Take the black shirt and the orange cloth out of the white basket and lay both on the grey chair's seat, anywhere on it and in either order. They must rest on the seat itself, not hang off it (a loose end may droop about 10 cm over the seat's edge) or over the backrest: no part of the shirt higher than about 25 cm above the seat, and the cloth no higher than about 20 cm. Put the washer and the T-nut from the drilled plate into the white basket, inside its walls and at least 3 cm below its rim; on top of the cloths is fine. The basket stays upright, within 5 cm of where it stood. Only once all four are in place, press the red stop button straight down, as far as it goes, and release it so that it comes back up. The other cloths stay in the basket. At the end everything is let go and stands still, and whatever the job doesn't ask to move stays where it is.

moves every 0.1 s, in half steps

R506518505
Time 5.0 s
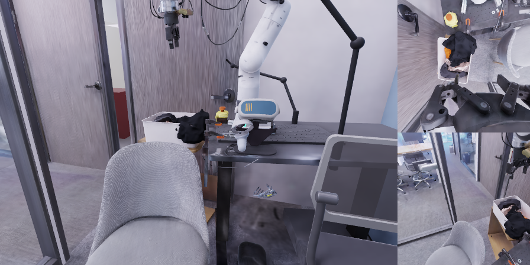C519 R470490558508599511478512403088e584423534

R509536511499502501500
R519576523497504503500
R528608534496504504500
R541640547495506506500
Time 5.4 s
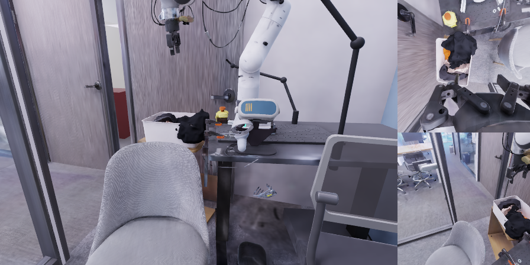C519 R471501561509599509476511403088e584424534

R553658552495506509500
R559666554496504510500
R564668554496504510500
R563666553496502510500
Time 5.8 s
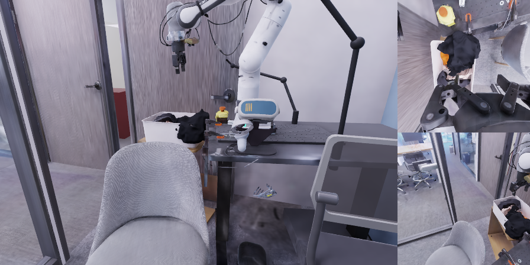C519 R478526568507600505471507404088e584424535

R563666553495502512500
R557666553496502510500
R556668554495502509500
R549658551496502507500
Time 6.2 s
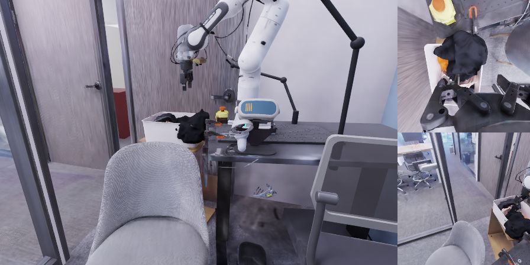C519 R486550575502600502468502405088e580423537

R543646548497502506500
R531614540
R523586535499500501500
R511550524
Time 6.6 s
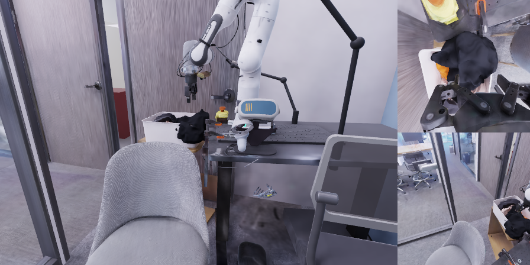C519 R491567580501600500466500406088e568422542

R505524518
R500506511
R499498510
R498496511
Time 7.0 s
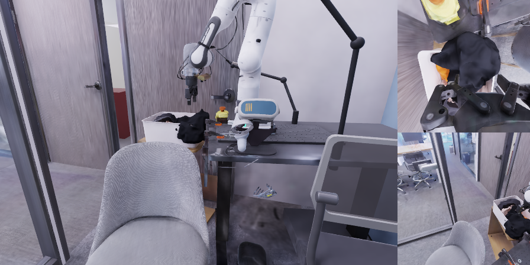C519 R492570580502600500466501406088e565422544

R498496511
R499496510
R500496506
hold
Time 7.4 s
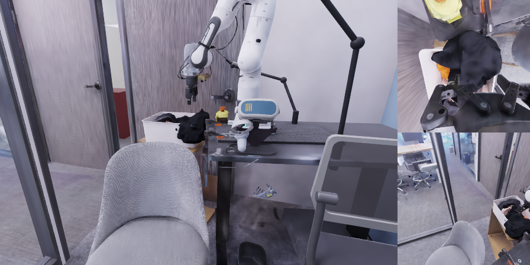C519 R492570582501600500467500406088e565422544

hold
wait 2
R499514499
R499530499
R499564499
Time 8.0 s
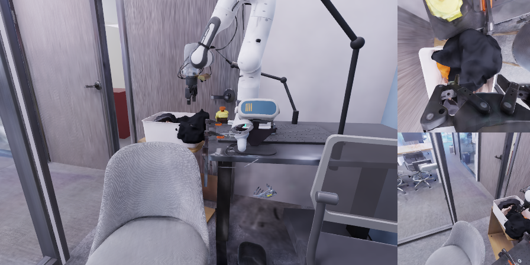C519 R491570582499600501467500406088e563423544

R501596496
R504624496
R505642494
R504638496
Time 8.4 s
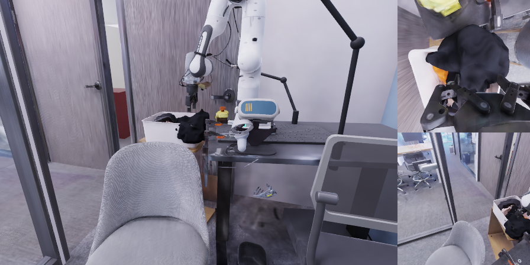C519 R491584582498600500466499406088e549425549

R500628494500496494500
R496606496500496494500
R493586499
R493558499500500497460
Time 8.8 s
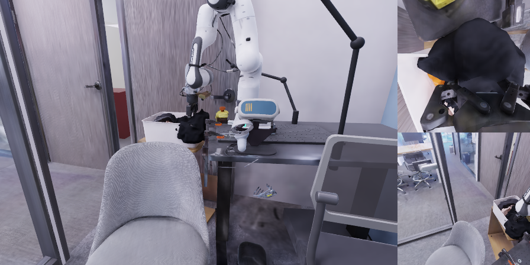C519 R492597582500600500467500406088e532432554

R494536497499500499460
R494520495499500499460
R494512492499500499460
R494510492500500500460
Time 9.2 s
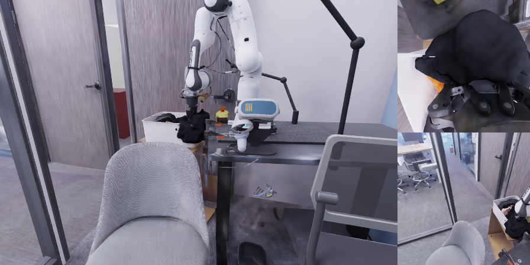C519 R491600583500600501467500406055e529434556

R495510490499500499460
R498510493499500499460
R500510494499500499460
R500510494499500499460
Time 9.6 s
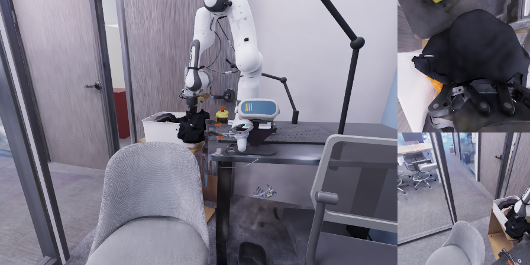C519 R491600582500600500467500406054e529434556

R500508494
R501508496
R501508496
R501508496
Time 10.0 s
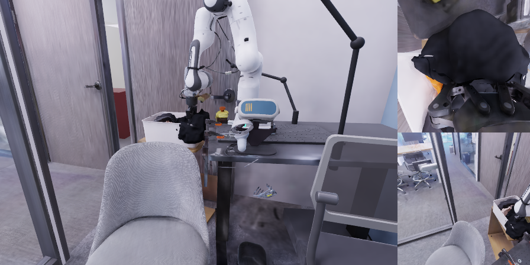C519 R491600582500600500467500406054e529434556

R501508496
R501508496
R501508496
R503508497
R503508497
R503508497
R503506497
R500488497
R499468499
R494424500
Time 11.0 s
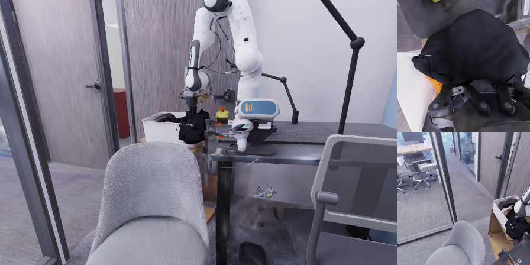C519 R491600582500600500467500406054e530434556

R490382502
R487336502
R488306495
R493292490
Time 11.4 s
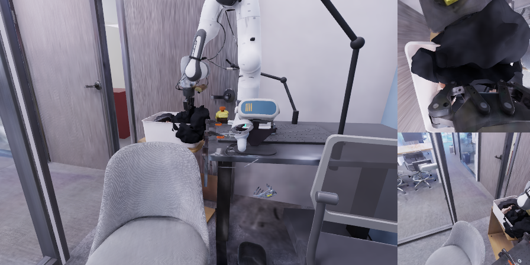C519 R487583585502600501469501405054e544427549

R500288489
R502290489
R505296491
R505300494
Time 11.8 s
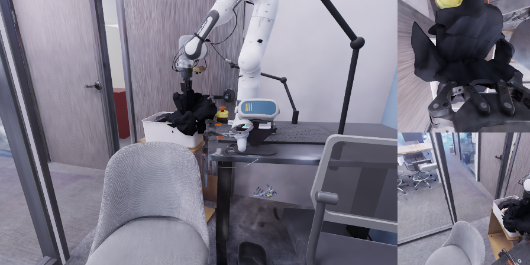C519 R483556585500600499469499405054e570422542

R504302496
R503302500
R501302501
R497300503504504498490
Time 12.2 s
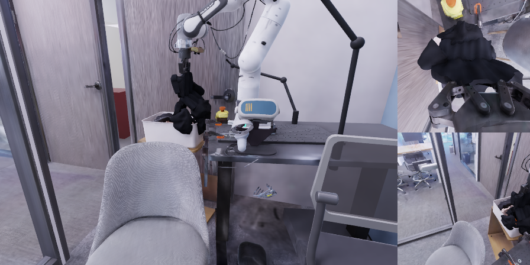C519 R481529585499600499469499405054e584424538

R496300504503504497490
R494300503501506499490
R493302502500506497490
R494316503500508497490
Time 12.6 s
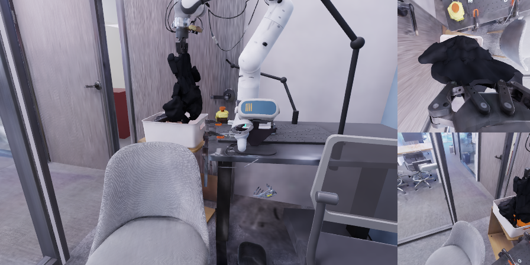C519 R477501586499600500470500404054e588425536

R497332503500508497490
R500368503500508497490
R502398504498508496490
R506438505498508493490
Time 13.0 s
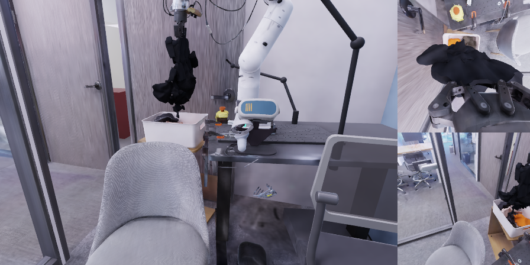C519 R475482586497600501470500404054e587424536

R509466505498508493490
R512482505498508493490
R516488504500508494490
R517486502498508496490
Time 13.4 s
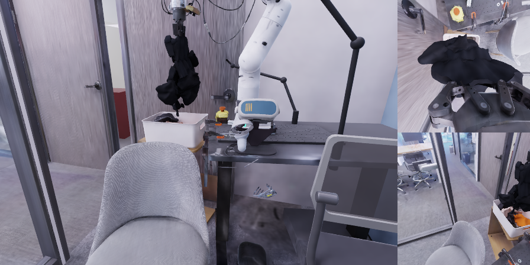C519 R474481586499600500470500405054e585424537

R520484502500508497490
R517484502500506497490
R513488504
R510494504
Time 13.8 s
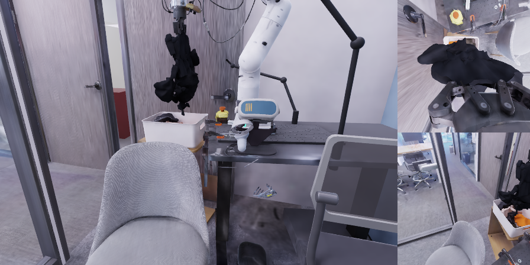C519 R476479586500600499468500405054e585424537

R507498504
R507502504
R506502503
R504502501
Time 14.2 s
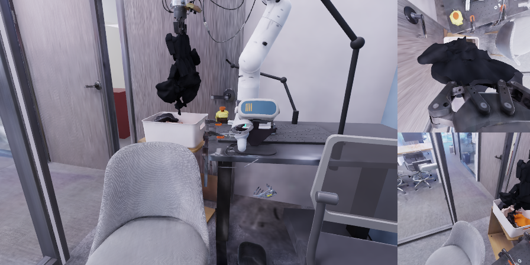C519 R476479586500600499467500406054e585424538

R503502500
R503504500
R503504500
R503504500
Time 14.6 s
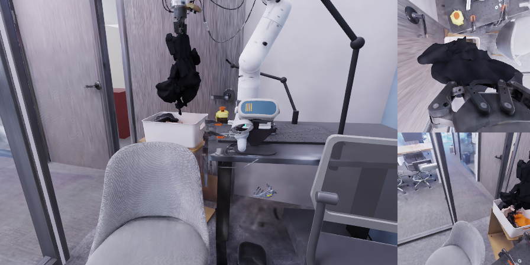C519 R476479587500600500467500405054e585424538

R501504499
hold
hold
hold
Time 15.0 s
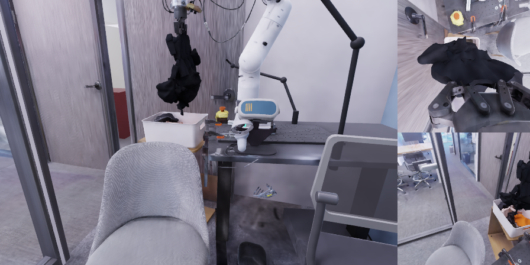C519 R477479586501600500467500405054e586424537

hold
hold
hold
hold
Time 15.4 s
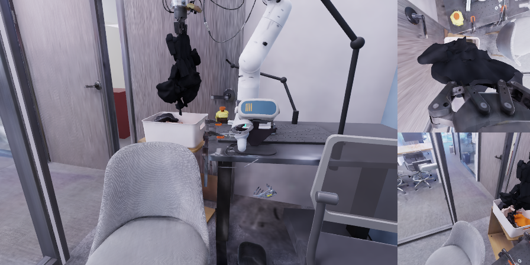C519 R477479586501600500467500405054e586424537

hold
hold
hold
hold
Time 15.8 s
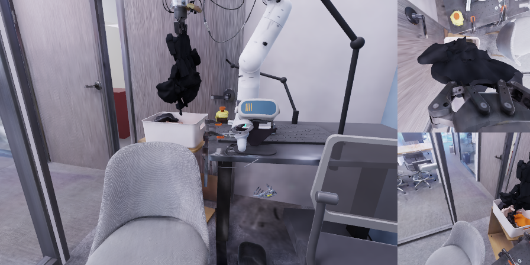C519 R477479586501600500467500405054e586424537

hold
hold
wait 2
R494500483501496501490
R490500466501490501490
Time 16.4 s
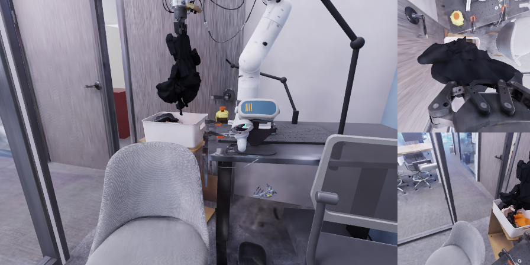C519 R477479586501600500468500405054e586424537

R485500431500480500490
R481500406499472501490
R475500371499462501490
R474500345497456500490
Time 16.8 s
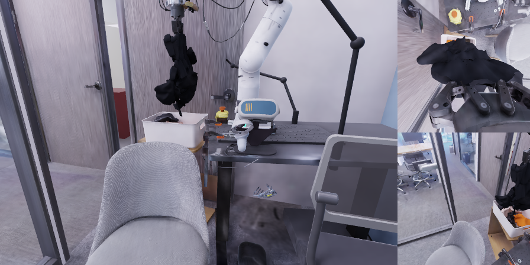C519 R473479572501600502480502402054e587424537

R472500327496450502490
R472502321496446502490
R472502321494444500490
R471502323494444500490
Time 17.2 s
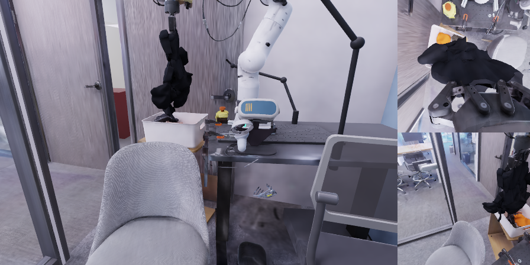C519 R469479546500600503505503400054e588424537

R466502324494444500490
R461504325494444497490
R457504323494444497490
R451502324494444495490
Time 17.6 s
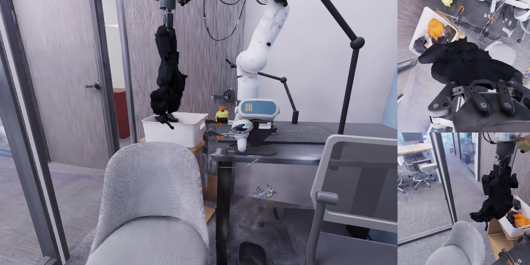C519 R466479519498600503531503405054e585424537

R447498322494444495490
R444496320494442495490
R442496318494442495490
R442496315494442495490
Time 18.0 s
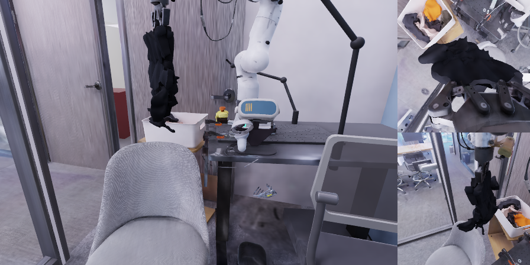C519 R461480493497600503555504417054e575422535

R441496314494444492490
R439496313494444492490
R439498313494444492490
R438500314497442492490
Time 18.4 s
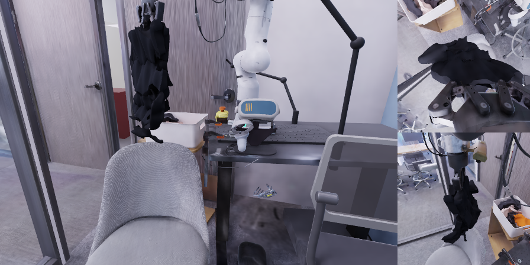C519 R456479466497600501575503434054e560423529

R438512320498444493490
R438524323501444493490
R441550331500446492490
R444570339501448490490
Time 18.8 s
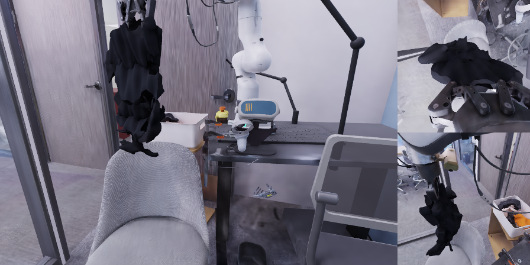C519 R451483439496600500590504456054e543427520

R448600359501454490490
R450622372501460493490
R455646396500468494490
R461660415500472494490
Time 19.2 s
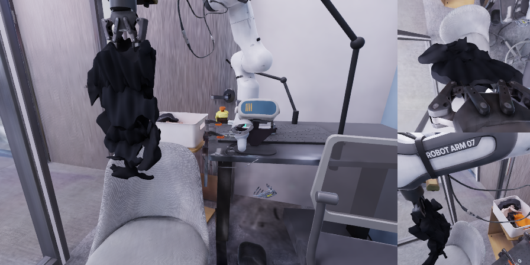C519 R446501421498600501596502473054e529436510

R471670443500480494490
R476674464498486496490
R484680482498490496490
R490682496500492497490
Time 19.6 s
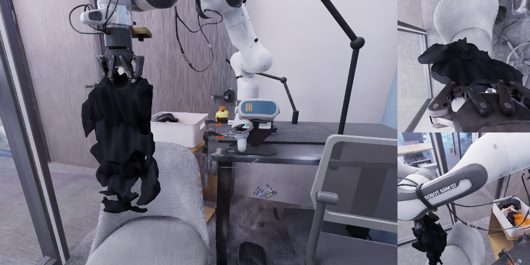C519 R444527413499600500598501479054e522443505

R493684505
R493684510
R495684512
R495686509
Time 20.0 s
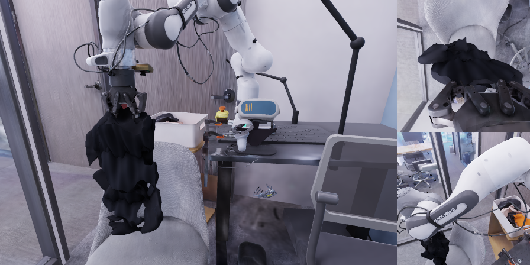C519 R444553413500600500598500481054e516449502

R496686507
R496688504
R496688502
R494688500
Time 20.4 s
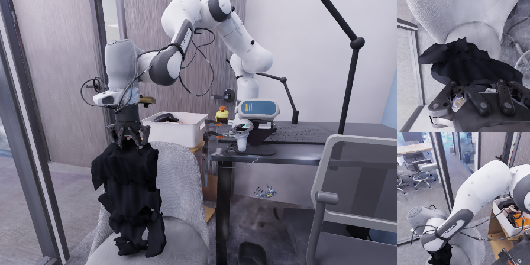C519 R445580413500600500598500482054e510459498

R493686502
R489686500
R484678499
R482674499
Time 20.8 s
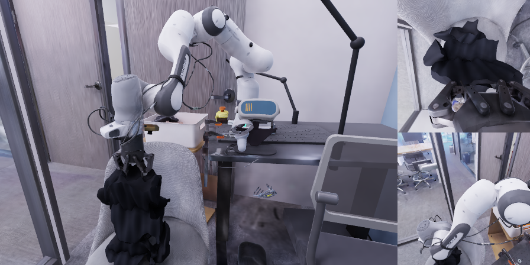C519 R446604413500600500598500482054e505472493

R482666499
R482660499
R482640499
R480624501
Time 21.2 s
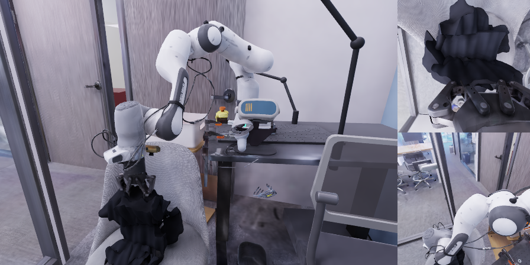C519 R446624413501600499598499482054e502487489

R480612501
R482604502
R483594503
R486586506
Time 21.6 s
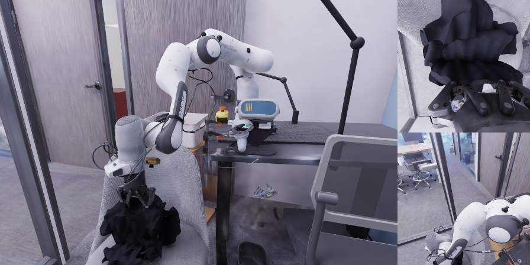C519 R445634411500600498598499481055e501497487

R488570510504502501534
R492568523506502500534
R495566528506502500534
R497560527504502498527
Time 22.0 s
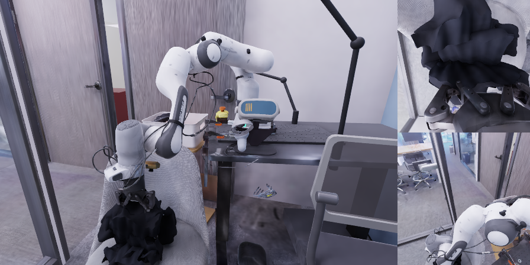C519 R445638411500600498598500481076e502500486

R494542519504500498517
R492532517503500500508
R492524514
R498516511
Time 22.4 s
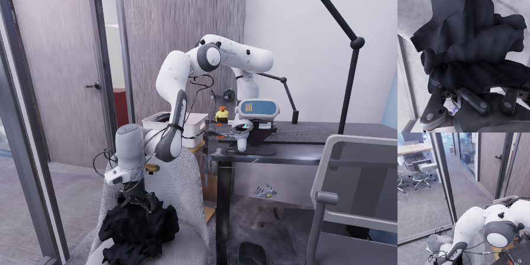C519 R444641412500600499598500480089e502503486

R500512508
R502512510
R502512510
R503512508
R503512508
R505510510
R505510510
R503510511
R503510511
R503510511
R505492513504502498500
R506472517504508498500
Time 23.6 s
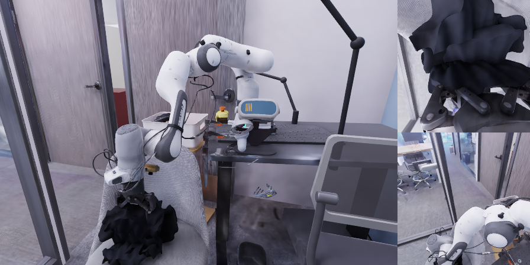C519 R444641412499600499598500480089e502503486

R509432522504516498500
R514390529504524498500
R521340536503534497500
R531302546504540496500
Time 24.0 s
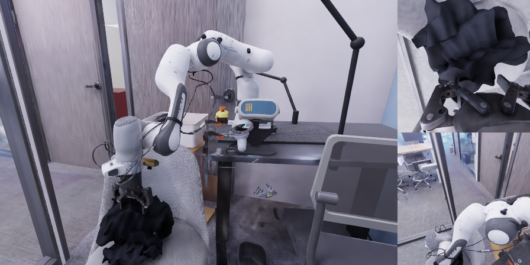C519 R441632412497600498595502470089e502495487

R542284564503544494500
R554280583504546493500
R565292609505548491500
R573304630507550490500
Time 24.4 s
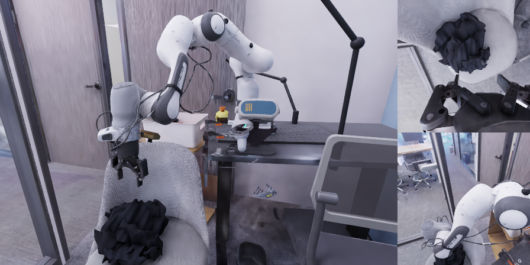C519 R440604417496600498587502451089e505471493

R578328657505552491500
R583348675504554490500
R587378695504552493493
R587402706504550493493
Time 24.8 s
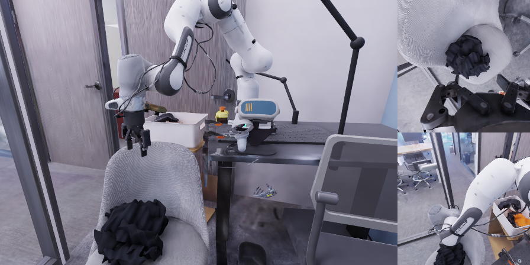C519 R444585437498600500572501431085e513451505

R587432712501546496491
R586452708500544497500
R583470705499540499495
R581480701497540500500
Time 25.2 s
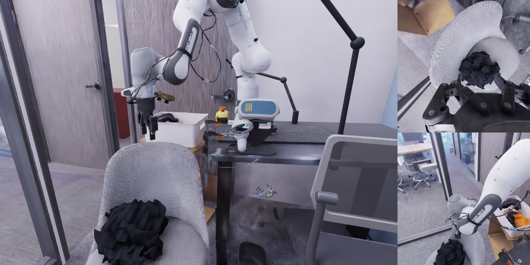C519 R449581466500600502557501418077e522438517

R578484695497538500495
R577486694497538500500
R575484690496536502494
R572484687496534502500
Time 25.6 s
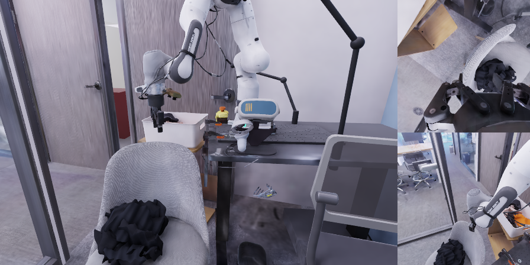C519 R454582495501600502541501409072e528433526

R571484686496532502494
R571484683496532502500
R569486679497532503494
R568486677497532503500
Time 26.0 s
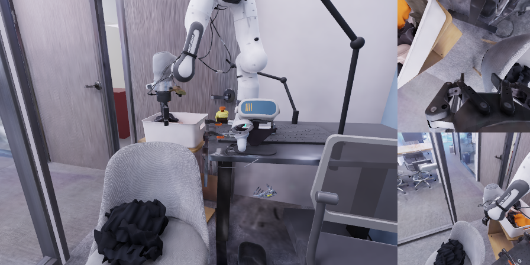C519 R459583523501600502524501403065e532430534

R566488673497532503495
R566488670497532503500
R563490667496532504494
R560490665494532503500
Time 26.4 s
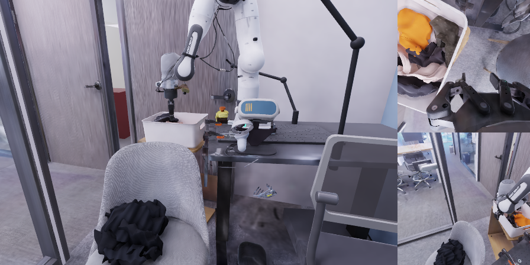C519 R464583551501600502508502400059e535428541

R559492663494530503494
R556492661496530504500
R551494659497530503495
R546496660497532503500
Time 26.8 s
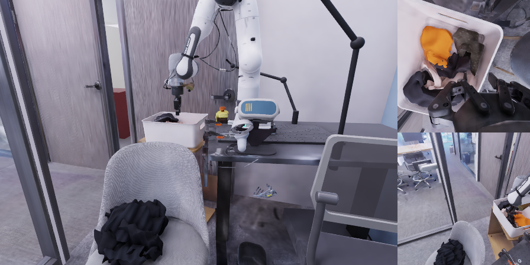C519 R471583579501600502491502400054e537429548

R540502660497532503494
R537508660496532502500
R534512646496528499494
R532512630494526497500
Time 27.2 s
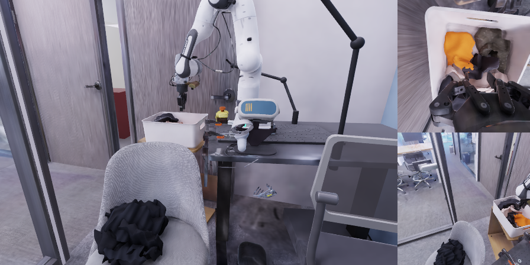C519 R476583605499600503475503403048e535431555

R525512594494520497500
R518508563493514499500
R512506525493508499500
R508502500493504499500
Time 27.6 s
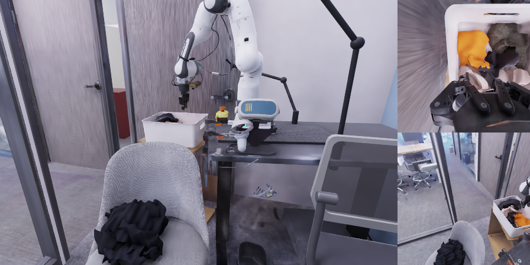C519 R477585618500600504468504405046e532434560

R508500486492502500500
R509498481492502500500
R511496480492502500500
R511496480492500500500
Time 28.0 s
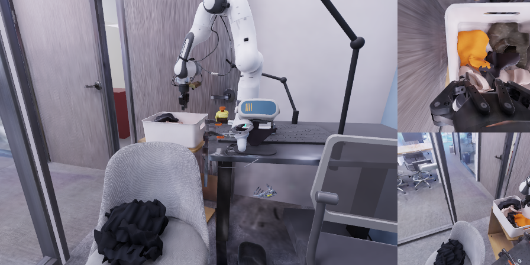C519 R477585618500600503467503406046e531434560

R509496481493500499500
R506494484
R504492490
R501490493
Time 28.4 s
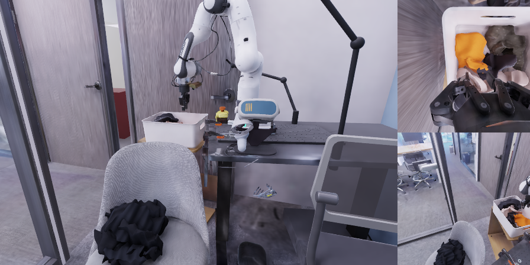C519 R478585616501600500467501405046e532434560

R501490496
R503494497
R503496497
R504500496
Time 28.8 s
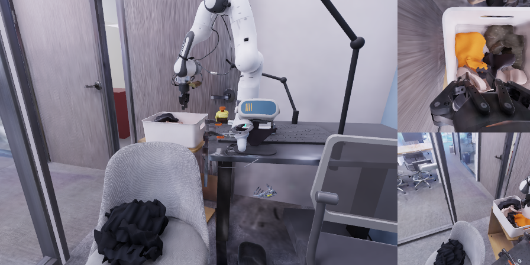C519 R478584616500600500467500406046e533434560

R504502496
R503502497
R501502499
hold
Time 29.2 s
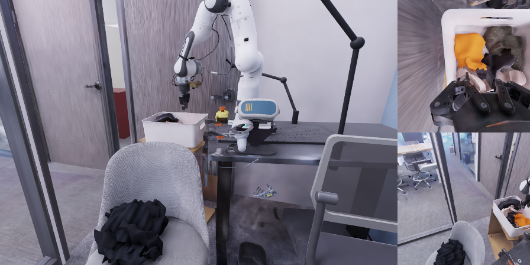C519 R478584616501600500467500406046e533434560

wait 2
R500518503
R502536504
R502576507
R501612514
R501648517
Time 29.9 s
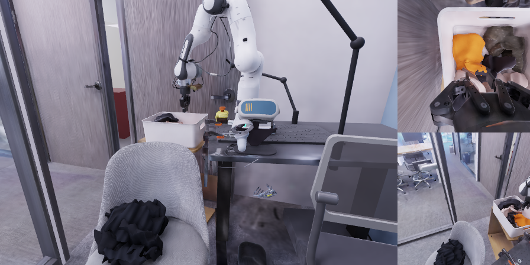C519 R479591614500600499467499406046e530437563

R499672521
R494666521
R488652525
R484624523
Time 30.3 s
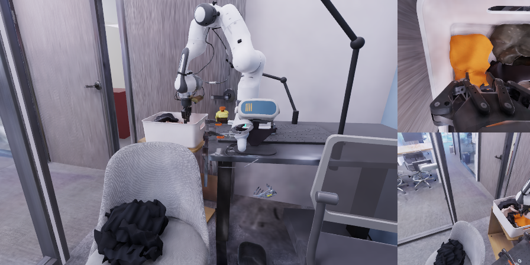C519 R481610614501600499467499405046e520448572

R482602522
R481570521503502503460
R484546518503502503460
R487530517503502503460
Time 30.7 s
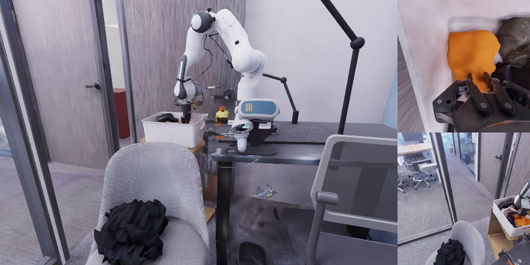C519 R480618615501600499467499406029e516455576

R489522515503500503467
R491520513503500503477
R492522512501500501487
R493522510501500501489
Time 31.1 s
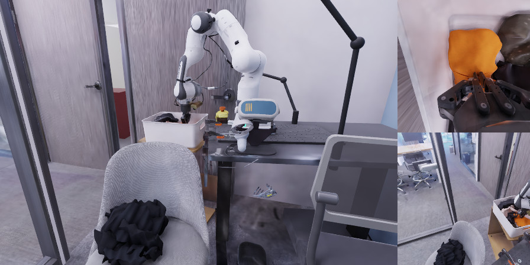C519 R480619616500600499467499406012e515456577

R495518509503500500489
R497512506503500500489
R499506501
hold
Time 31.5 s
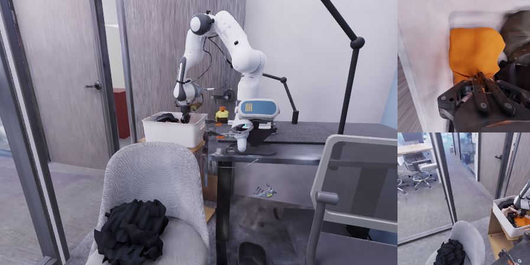C519 R479621617500600500467500406012e514457577

hold
R500486500
R500468500
R500430500
R500394500
R501354493
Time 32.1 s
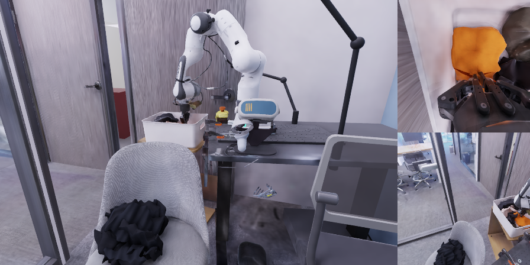C519 R477616619499600502467502405012e516454575

R509326478
R516310463494502497490
R519304450493504496490
R522304435493504496490
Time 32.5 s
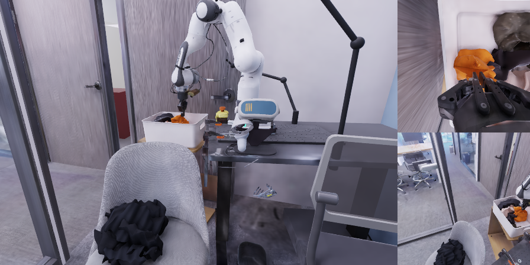C519 R474595620498600502468502405012e524441565

R524306427493504496490
R525324423496504496490
R530340424496504496490
R534374434496504496490
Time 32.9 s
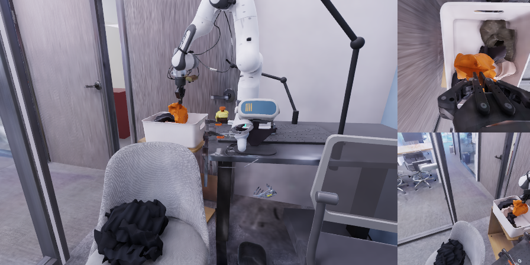C519 R471572613498600501468501405011e539430555

R538404445496504496490
R540438460497504494490
R541464470498504493490
R539480476498504493490
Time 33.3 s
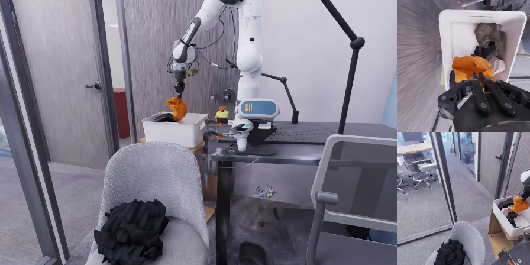C519 R471564610497600501469500405011e546426552

R537484480498504493490
R535484480498504493490
R533484482500504494490
R528482485
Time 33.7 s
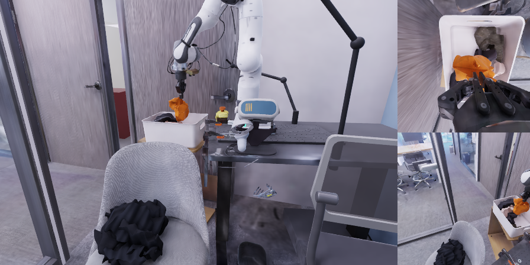C519 R474564608500600500468500405011e548426551

R519482488
R511484491
R504490496
hold
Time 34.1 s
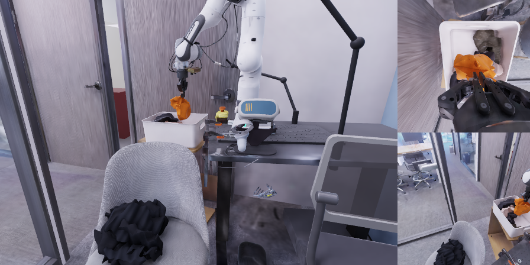C519 R476561607500600500467500406011e552425550

R497502503
R496506504
R496506504
R496506504
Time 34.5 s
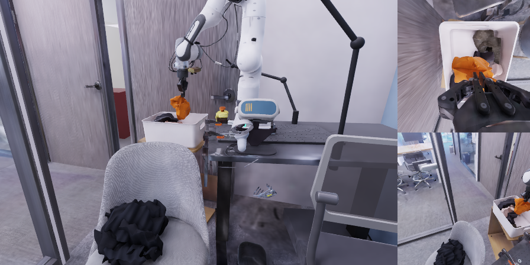C519 R476561606500600500467500406011e552424549

R496506504
R496506504
R496506504
R495506506
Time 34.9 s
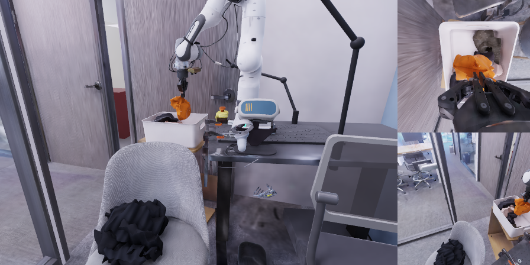C519 R476561606500600500467500406011e552424550

R495504506
R493500507
R493500507
R493498505
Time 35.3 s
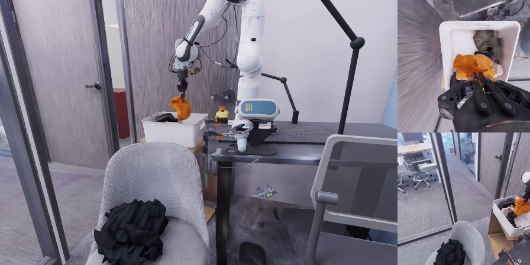C519 R476562607500600500467500406011e551425550

R497500503
hold
hold
hold
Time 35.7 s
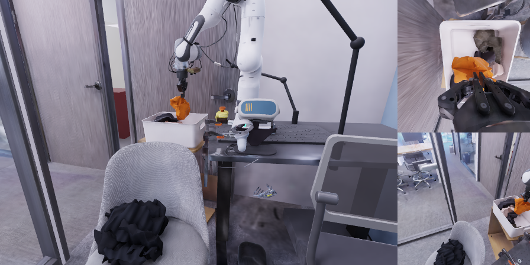C519 R476562607500600500467500406011e551425550

hold
hold
hold
hold
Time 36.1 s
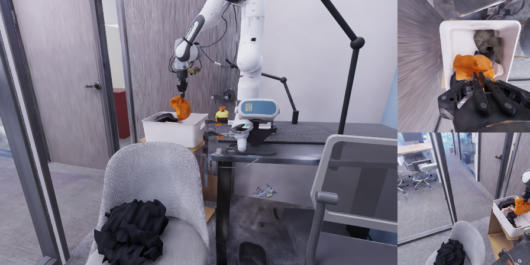C519 R476562607500600500467500406011e551425550

hold
hold
hold
hold
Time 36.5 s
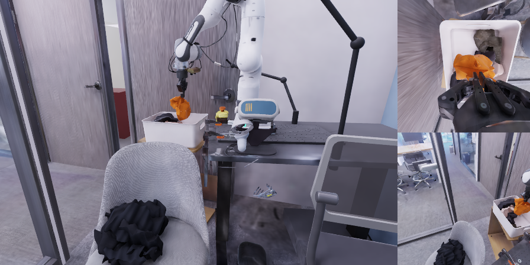C519 R475562607500600501467501406010e551425550

hold
hold
hold
hold
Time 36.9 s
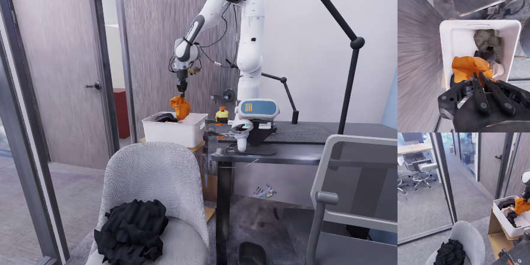C519 R475562607500600501467501406010e551425550

hold
hold
hold
hold
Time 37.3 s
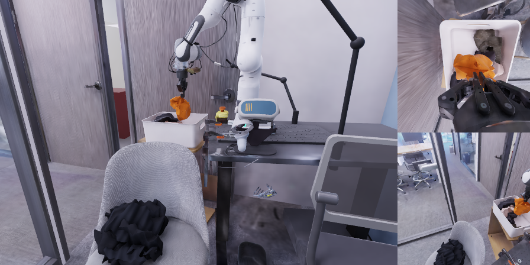C519 R475562607500600501467501406010e551425550

hold
hold
hold
hold
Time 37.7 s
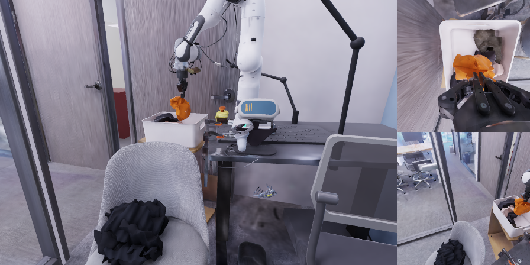C519 R476562607500600501467501406010e551425550

hold
hold
hold
hold
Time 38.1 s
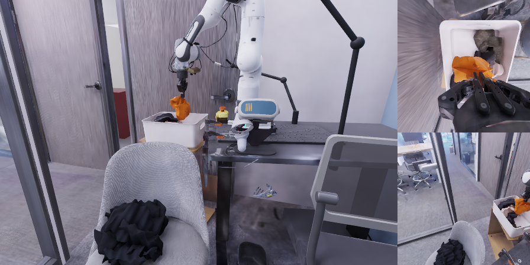C519 R476562607500600501467501406010e551425550

hold
hold
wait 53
R500482492
R499464483
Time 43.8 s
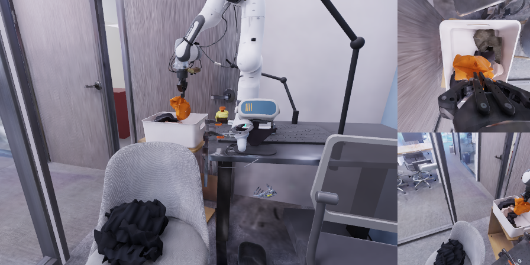C519 R475561607500600501467500406009e552424549

R500432456499498499492
R506408432499496499492
R509406394500488497492
R513416362503480497492
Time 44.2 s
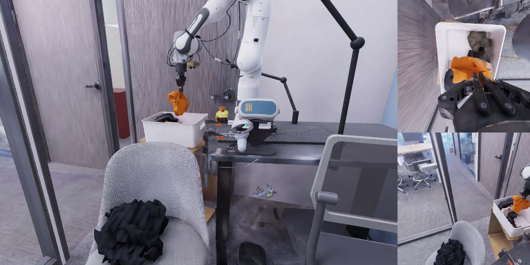C519 R474550597499600498472498404009e561423545

R519446335503472497492
R522472321504466498492
R524490318506464497492
R526498319506462497492
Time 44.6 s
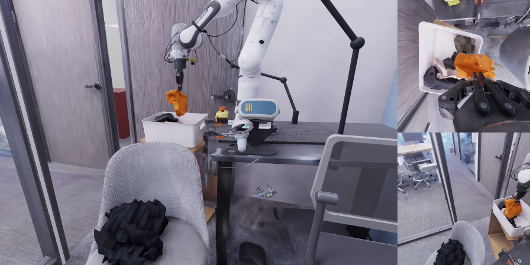C519 R474546570499600498491498400009e574422538

R523498322506462497492
R519496324504462498492
R516494321501464499492
R514494320501464499492
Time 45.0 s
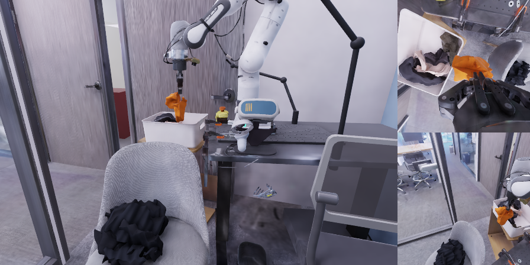C519 R476546543499600500514500401009e581423536

R513494318501464499492
R510496318500464497492
R510496318500464497492
R507496319500462497492
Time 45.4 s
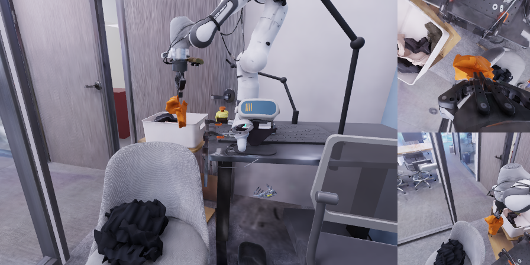C519 R479546516499600500535501406009e583423536

R502498316500462497492
R494500309500462497492
R490502305498464496492
R485506301500464494492
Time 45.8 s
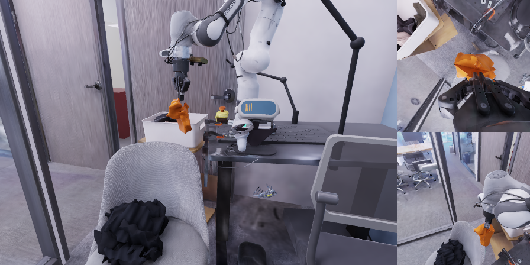C519 R482545490498600501555502417009e579423534

R484510297500464494492
R482512295500462494492
R484516294500462494492
R482520295500462494492
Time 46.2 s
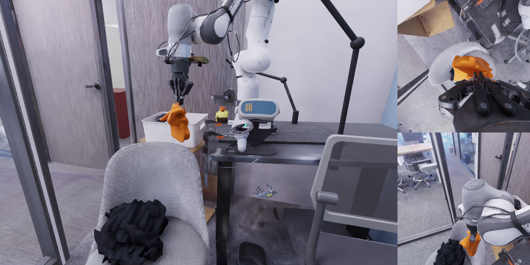C519 R483544462498600500572501431009e566422528

R482536298501462496493
R483550301501464496493
R484580308501468496493
R484604314501470496493
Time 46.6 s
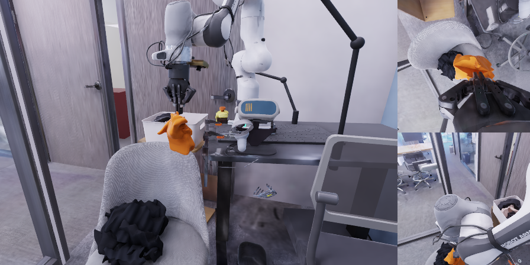C519 R484549437498600500585502447009e550426519

R485638334501476496493
R486662351498480496493
R487686379498488496493
R486700403500492497493
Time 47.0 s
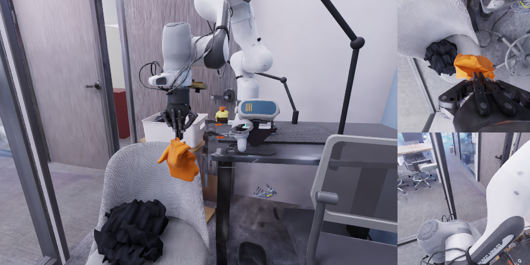C519 R485568419500600500591500458008e531436507

R486708430
R488712445
R490714455
R493714461
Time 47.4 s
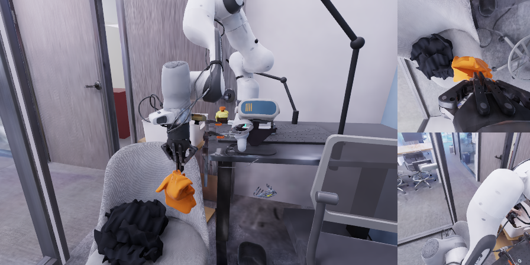C519 R485595413502600500592498460008e519452495

R494714462
R496716463
R491714459
R490712455500502506493
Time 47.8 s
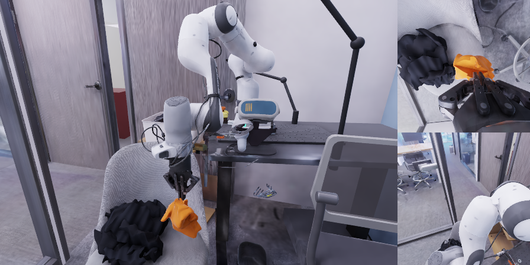C519 R487621410503600500592497460008e513471484

R482694445500502506493
R479676440502502507493
R475656439502502507493
R474640440502502507493
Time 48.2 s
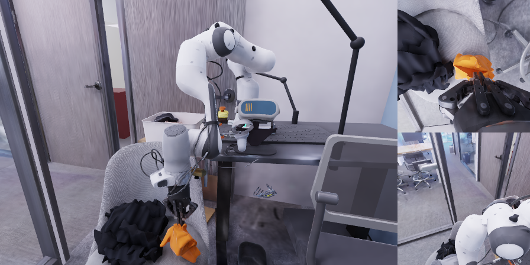C519 R485641402503600498591497459008e512491477

R475632444505502507493
R477630451506500505493
R483620460507500504493
R489612468507498504493
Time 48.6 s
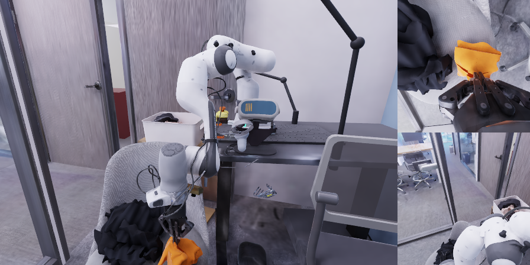C519 R482653394501600498591499458008e513507474

R495590482506498503529
R501568493504498501529
R506552503506500500531
R509542508507500498519
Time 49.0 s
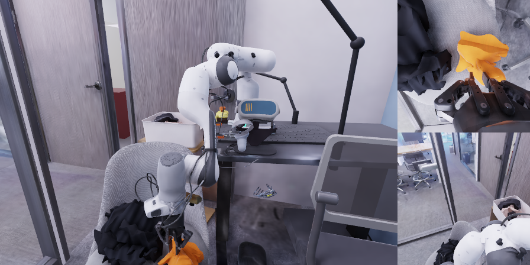C519 R480658391499600497591499458032e515515473

R512538511507498498510
R515538514507498498500
R515536511506498500500
R510526507
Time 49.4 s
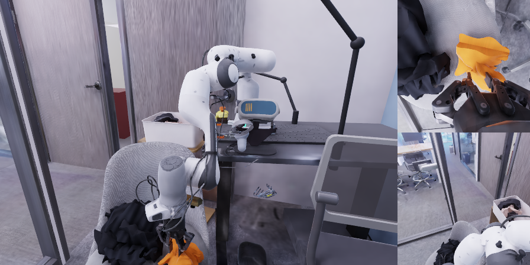C519 R481662392501600499591499459037e516518473

R502514504
R496502502
R492494503
R492492503
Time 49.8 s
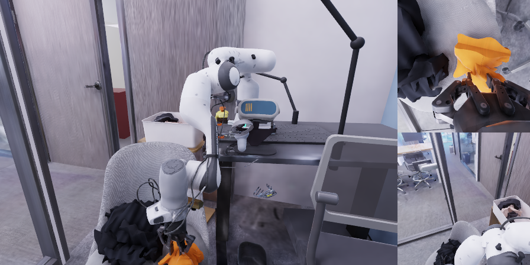C519 R482664392500600500591500459037e517521473

R496494504
R500494506
R502496504
R503494503
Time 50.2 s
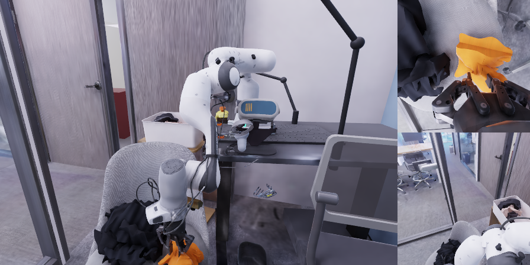C519 R481664392500600500591500459037e517521473

R503494503
R503494503
R502494504
R502496504
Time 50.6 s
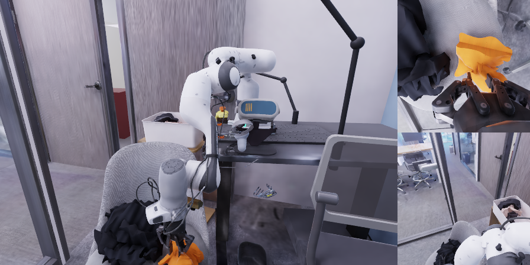C519 R481663392500600500591500459037e517520473

R502478510501502499500
R502462513503504497500
R498424520504508496500
R494392527505510494500
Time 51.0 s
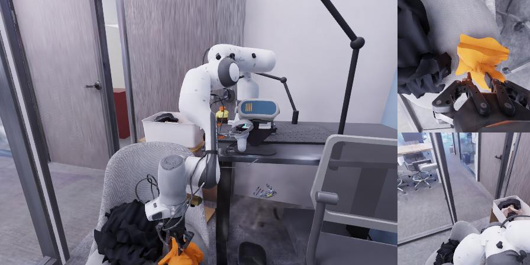C519 R480659393500600501591500459037e516514473

R490354537507514493500
R492328547508516491500
R498314552507518490500
R505308554508518488500
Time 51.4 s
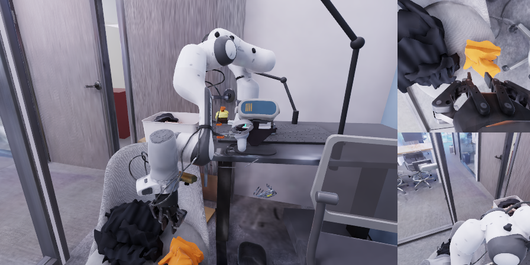C519 R476636397502600504588500453037e512494476

R509308555507518487500
R512312552508518488500
R512316555507518490500
R513318556507520490500
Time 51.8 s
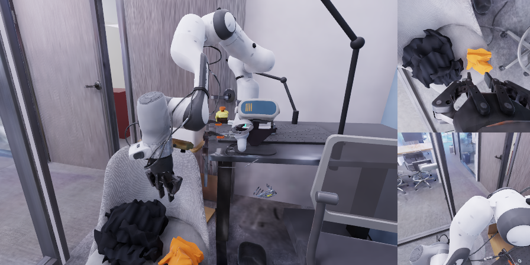C519 R474609404508599508584498446037e512472484

R520326567507522490500
R524332577507522490500
R536346596507524490500
R545358610507526490500
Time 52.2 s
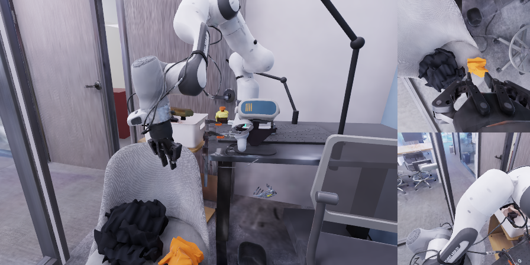C519 R477585416516598512578495437037e517454495

R560382627510528490500
R569398637510528490500
R578424646510528493494
R583442648510528493494
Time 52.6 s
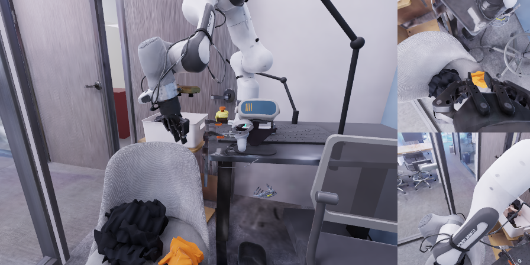C519 R487572437526595515568494427033e526439507

R586460651508526494493
R589470651510526495500
R588476650510524495500
R585478647508522497500
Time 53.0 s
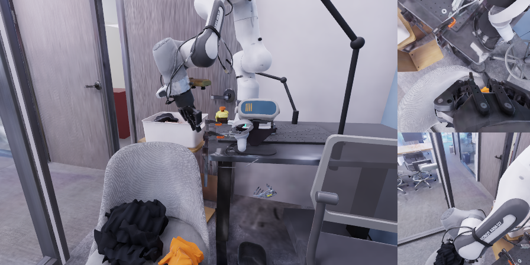C519 R502569461535592518556495417029e539429517

R582478644506520497500
R578476643506520497500
R573474644507520498494
R571474645507518498494
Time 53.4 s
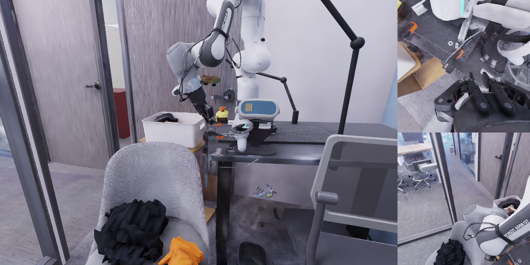C519 R517569484543588519544497410025e553424525

R566486638506516500494
R563500629506516500500
R555532603503512503500
R547558579502508504500
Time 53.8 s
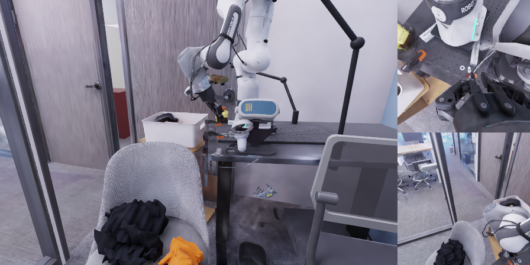C519 R531571504549585518535500406022e565422530

R529584546499502507500
R515598522496500507500
R500590503496496507500
R490580493496496504500
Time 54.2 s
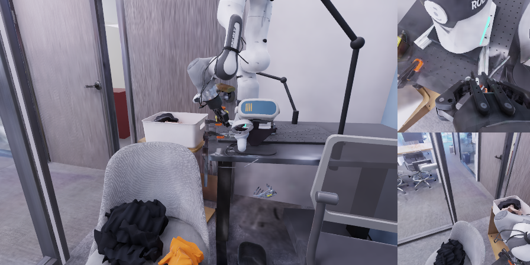C519 R539582511549586518533501405022e561422529

R477556484497496503500
R468536481496494504500
R462522479497494506500
R455512478497494509500
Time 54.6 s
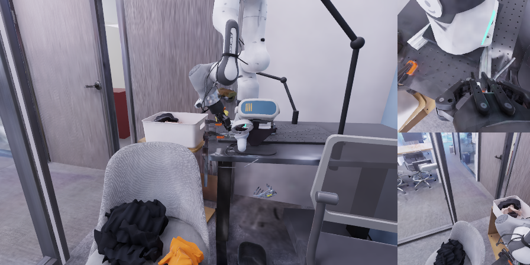C519 R541587512550585517532500405022e553423527

R452510478497494509500
R452510478497494509500
R452510478497494509500
R452510478497494509500
R452510478497494509500
R452510478497494509500
R452510478497494509500
R452510478497494509500
R452510478497494509500
R500500500500500500500
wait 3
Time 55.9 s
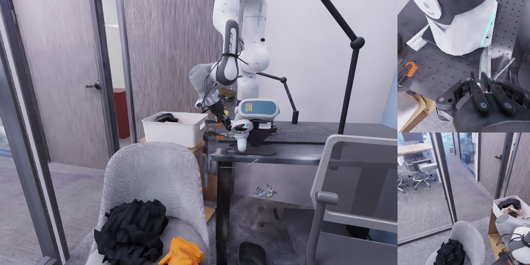C519 R542587512551585516531500405022e553423527

hold
hold
R496500499
R494500497
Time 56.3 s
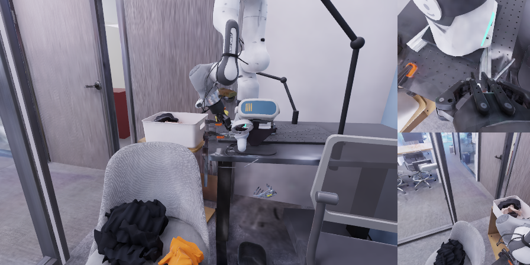C519 R542587512551584517531500405022e553423527

R494500497
R487500493
R480500492499494504500
R471500487499494504500
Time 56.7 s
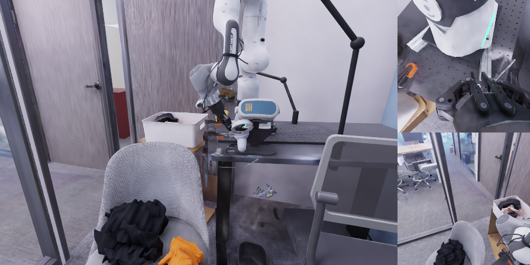C519 R543587513551584517531500405022e553423527

R464502483497494506500
R457502482497492506500
R450502478497492509500
R447502475497492509500
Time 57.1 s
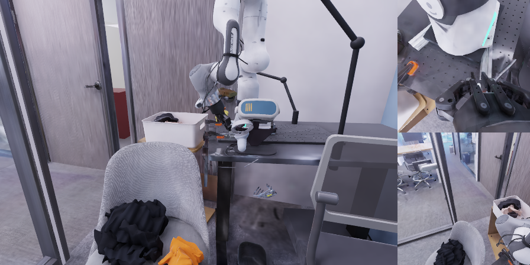C519 R541587513550585518534500406022e553423527

R444502472497494509500
R450502475496496507500
R457504476497496506500
R462504479497498506500
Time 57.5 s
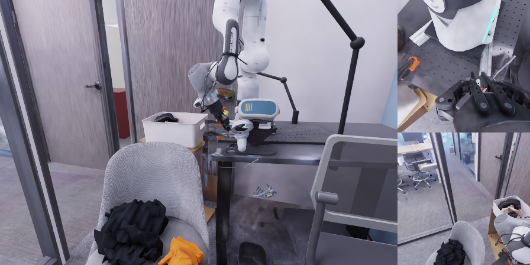C519 R539586512549585518535500406022e553423527

R464504480497498506500
R465504481
R465504481
R470506483
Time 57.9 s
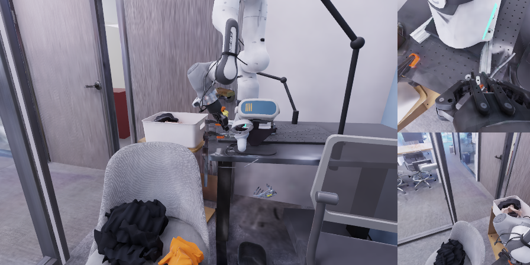C519 R537586511547586518536500407022e553423527

R480506487
R491506492
R498506496
hold
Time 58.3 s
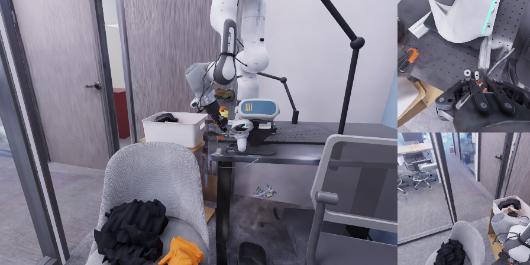C519 R535587509547587517536499407022e551424526

hold
hold
hold
hold
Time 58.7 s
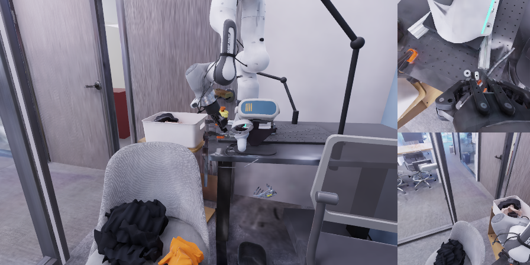C519 R535587509547587518535500406022e550424526

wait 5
R501502501500498500500
R504506501500496500500
R506510500
R508516500500494500500
R511520500501494499500
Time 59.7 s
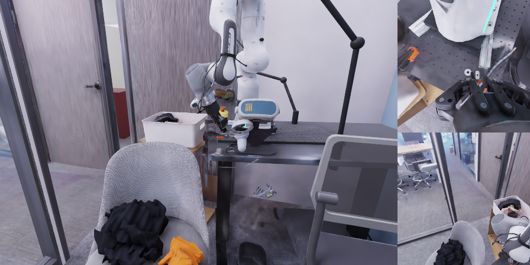C519 R534588509546587519537500407022e549424526

R515522498501494499500
R518524498
R517524497500494497500
R517522497
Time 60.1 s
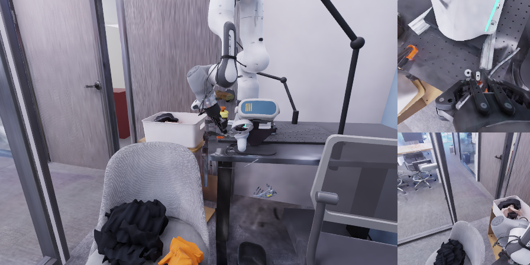C519 R535590509545587520540501408022e546425525

R515520498
R514518497
R511516497
R511514497
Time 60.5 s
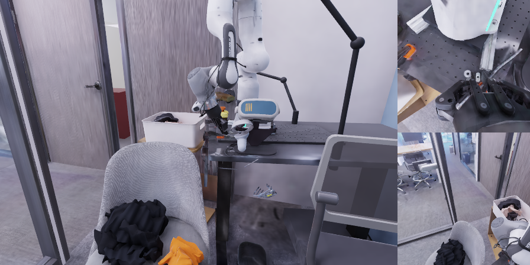C519 R536592509545587521541500409022e544426525

R508510497
R508510497
R506508497
R506508497
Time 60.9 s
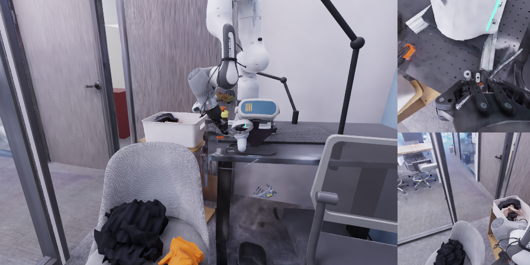C519 R536592509545587521541500409022e543426525

R506506497
R506506497
R504504498
hold
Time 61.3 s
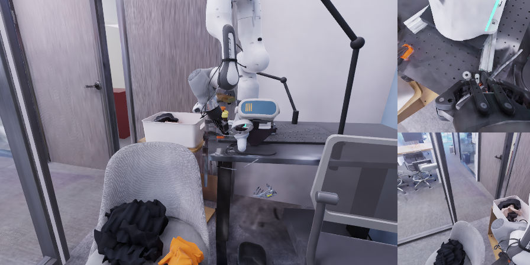C519 R537593509546586521541500409022e542427524

hold
hold
R497498500
R497498500
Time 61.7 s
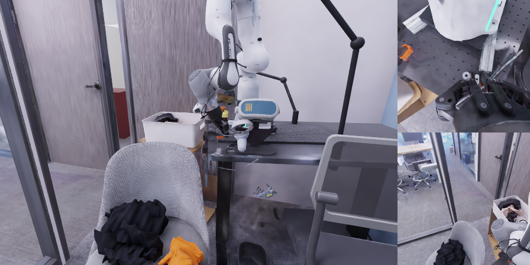C519 R538593509546586521541500409022e541427524

R497498500
R497498500
R497498500
R497498500
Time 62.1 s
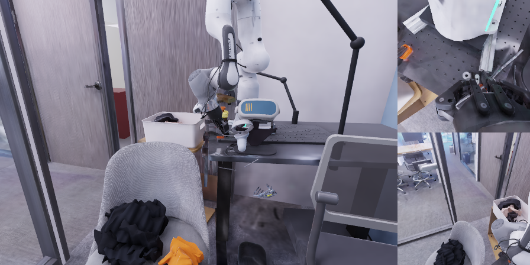C519 R537593509546586521541500409022e541427524

R497498500
R496498499499500501479
R496498499499500501479
R497498500500500500481
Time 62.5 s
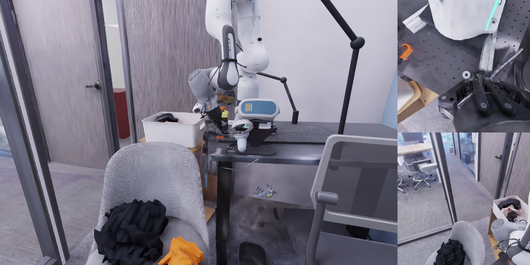C519 R537593509546587520541500409010e541427524

R499498501500500500491
R494484503500500500491
R487470505500500500491
R476440508
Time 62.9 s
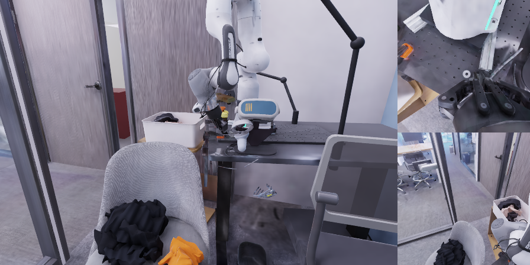C519 R536592509545587520541500409010e543426525

R467414513
R458394516
R457384520
R470398521
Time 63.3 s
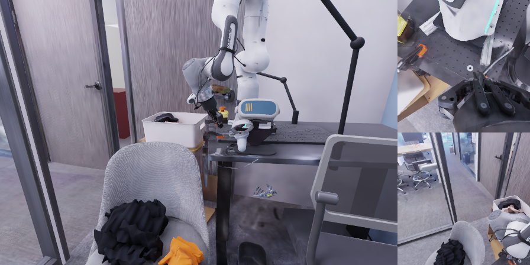C519 R529580510545587521540501409010e557423528

R479416519
R496446516
R506468511
R512482508498500493491
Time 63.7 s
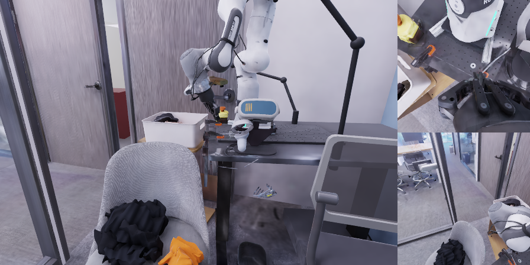C519 R526573511542588521541502409010e567422531

R514490508497500492491
R516492506497500492491
R512492505498500493491
R506494503
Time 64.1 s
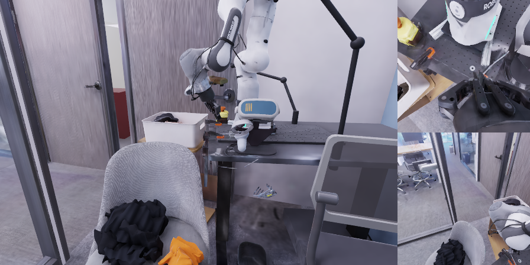C519 R528572512546587520541500409010e568422531

R501496501
hold
hold
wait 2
R491500516500504503491
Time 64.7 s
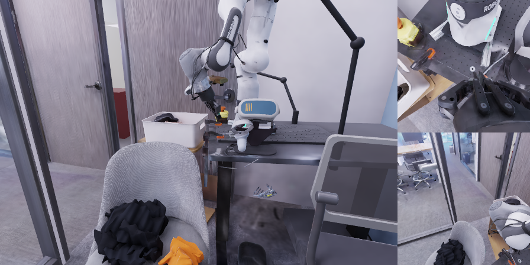C519 R528572512546586520541500409010e568422531

R483500536502506504491
R465500574503514506491
R450502609506516508491
R436504645506522511491
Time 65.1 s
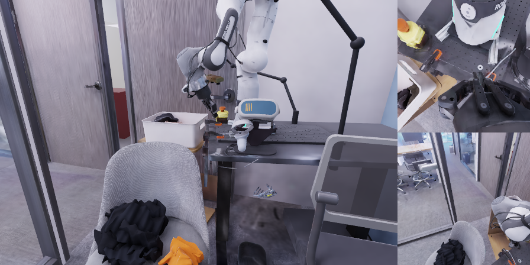C519 R523571521546587518534502406010e568422532

R430506664506524511491
R422508670506526514491
R416510670505526515491
R413514670506526514491
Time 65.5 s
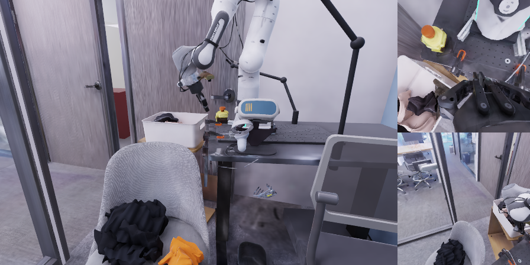C519 R513569546543589515519507402010e566422535

R412520669506526514491
R410524670506526511491
R410530670506524511491
R409536672507524510491
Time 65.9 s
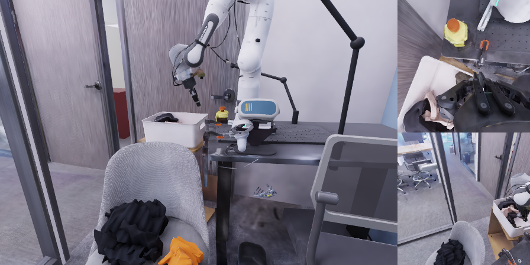C519 R501567571538592511503510401010e559423540

R409544675507524510491
R416570667507522510491
R423596660507520507491
R444638634507516504491
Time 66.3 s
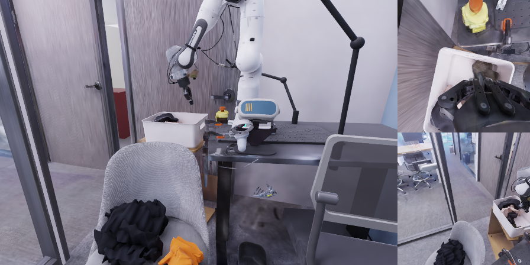C519 R490571594533594508488512401010e545427549

R460672610506512503491
R480704577506506500491
R496720551
R507724531506500497491
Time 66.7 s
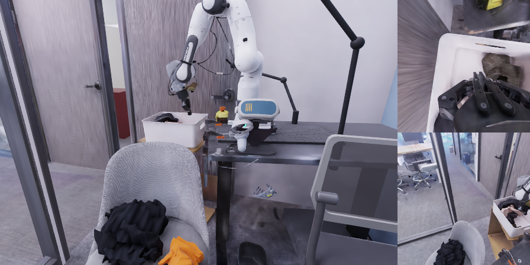C519 R488594604533594506484512402010e527438561

R514722521506498497491
R519694521507498498491
R525670520506498500491
R525634520506498500491
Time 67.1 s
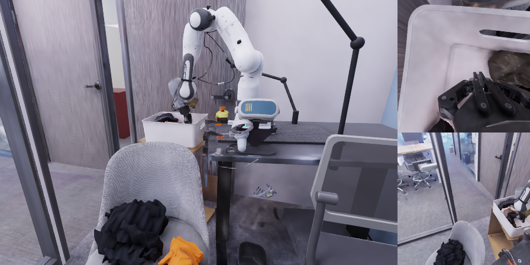C519 R491619605534594506484512402010e512453569

R522606518506498500491
R515572514507498501491
R509550511506498503491
R507534507506498503518
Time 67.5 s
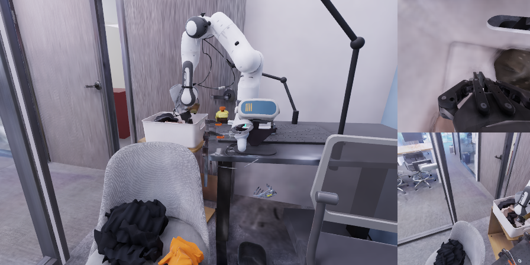C519 R492627607534594507484513402010e508461572

R507526504506498503518
R509526503504498501518
R510526501504498501509
R511524500
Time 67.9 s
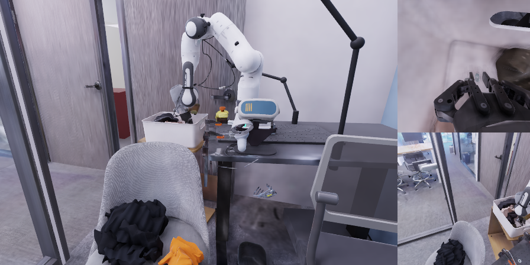C519 R493628607533594508484514402028e507462572

R508520500
R504510498
hold
R494496500
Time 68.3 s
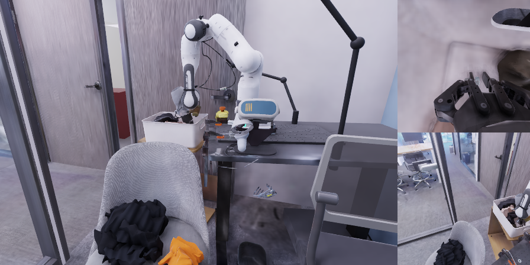C519 R494631607533594508485514402028e506464572

R494494500
R499494501
R501496501
R503496500
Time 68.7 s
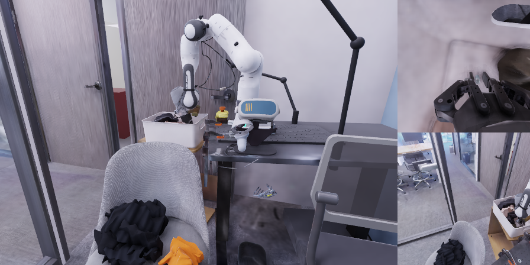C519 R493630607533594509485515402028e506464572

R503496500
R501496499
R501496499
R501496499
R499478499500498497500
R497460497
R491422495498492496500
R488390492497488494500
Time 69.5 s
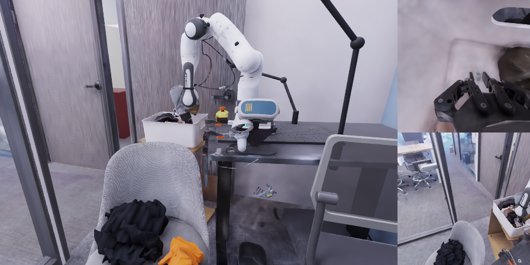C519 R492626609533594510486516402028e508460570

R487350485494482492500
R486322479493480490500
R486302474493478490500
R489294468493476490500
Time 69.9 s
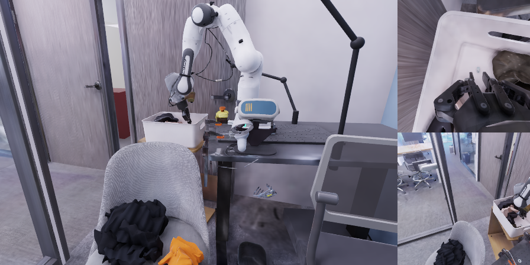C519 R487604609537592513494516401028e518446565

R501306449493474490500
R513322430490474490500
R532356398490474490500
R545384375488474489500
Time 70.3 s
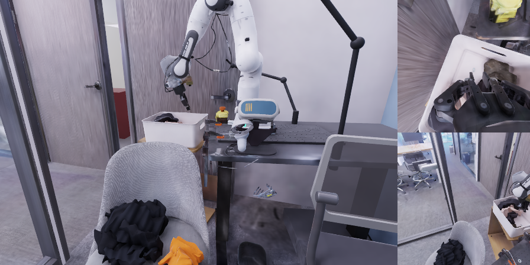C519 R486579602540590516507515401028e533432555

R564422349488476489500
R574448334487476491500
R583466328488476492500
R585474328490478493500
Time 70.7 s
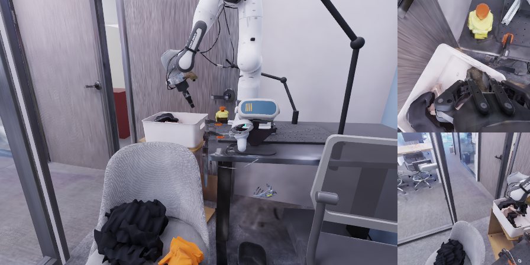C519 R494572580543589518520510402028e545426545

R586478331493480493500
R584478333494482495500
R584476335495482493500
R583476337495482493500
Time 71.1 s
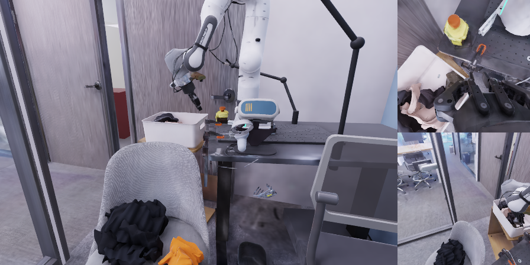C519 R505571556545587520531506405028e555423538

R582476341497482494500
R580476343496482496500
R579480347496482496500
R576482350496482496500
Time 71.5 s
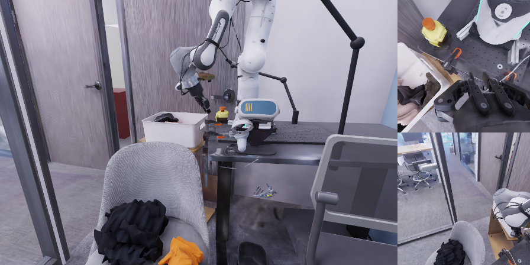C519 R516569532546586523540503409028e564422533

R574498373497486494500
R572516393497488494500
R568546429498492496500
R563570455497496497500
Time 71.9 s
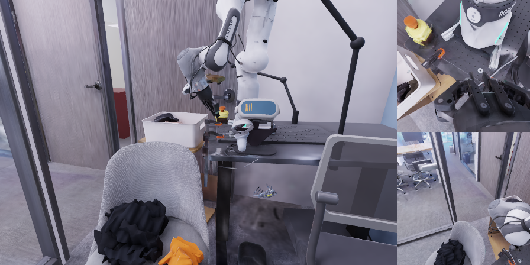C519 R526571517546585527548502412028e566422530

R551588477
R548596490
R538586494496502496500
R530574497
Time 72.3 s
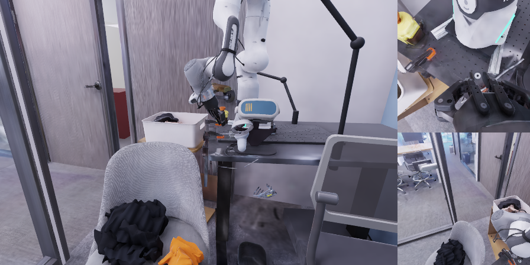C519 R533582517546585527548501412028e557423528

R514550497
R504532496
R496518496
R491510495
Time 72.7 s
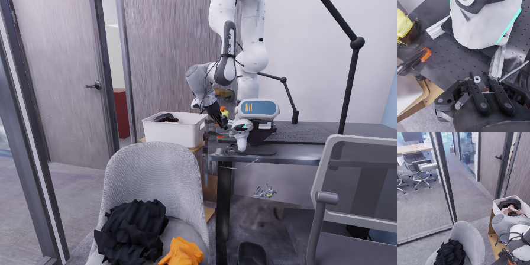C519 R536587517548584527548500412028e549424527

R488508495
R488508495
R490506496
R496506496
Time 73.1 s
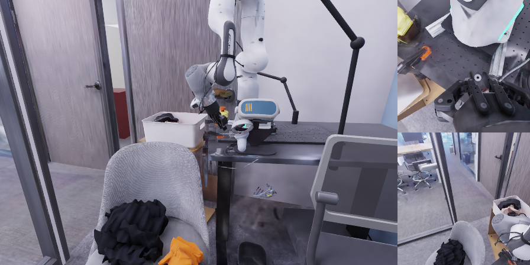C519 R535587517547585526548500412028e549424527

R498504496
hold
hold
hold
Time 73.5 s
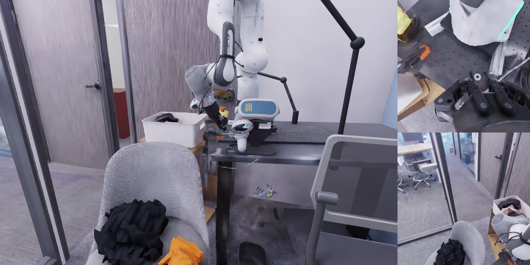C519 R534588516547585525548500412028e547425527

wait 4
R501502501
R503506500
R504510498
R507514498
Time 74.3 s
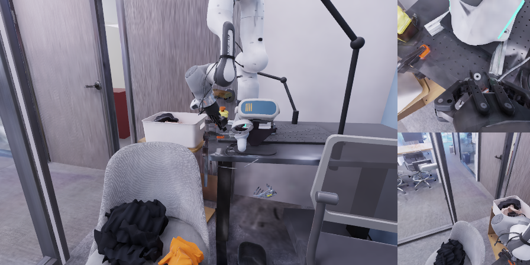C519 R534588516546585526548500412028e547425527

R508516497
R510518498
R510518498
R510518498
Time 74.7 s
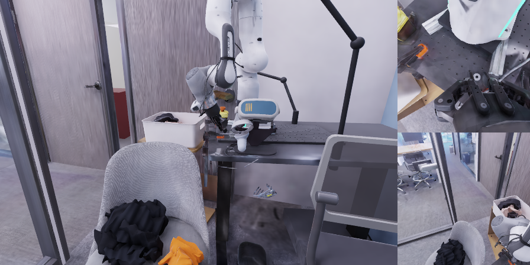C519 R535590516546585526548500412028e544426527

R507516498
R506514500
R504512501
R503510503
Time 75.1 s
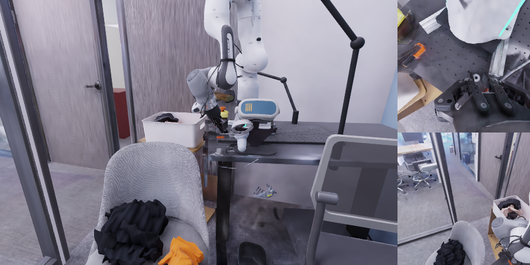C519 R536592515546585526548500412028e541427526

R501508501
R501508501
R500506503
R500504503
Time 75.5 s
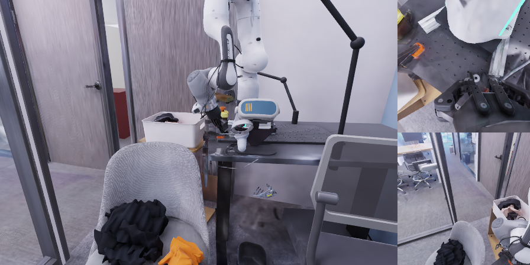C519 R536593515546585526548500412028e540427526

R500504503
R499504504
R499502504
hold
hold
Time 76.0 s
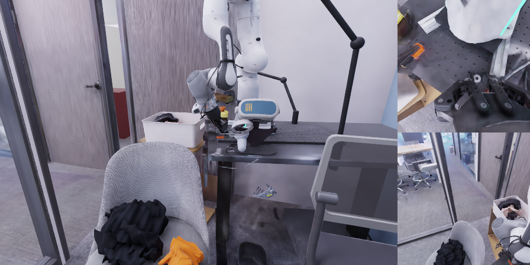C519 R536593516547585525547500412028e539427526

hold
hold
R499500499500500500473
R499500499500500500473
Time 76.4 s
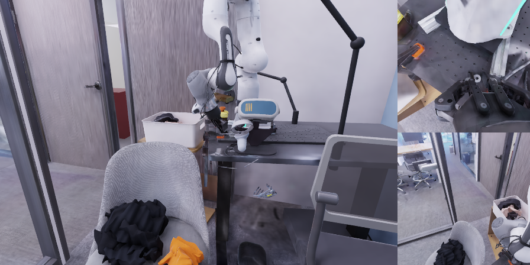C519 R536593516547585525547500412022e539427526

R501500499500500500475
R503500500500500500483
R496488502500500500483
R492474503500500500483
R478444507
R466414510
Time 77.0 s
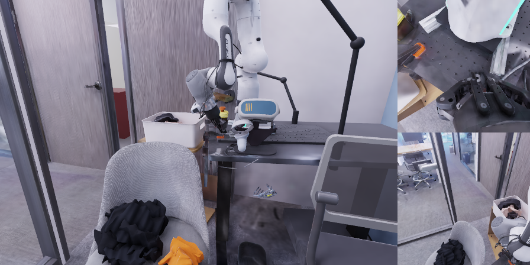C519 R535592516547585525547500412019e542426527

R457390514
R454376517
R465390517
R476406514
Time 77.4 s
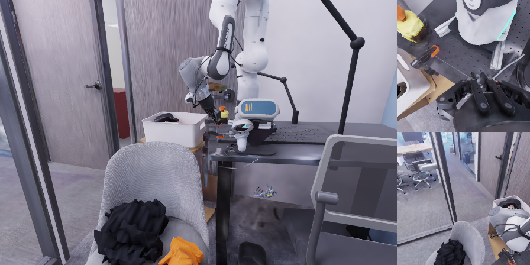C519 R527579517546585526547502412019e556423529

R492436509
R503458506
R510474501
R514482499
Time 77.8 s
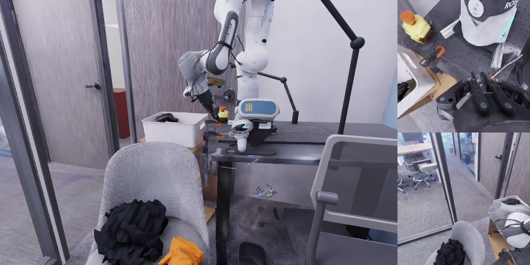C519 R525574518545585527548503412019e564422530

R514484499496500496490
R514484499496500496490
R510484501
R506488503
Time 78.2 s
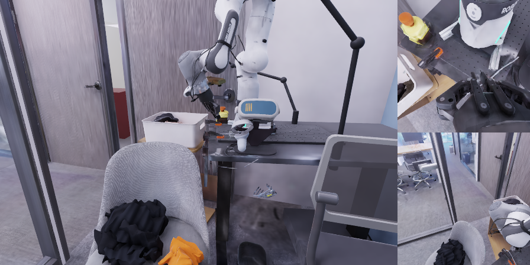C519 R527573518547585525548500412019e565422530

R503492503
R503498503
R503502503
hold
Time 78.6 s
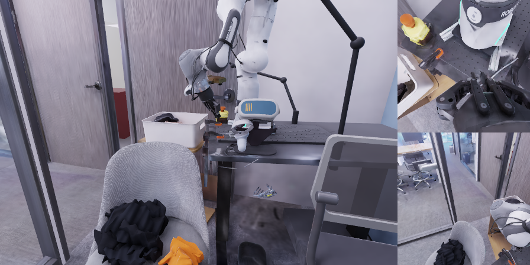C519 R527572518546585525548500412019e568422531

hold
hold
R497502497
R497502497
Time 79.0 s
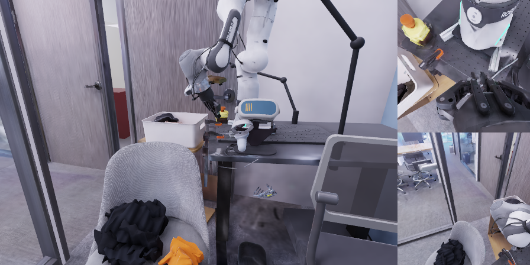C519 R527572519546585525548500412019e568422530

R497502497
R497502497
R497502497
R488502516501504501490
R481502535501508501490
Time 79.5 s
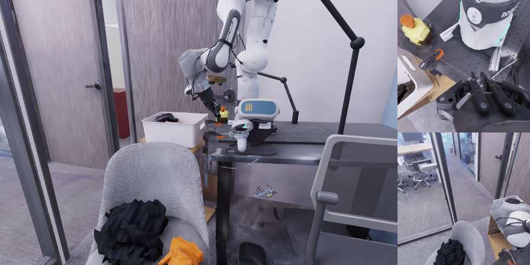C519 R527572519547585525547500412019e568422531

R463502572503514506490
R447502607503518508490
R432504641505524513490
R424502661505528515490
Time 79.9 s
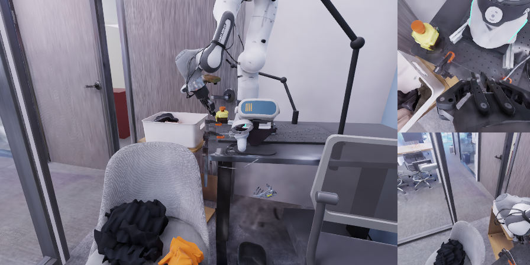C519 R521572534546586522537504407019e566422532

R419502670505530515490
R416502673505530515490
R415506672506530514490
R413510673506530511490
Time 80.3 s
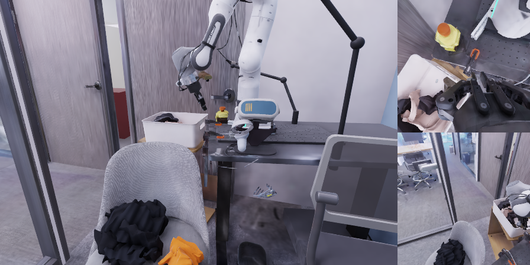C519 R510570559541590516520509402019e563422537

R415516674506530511490
R413518676505528510490
R415526680506528508490
R415532683507528510490
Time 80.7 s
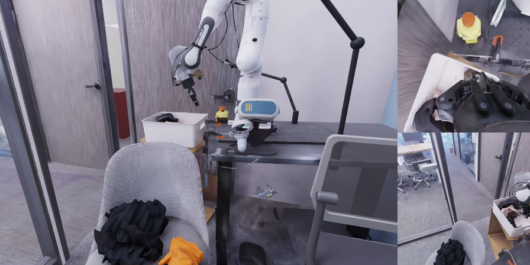C519 R498569583537592511502511401019e553424544

R422558676507526507490
R430584667507524507490
R447626639507518504490
R462660615506514503490
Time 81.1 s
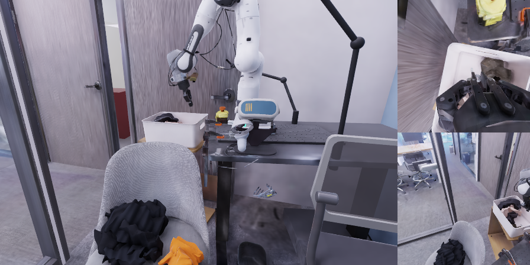C519 R489578605532594508488513402019e539430555

R483690580504508498490
R498706552503506497490
R510710536504502496490
R515706528507500495490
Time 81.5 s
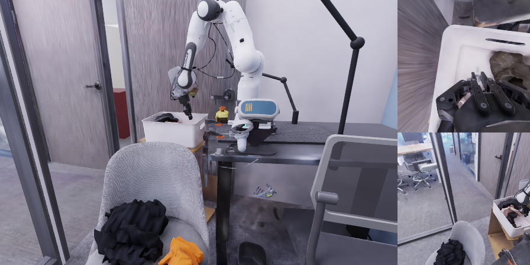C519 R489603611532595506484512402019e522444567

R521680528507500495490
R525654529507500495490
R522618529508498497490
R519592529507498498490
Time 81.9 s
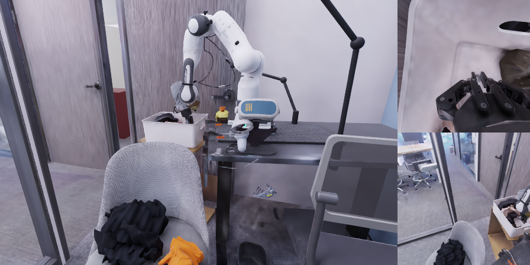C519 R493624612533594506484512402019e511459574

R514560524507498498490
R509538519507498498490
R505522518507498498518
R505514515507498498518
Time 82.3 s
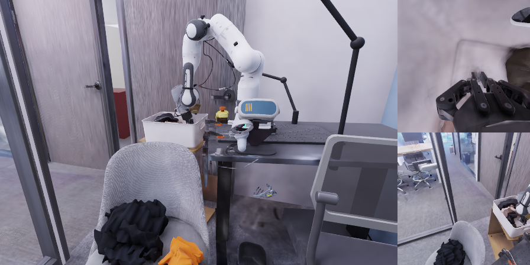C519 R493629613533594506484512402022e509463576

R506512514507498498518
R509514511507498498510
R509514508
R506512505
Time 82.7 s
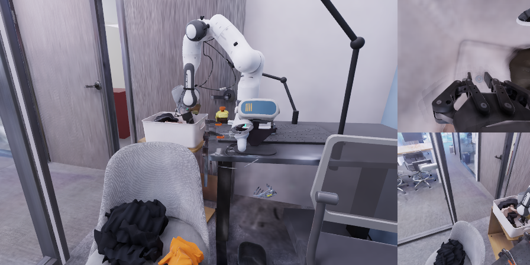C519 R494630614533594508484514402037e508464576

R501508501
hold
hold
R499496501
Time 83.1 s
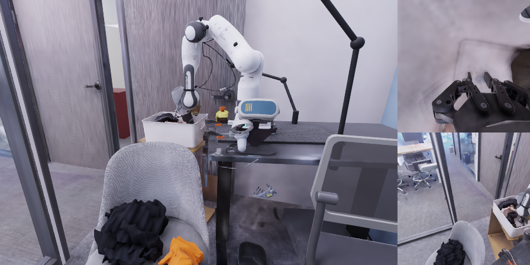C519 R494631614533594510485515402037e507465575

R501496501
hold
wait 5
R500478497
R497460497497500500500
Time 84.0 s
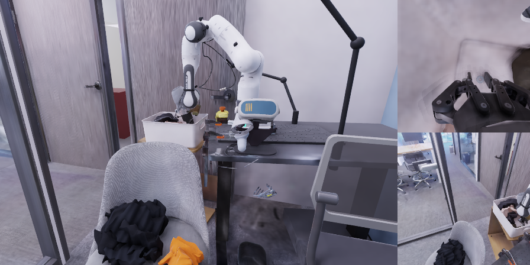C519 R494630615533594510485516402037e507464575

R496420496
R495384493494500497500
R498344487491498495500
R499314480488498495500
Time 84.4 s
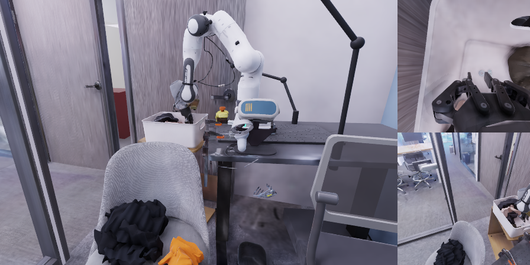C519 R491618617534594511485517403037e513456572

R502298474488498495500
R507292469487498496500
R524298457486498495500
R538306445483498495500
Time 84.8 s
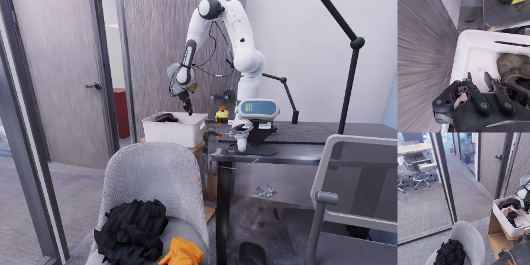C519 R490590617536593509486515402037e527439564

R568330429483496495490
R590350417481496496490
R622386403481496496484
R643414393481496496492
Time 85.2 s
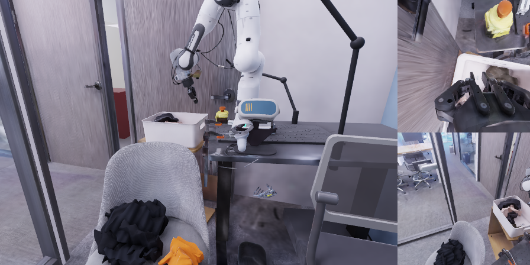C519 R501570609539592505487511401022e545427554

R660448386481496496485
R667470385481496496492
R656484396486494498487
R641488410487494499494
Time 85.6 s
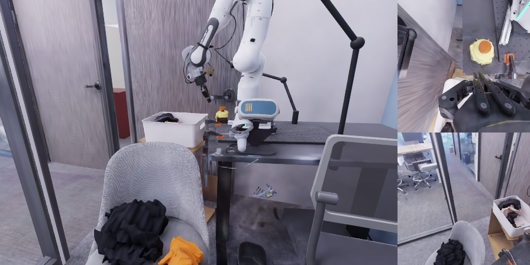C519 R523568595542591498488504401006e562423545

R611488431492494500492
R584486447493494502500
R551484468496496502500
R530484482496496502500
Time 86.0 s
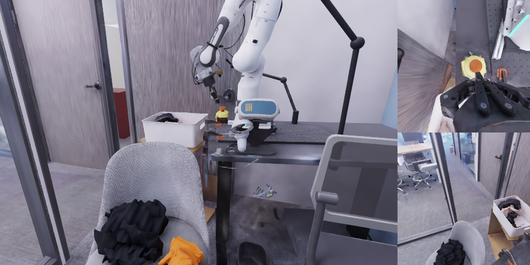C519 R534568588542591497489502401000e572422538

R518486492
R514486497
R513488498
R513488498
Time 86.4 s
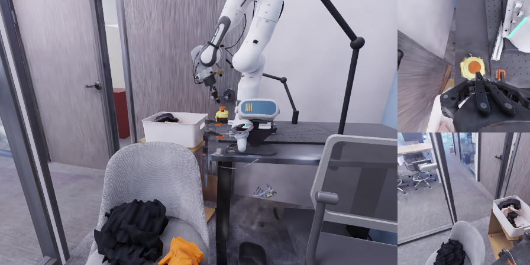C519 R535567587542591497490501401000e574422537

R510488498
R506492500
R503496497
R500498497
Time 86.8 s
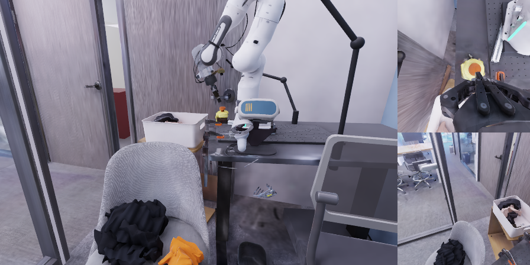C519 R536566587542591496491501400000e576422536

hold
hold
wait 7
R508508500
R520514499
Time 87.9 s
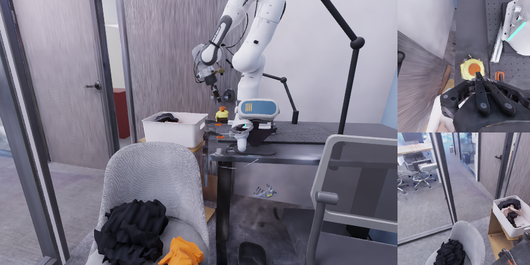C519 R536566587542591496490500400000e576422535

R534526499
R544534500
R537540504
R524544506
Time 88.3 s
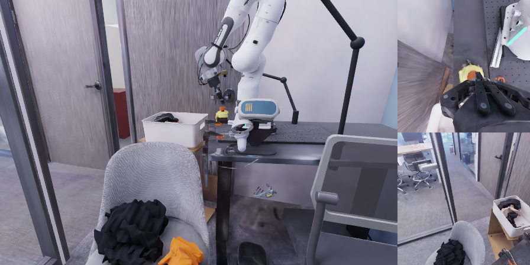C519 R542569586543590494489499401000e576422536

R512538508
R503532511
R500528511
R498526511
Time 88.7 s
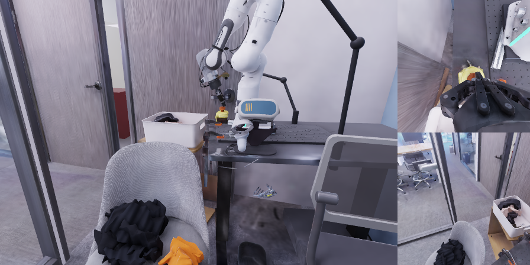C519 R543572585543590494490498401000e574422537

R498524511
R498524511
R499524513
R499524513
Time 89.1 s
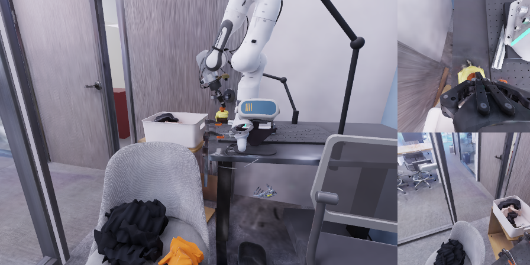C519 R543574585543590494490498400000e572422539

R499522513
R499518513
R498516511
R498516511506500503500
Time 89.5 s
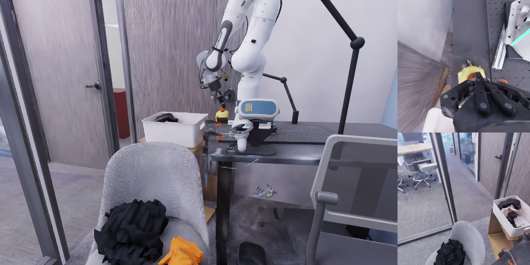C519 R543574586543590494491498400000e572422539

R498516511506500503500
R499516510
R499516507
R500516503
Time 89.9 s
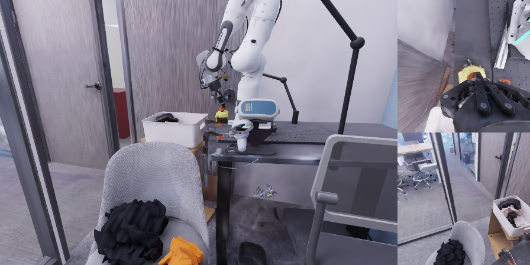C519 R543574587542590496491500400000e572422539

R500516503
R499516501
R499516501
R499516501
R499516501
R499514501
R499516501
R499516501
R499516501
R499518501
R499518501
R499520501
R499520501
R499520501
R499520501
R499520501
R499520501
R499520501
R499520501
R499520501
R499520501
R499520501
R499520501
R499520501
R499520501
R499502501
R499484501
R490458502501502501519
R480432504500502500519
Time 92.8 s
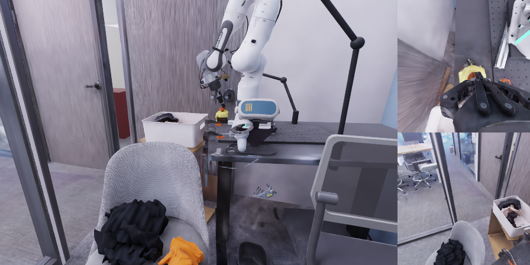C519 R543573587542590496490501400008e573422539

R458406504500500500540
R432388503499498501540
R431396498499496501540
R439410492497496500540
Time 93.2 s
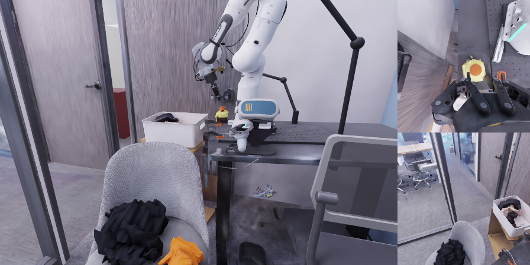C519 R535562590542591498489502401046e578422534

R463440487496496499540
R481462485494498500539
R491474483494498500529
R494478483493498499520
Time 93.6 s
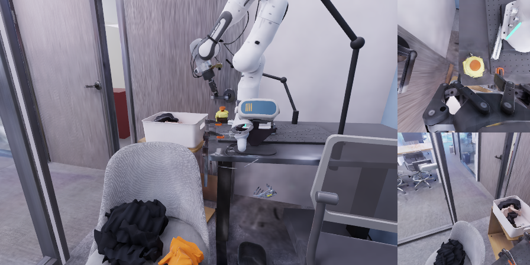C519 R532558590542591498489503401083e579423533

R494478483493498499510
R494478483494498500500
R492482488
R495486490
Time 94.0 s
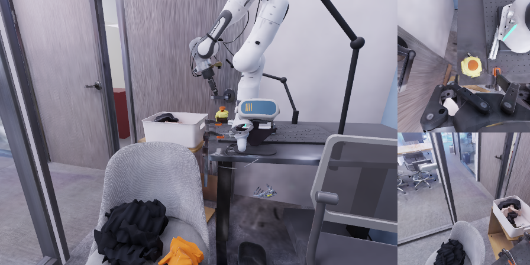C519 R532556589542591496490500401089e580423533

R498492493
hold
hold
R503504500
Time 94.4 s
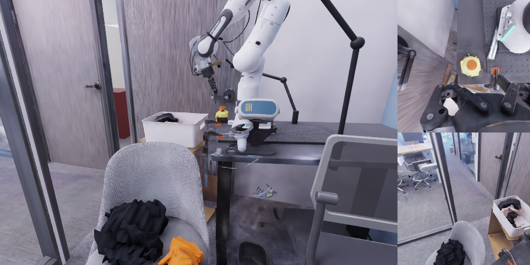C519 R532555588541591496490500400089e582423532

R503506500
R503506500
R503506500
R503506500
R501504501
R501504501
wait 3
R499502504
R499502504
R499502504
R499502504
R499502504
R499502504
R497502503
R497500503
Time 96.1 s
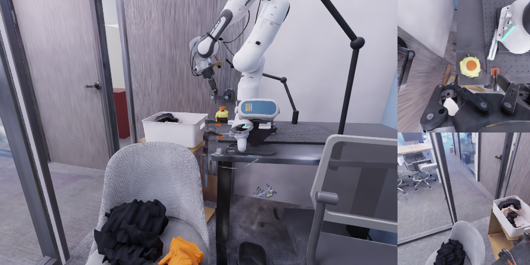C519 R532556588542591496490500401089e581423532

hold
hold
hold
hold
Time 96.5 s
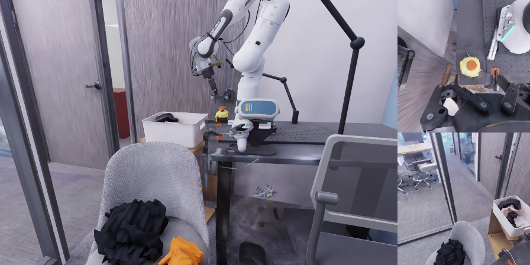C519 R532556588542591496490500400089e581423532

done
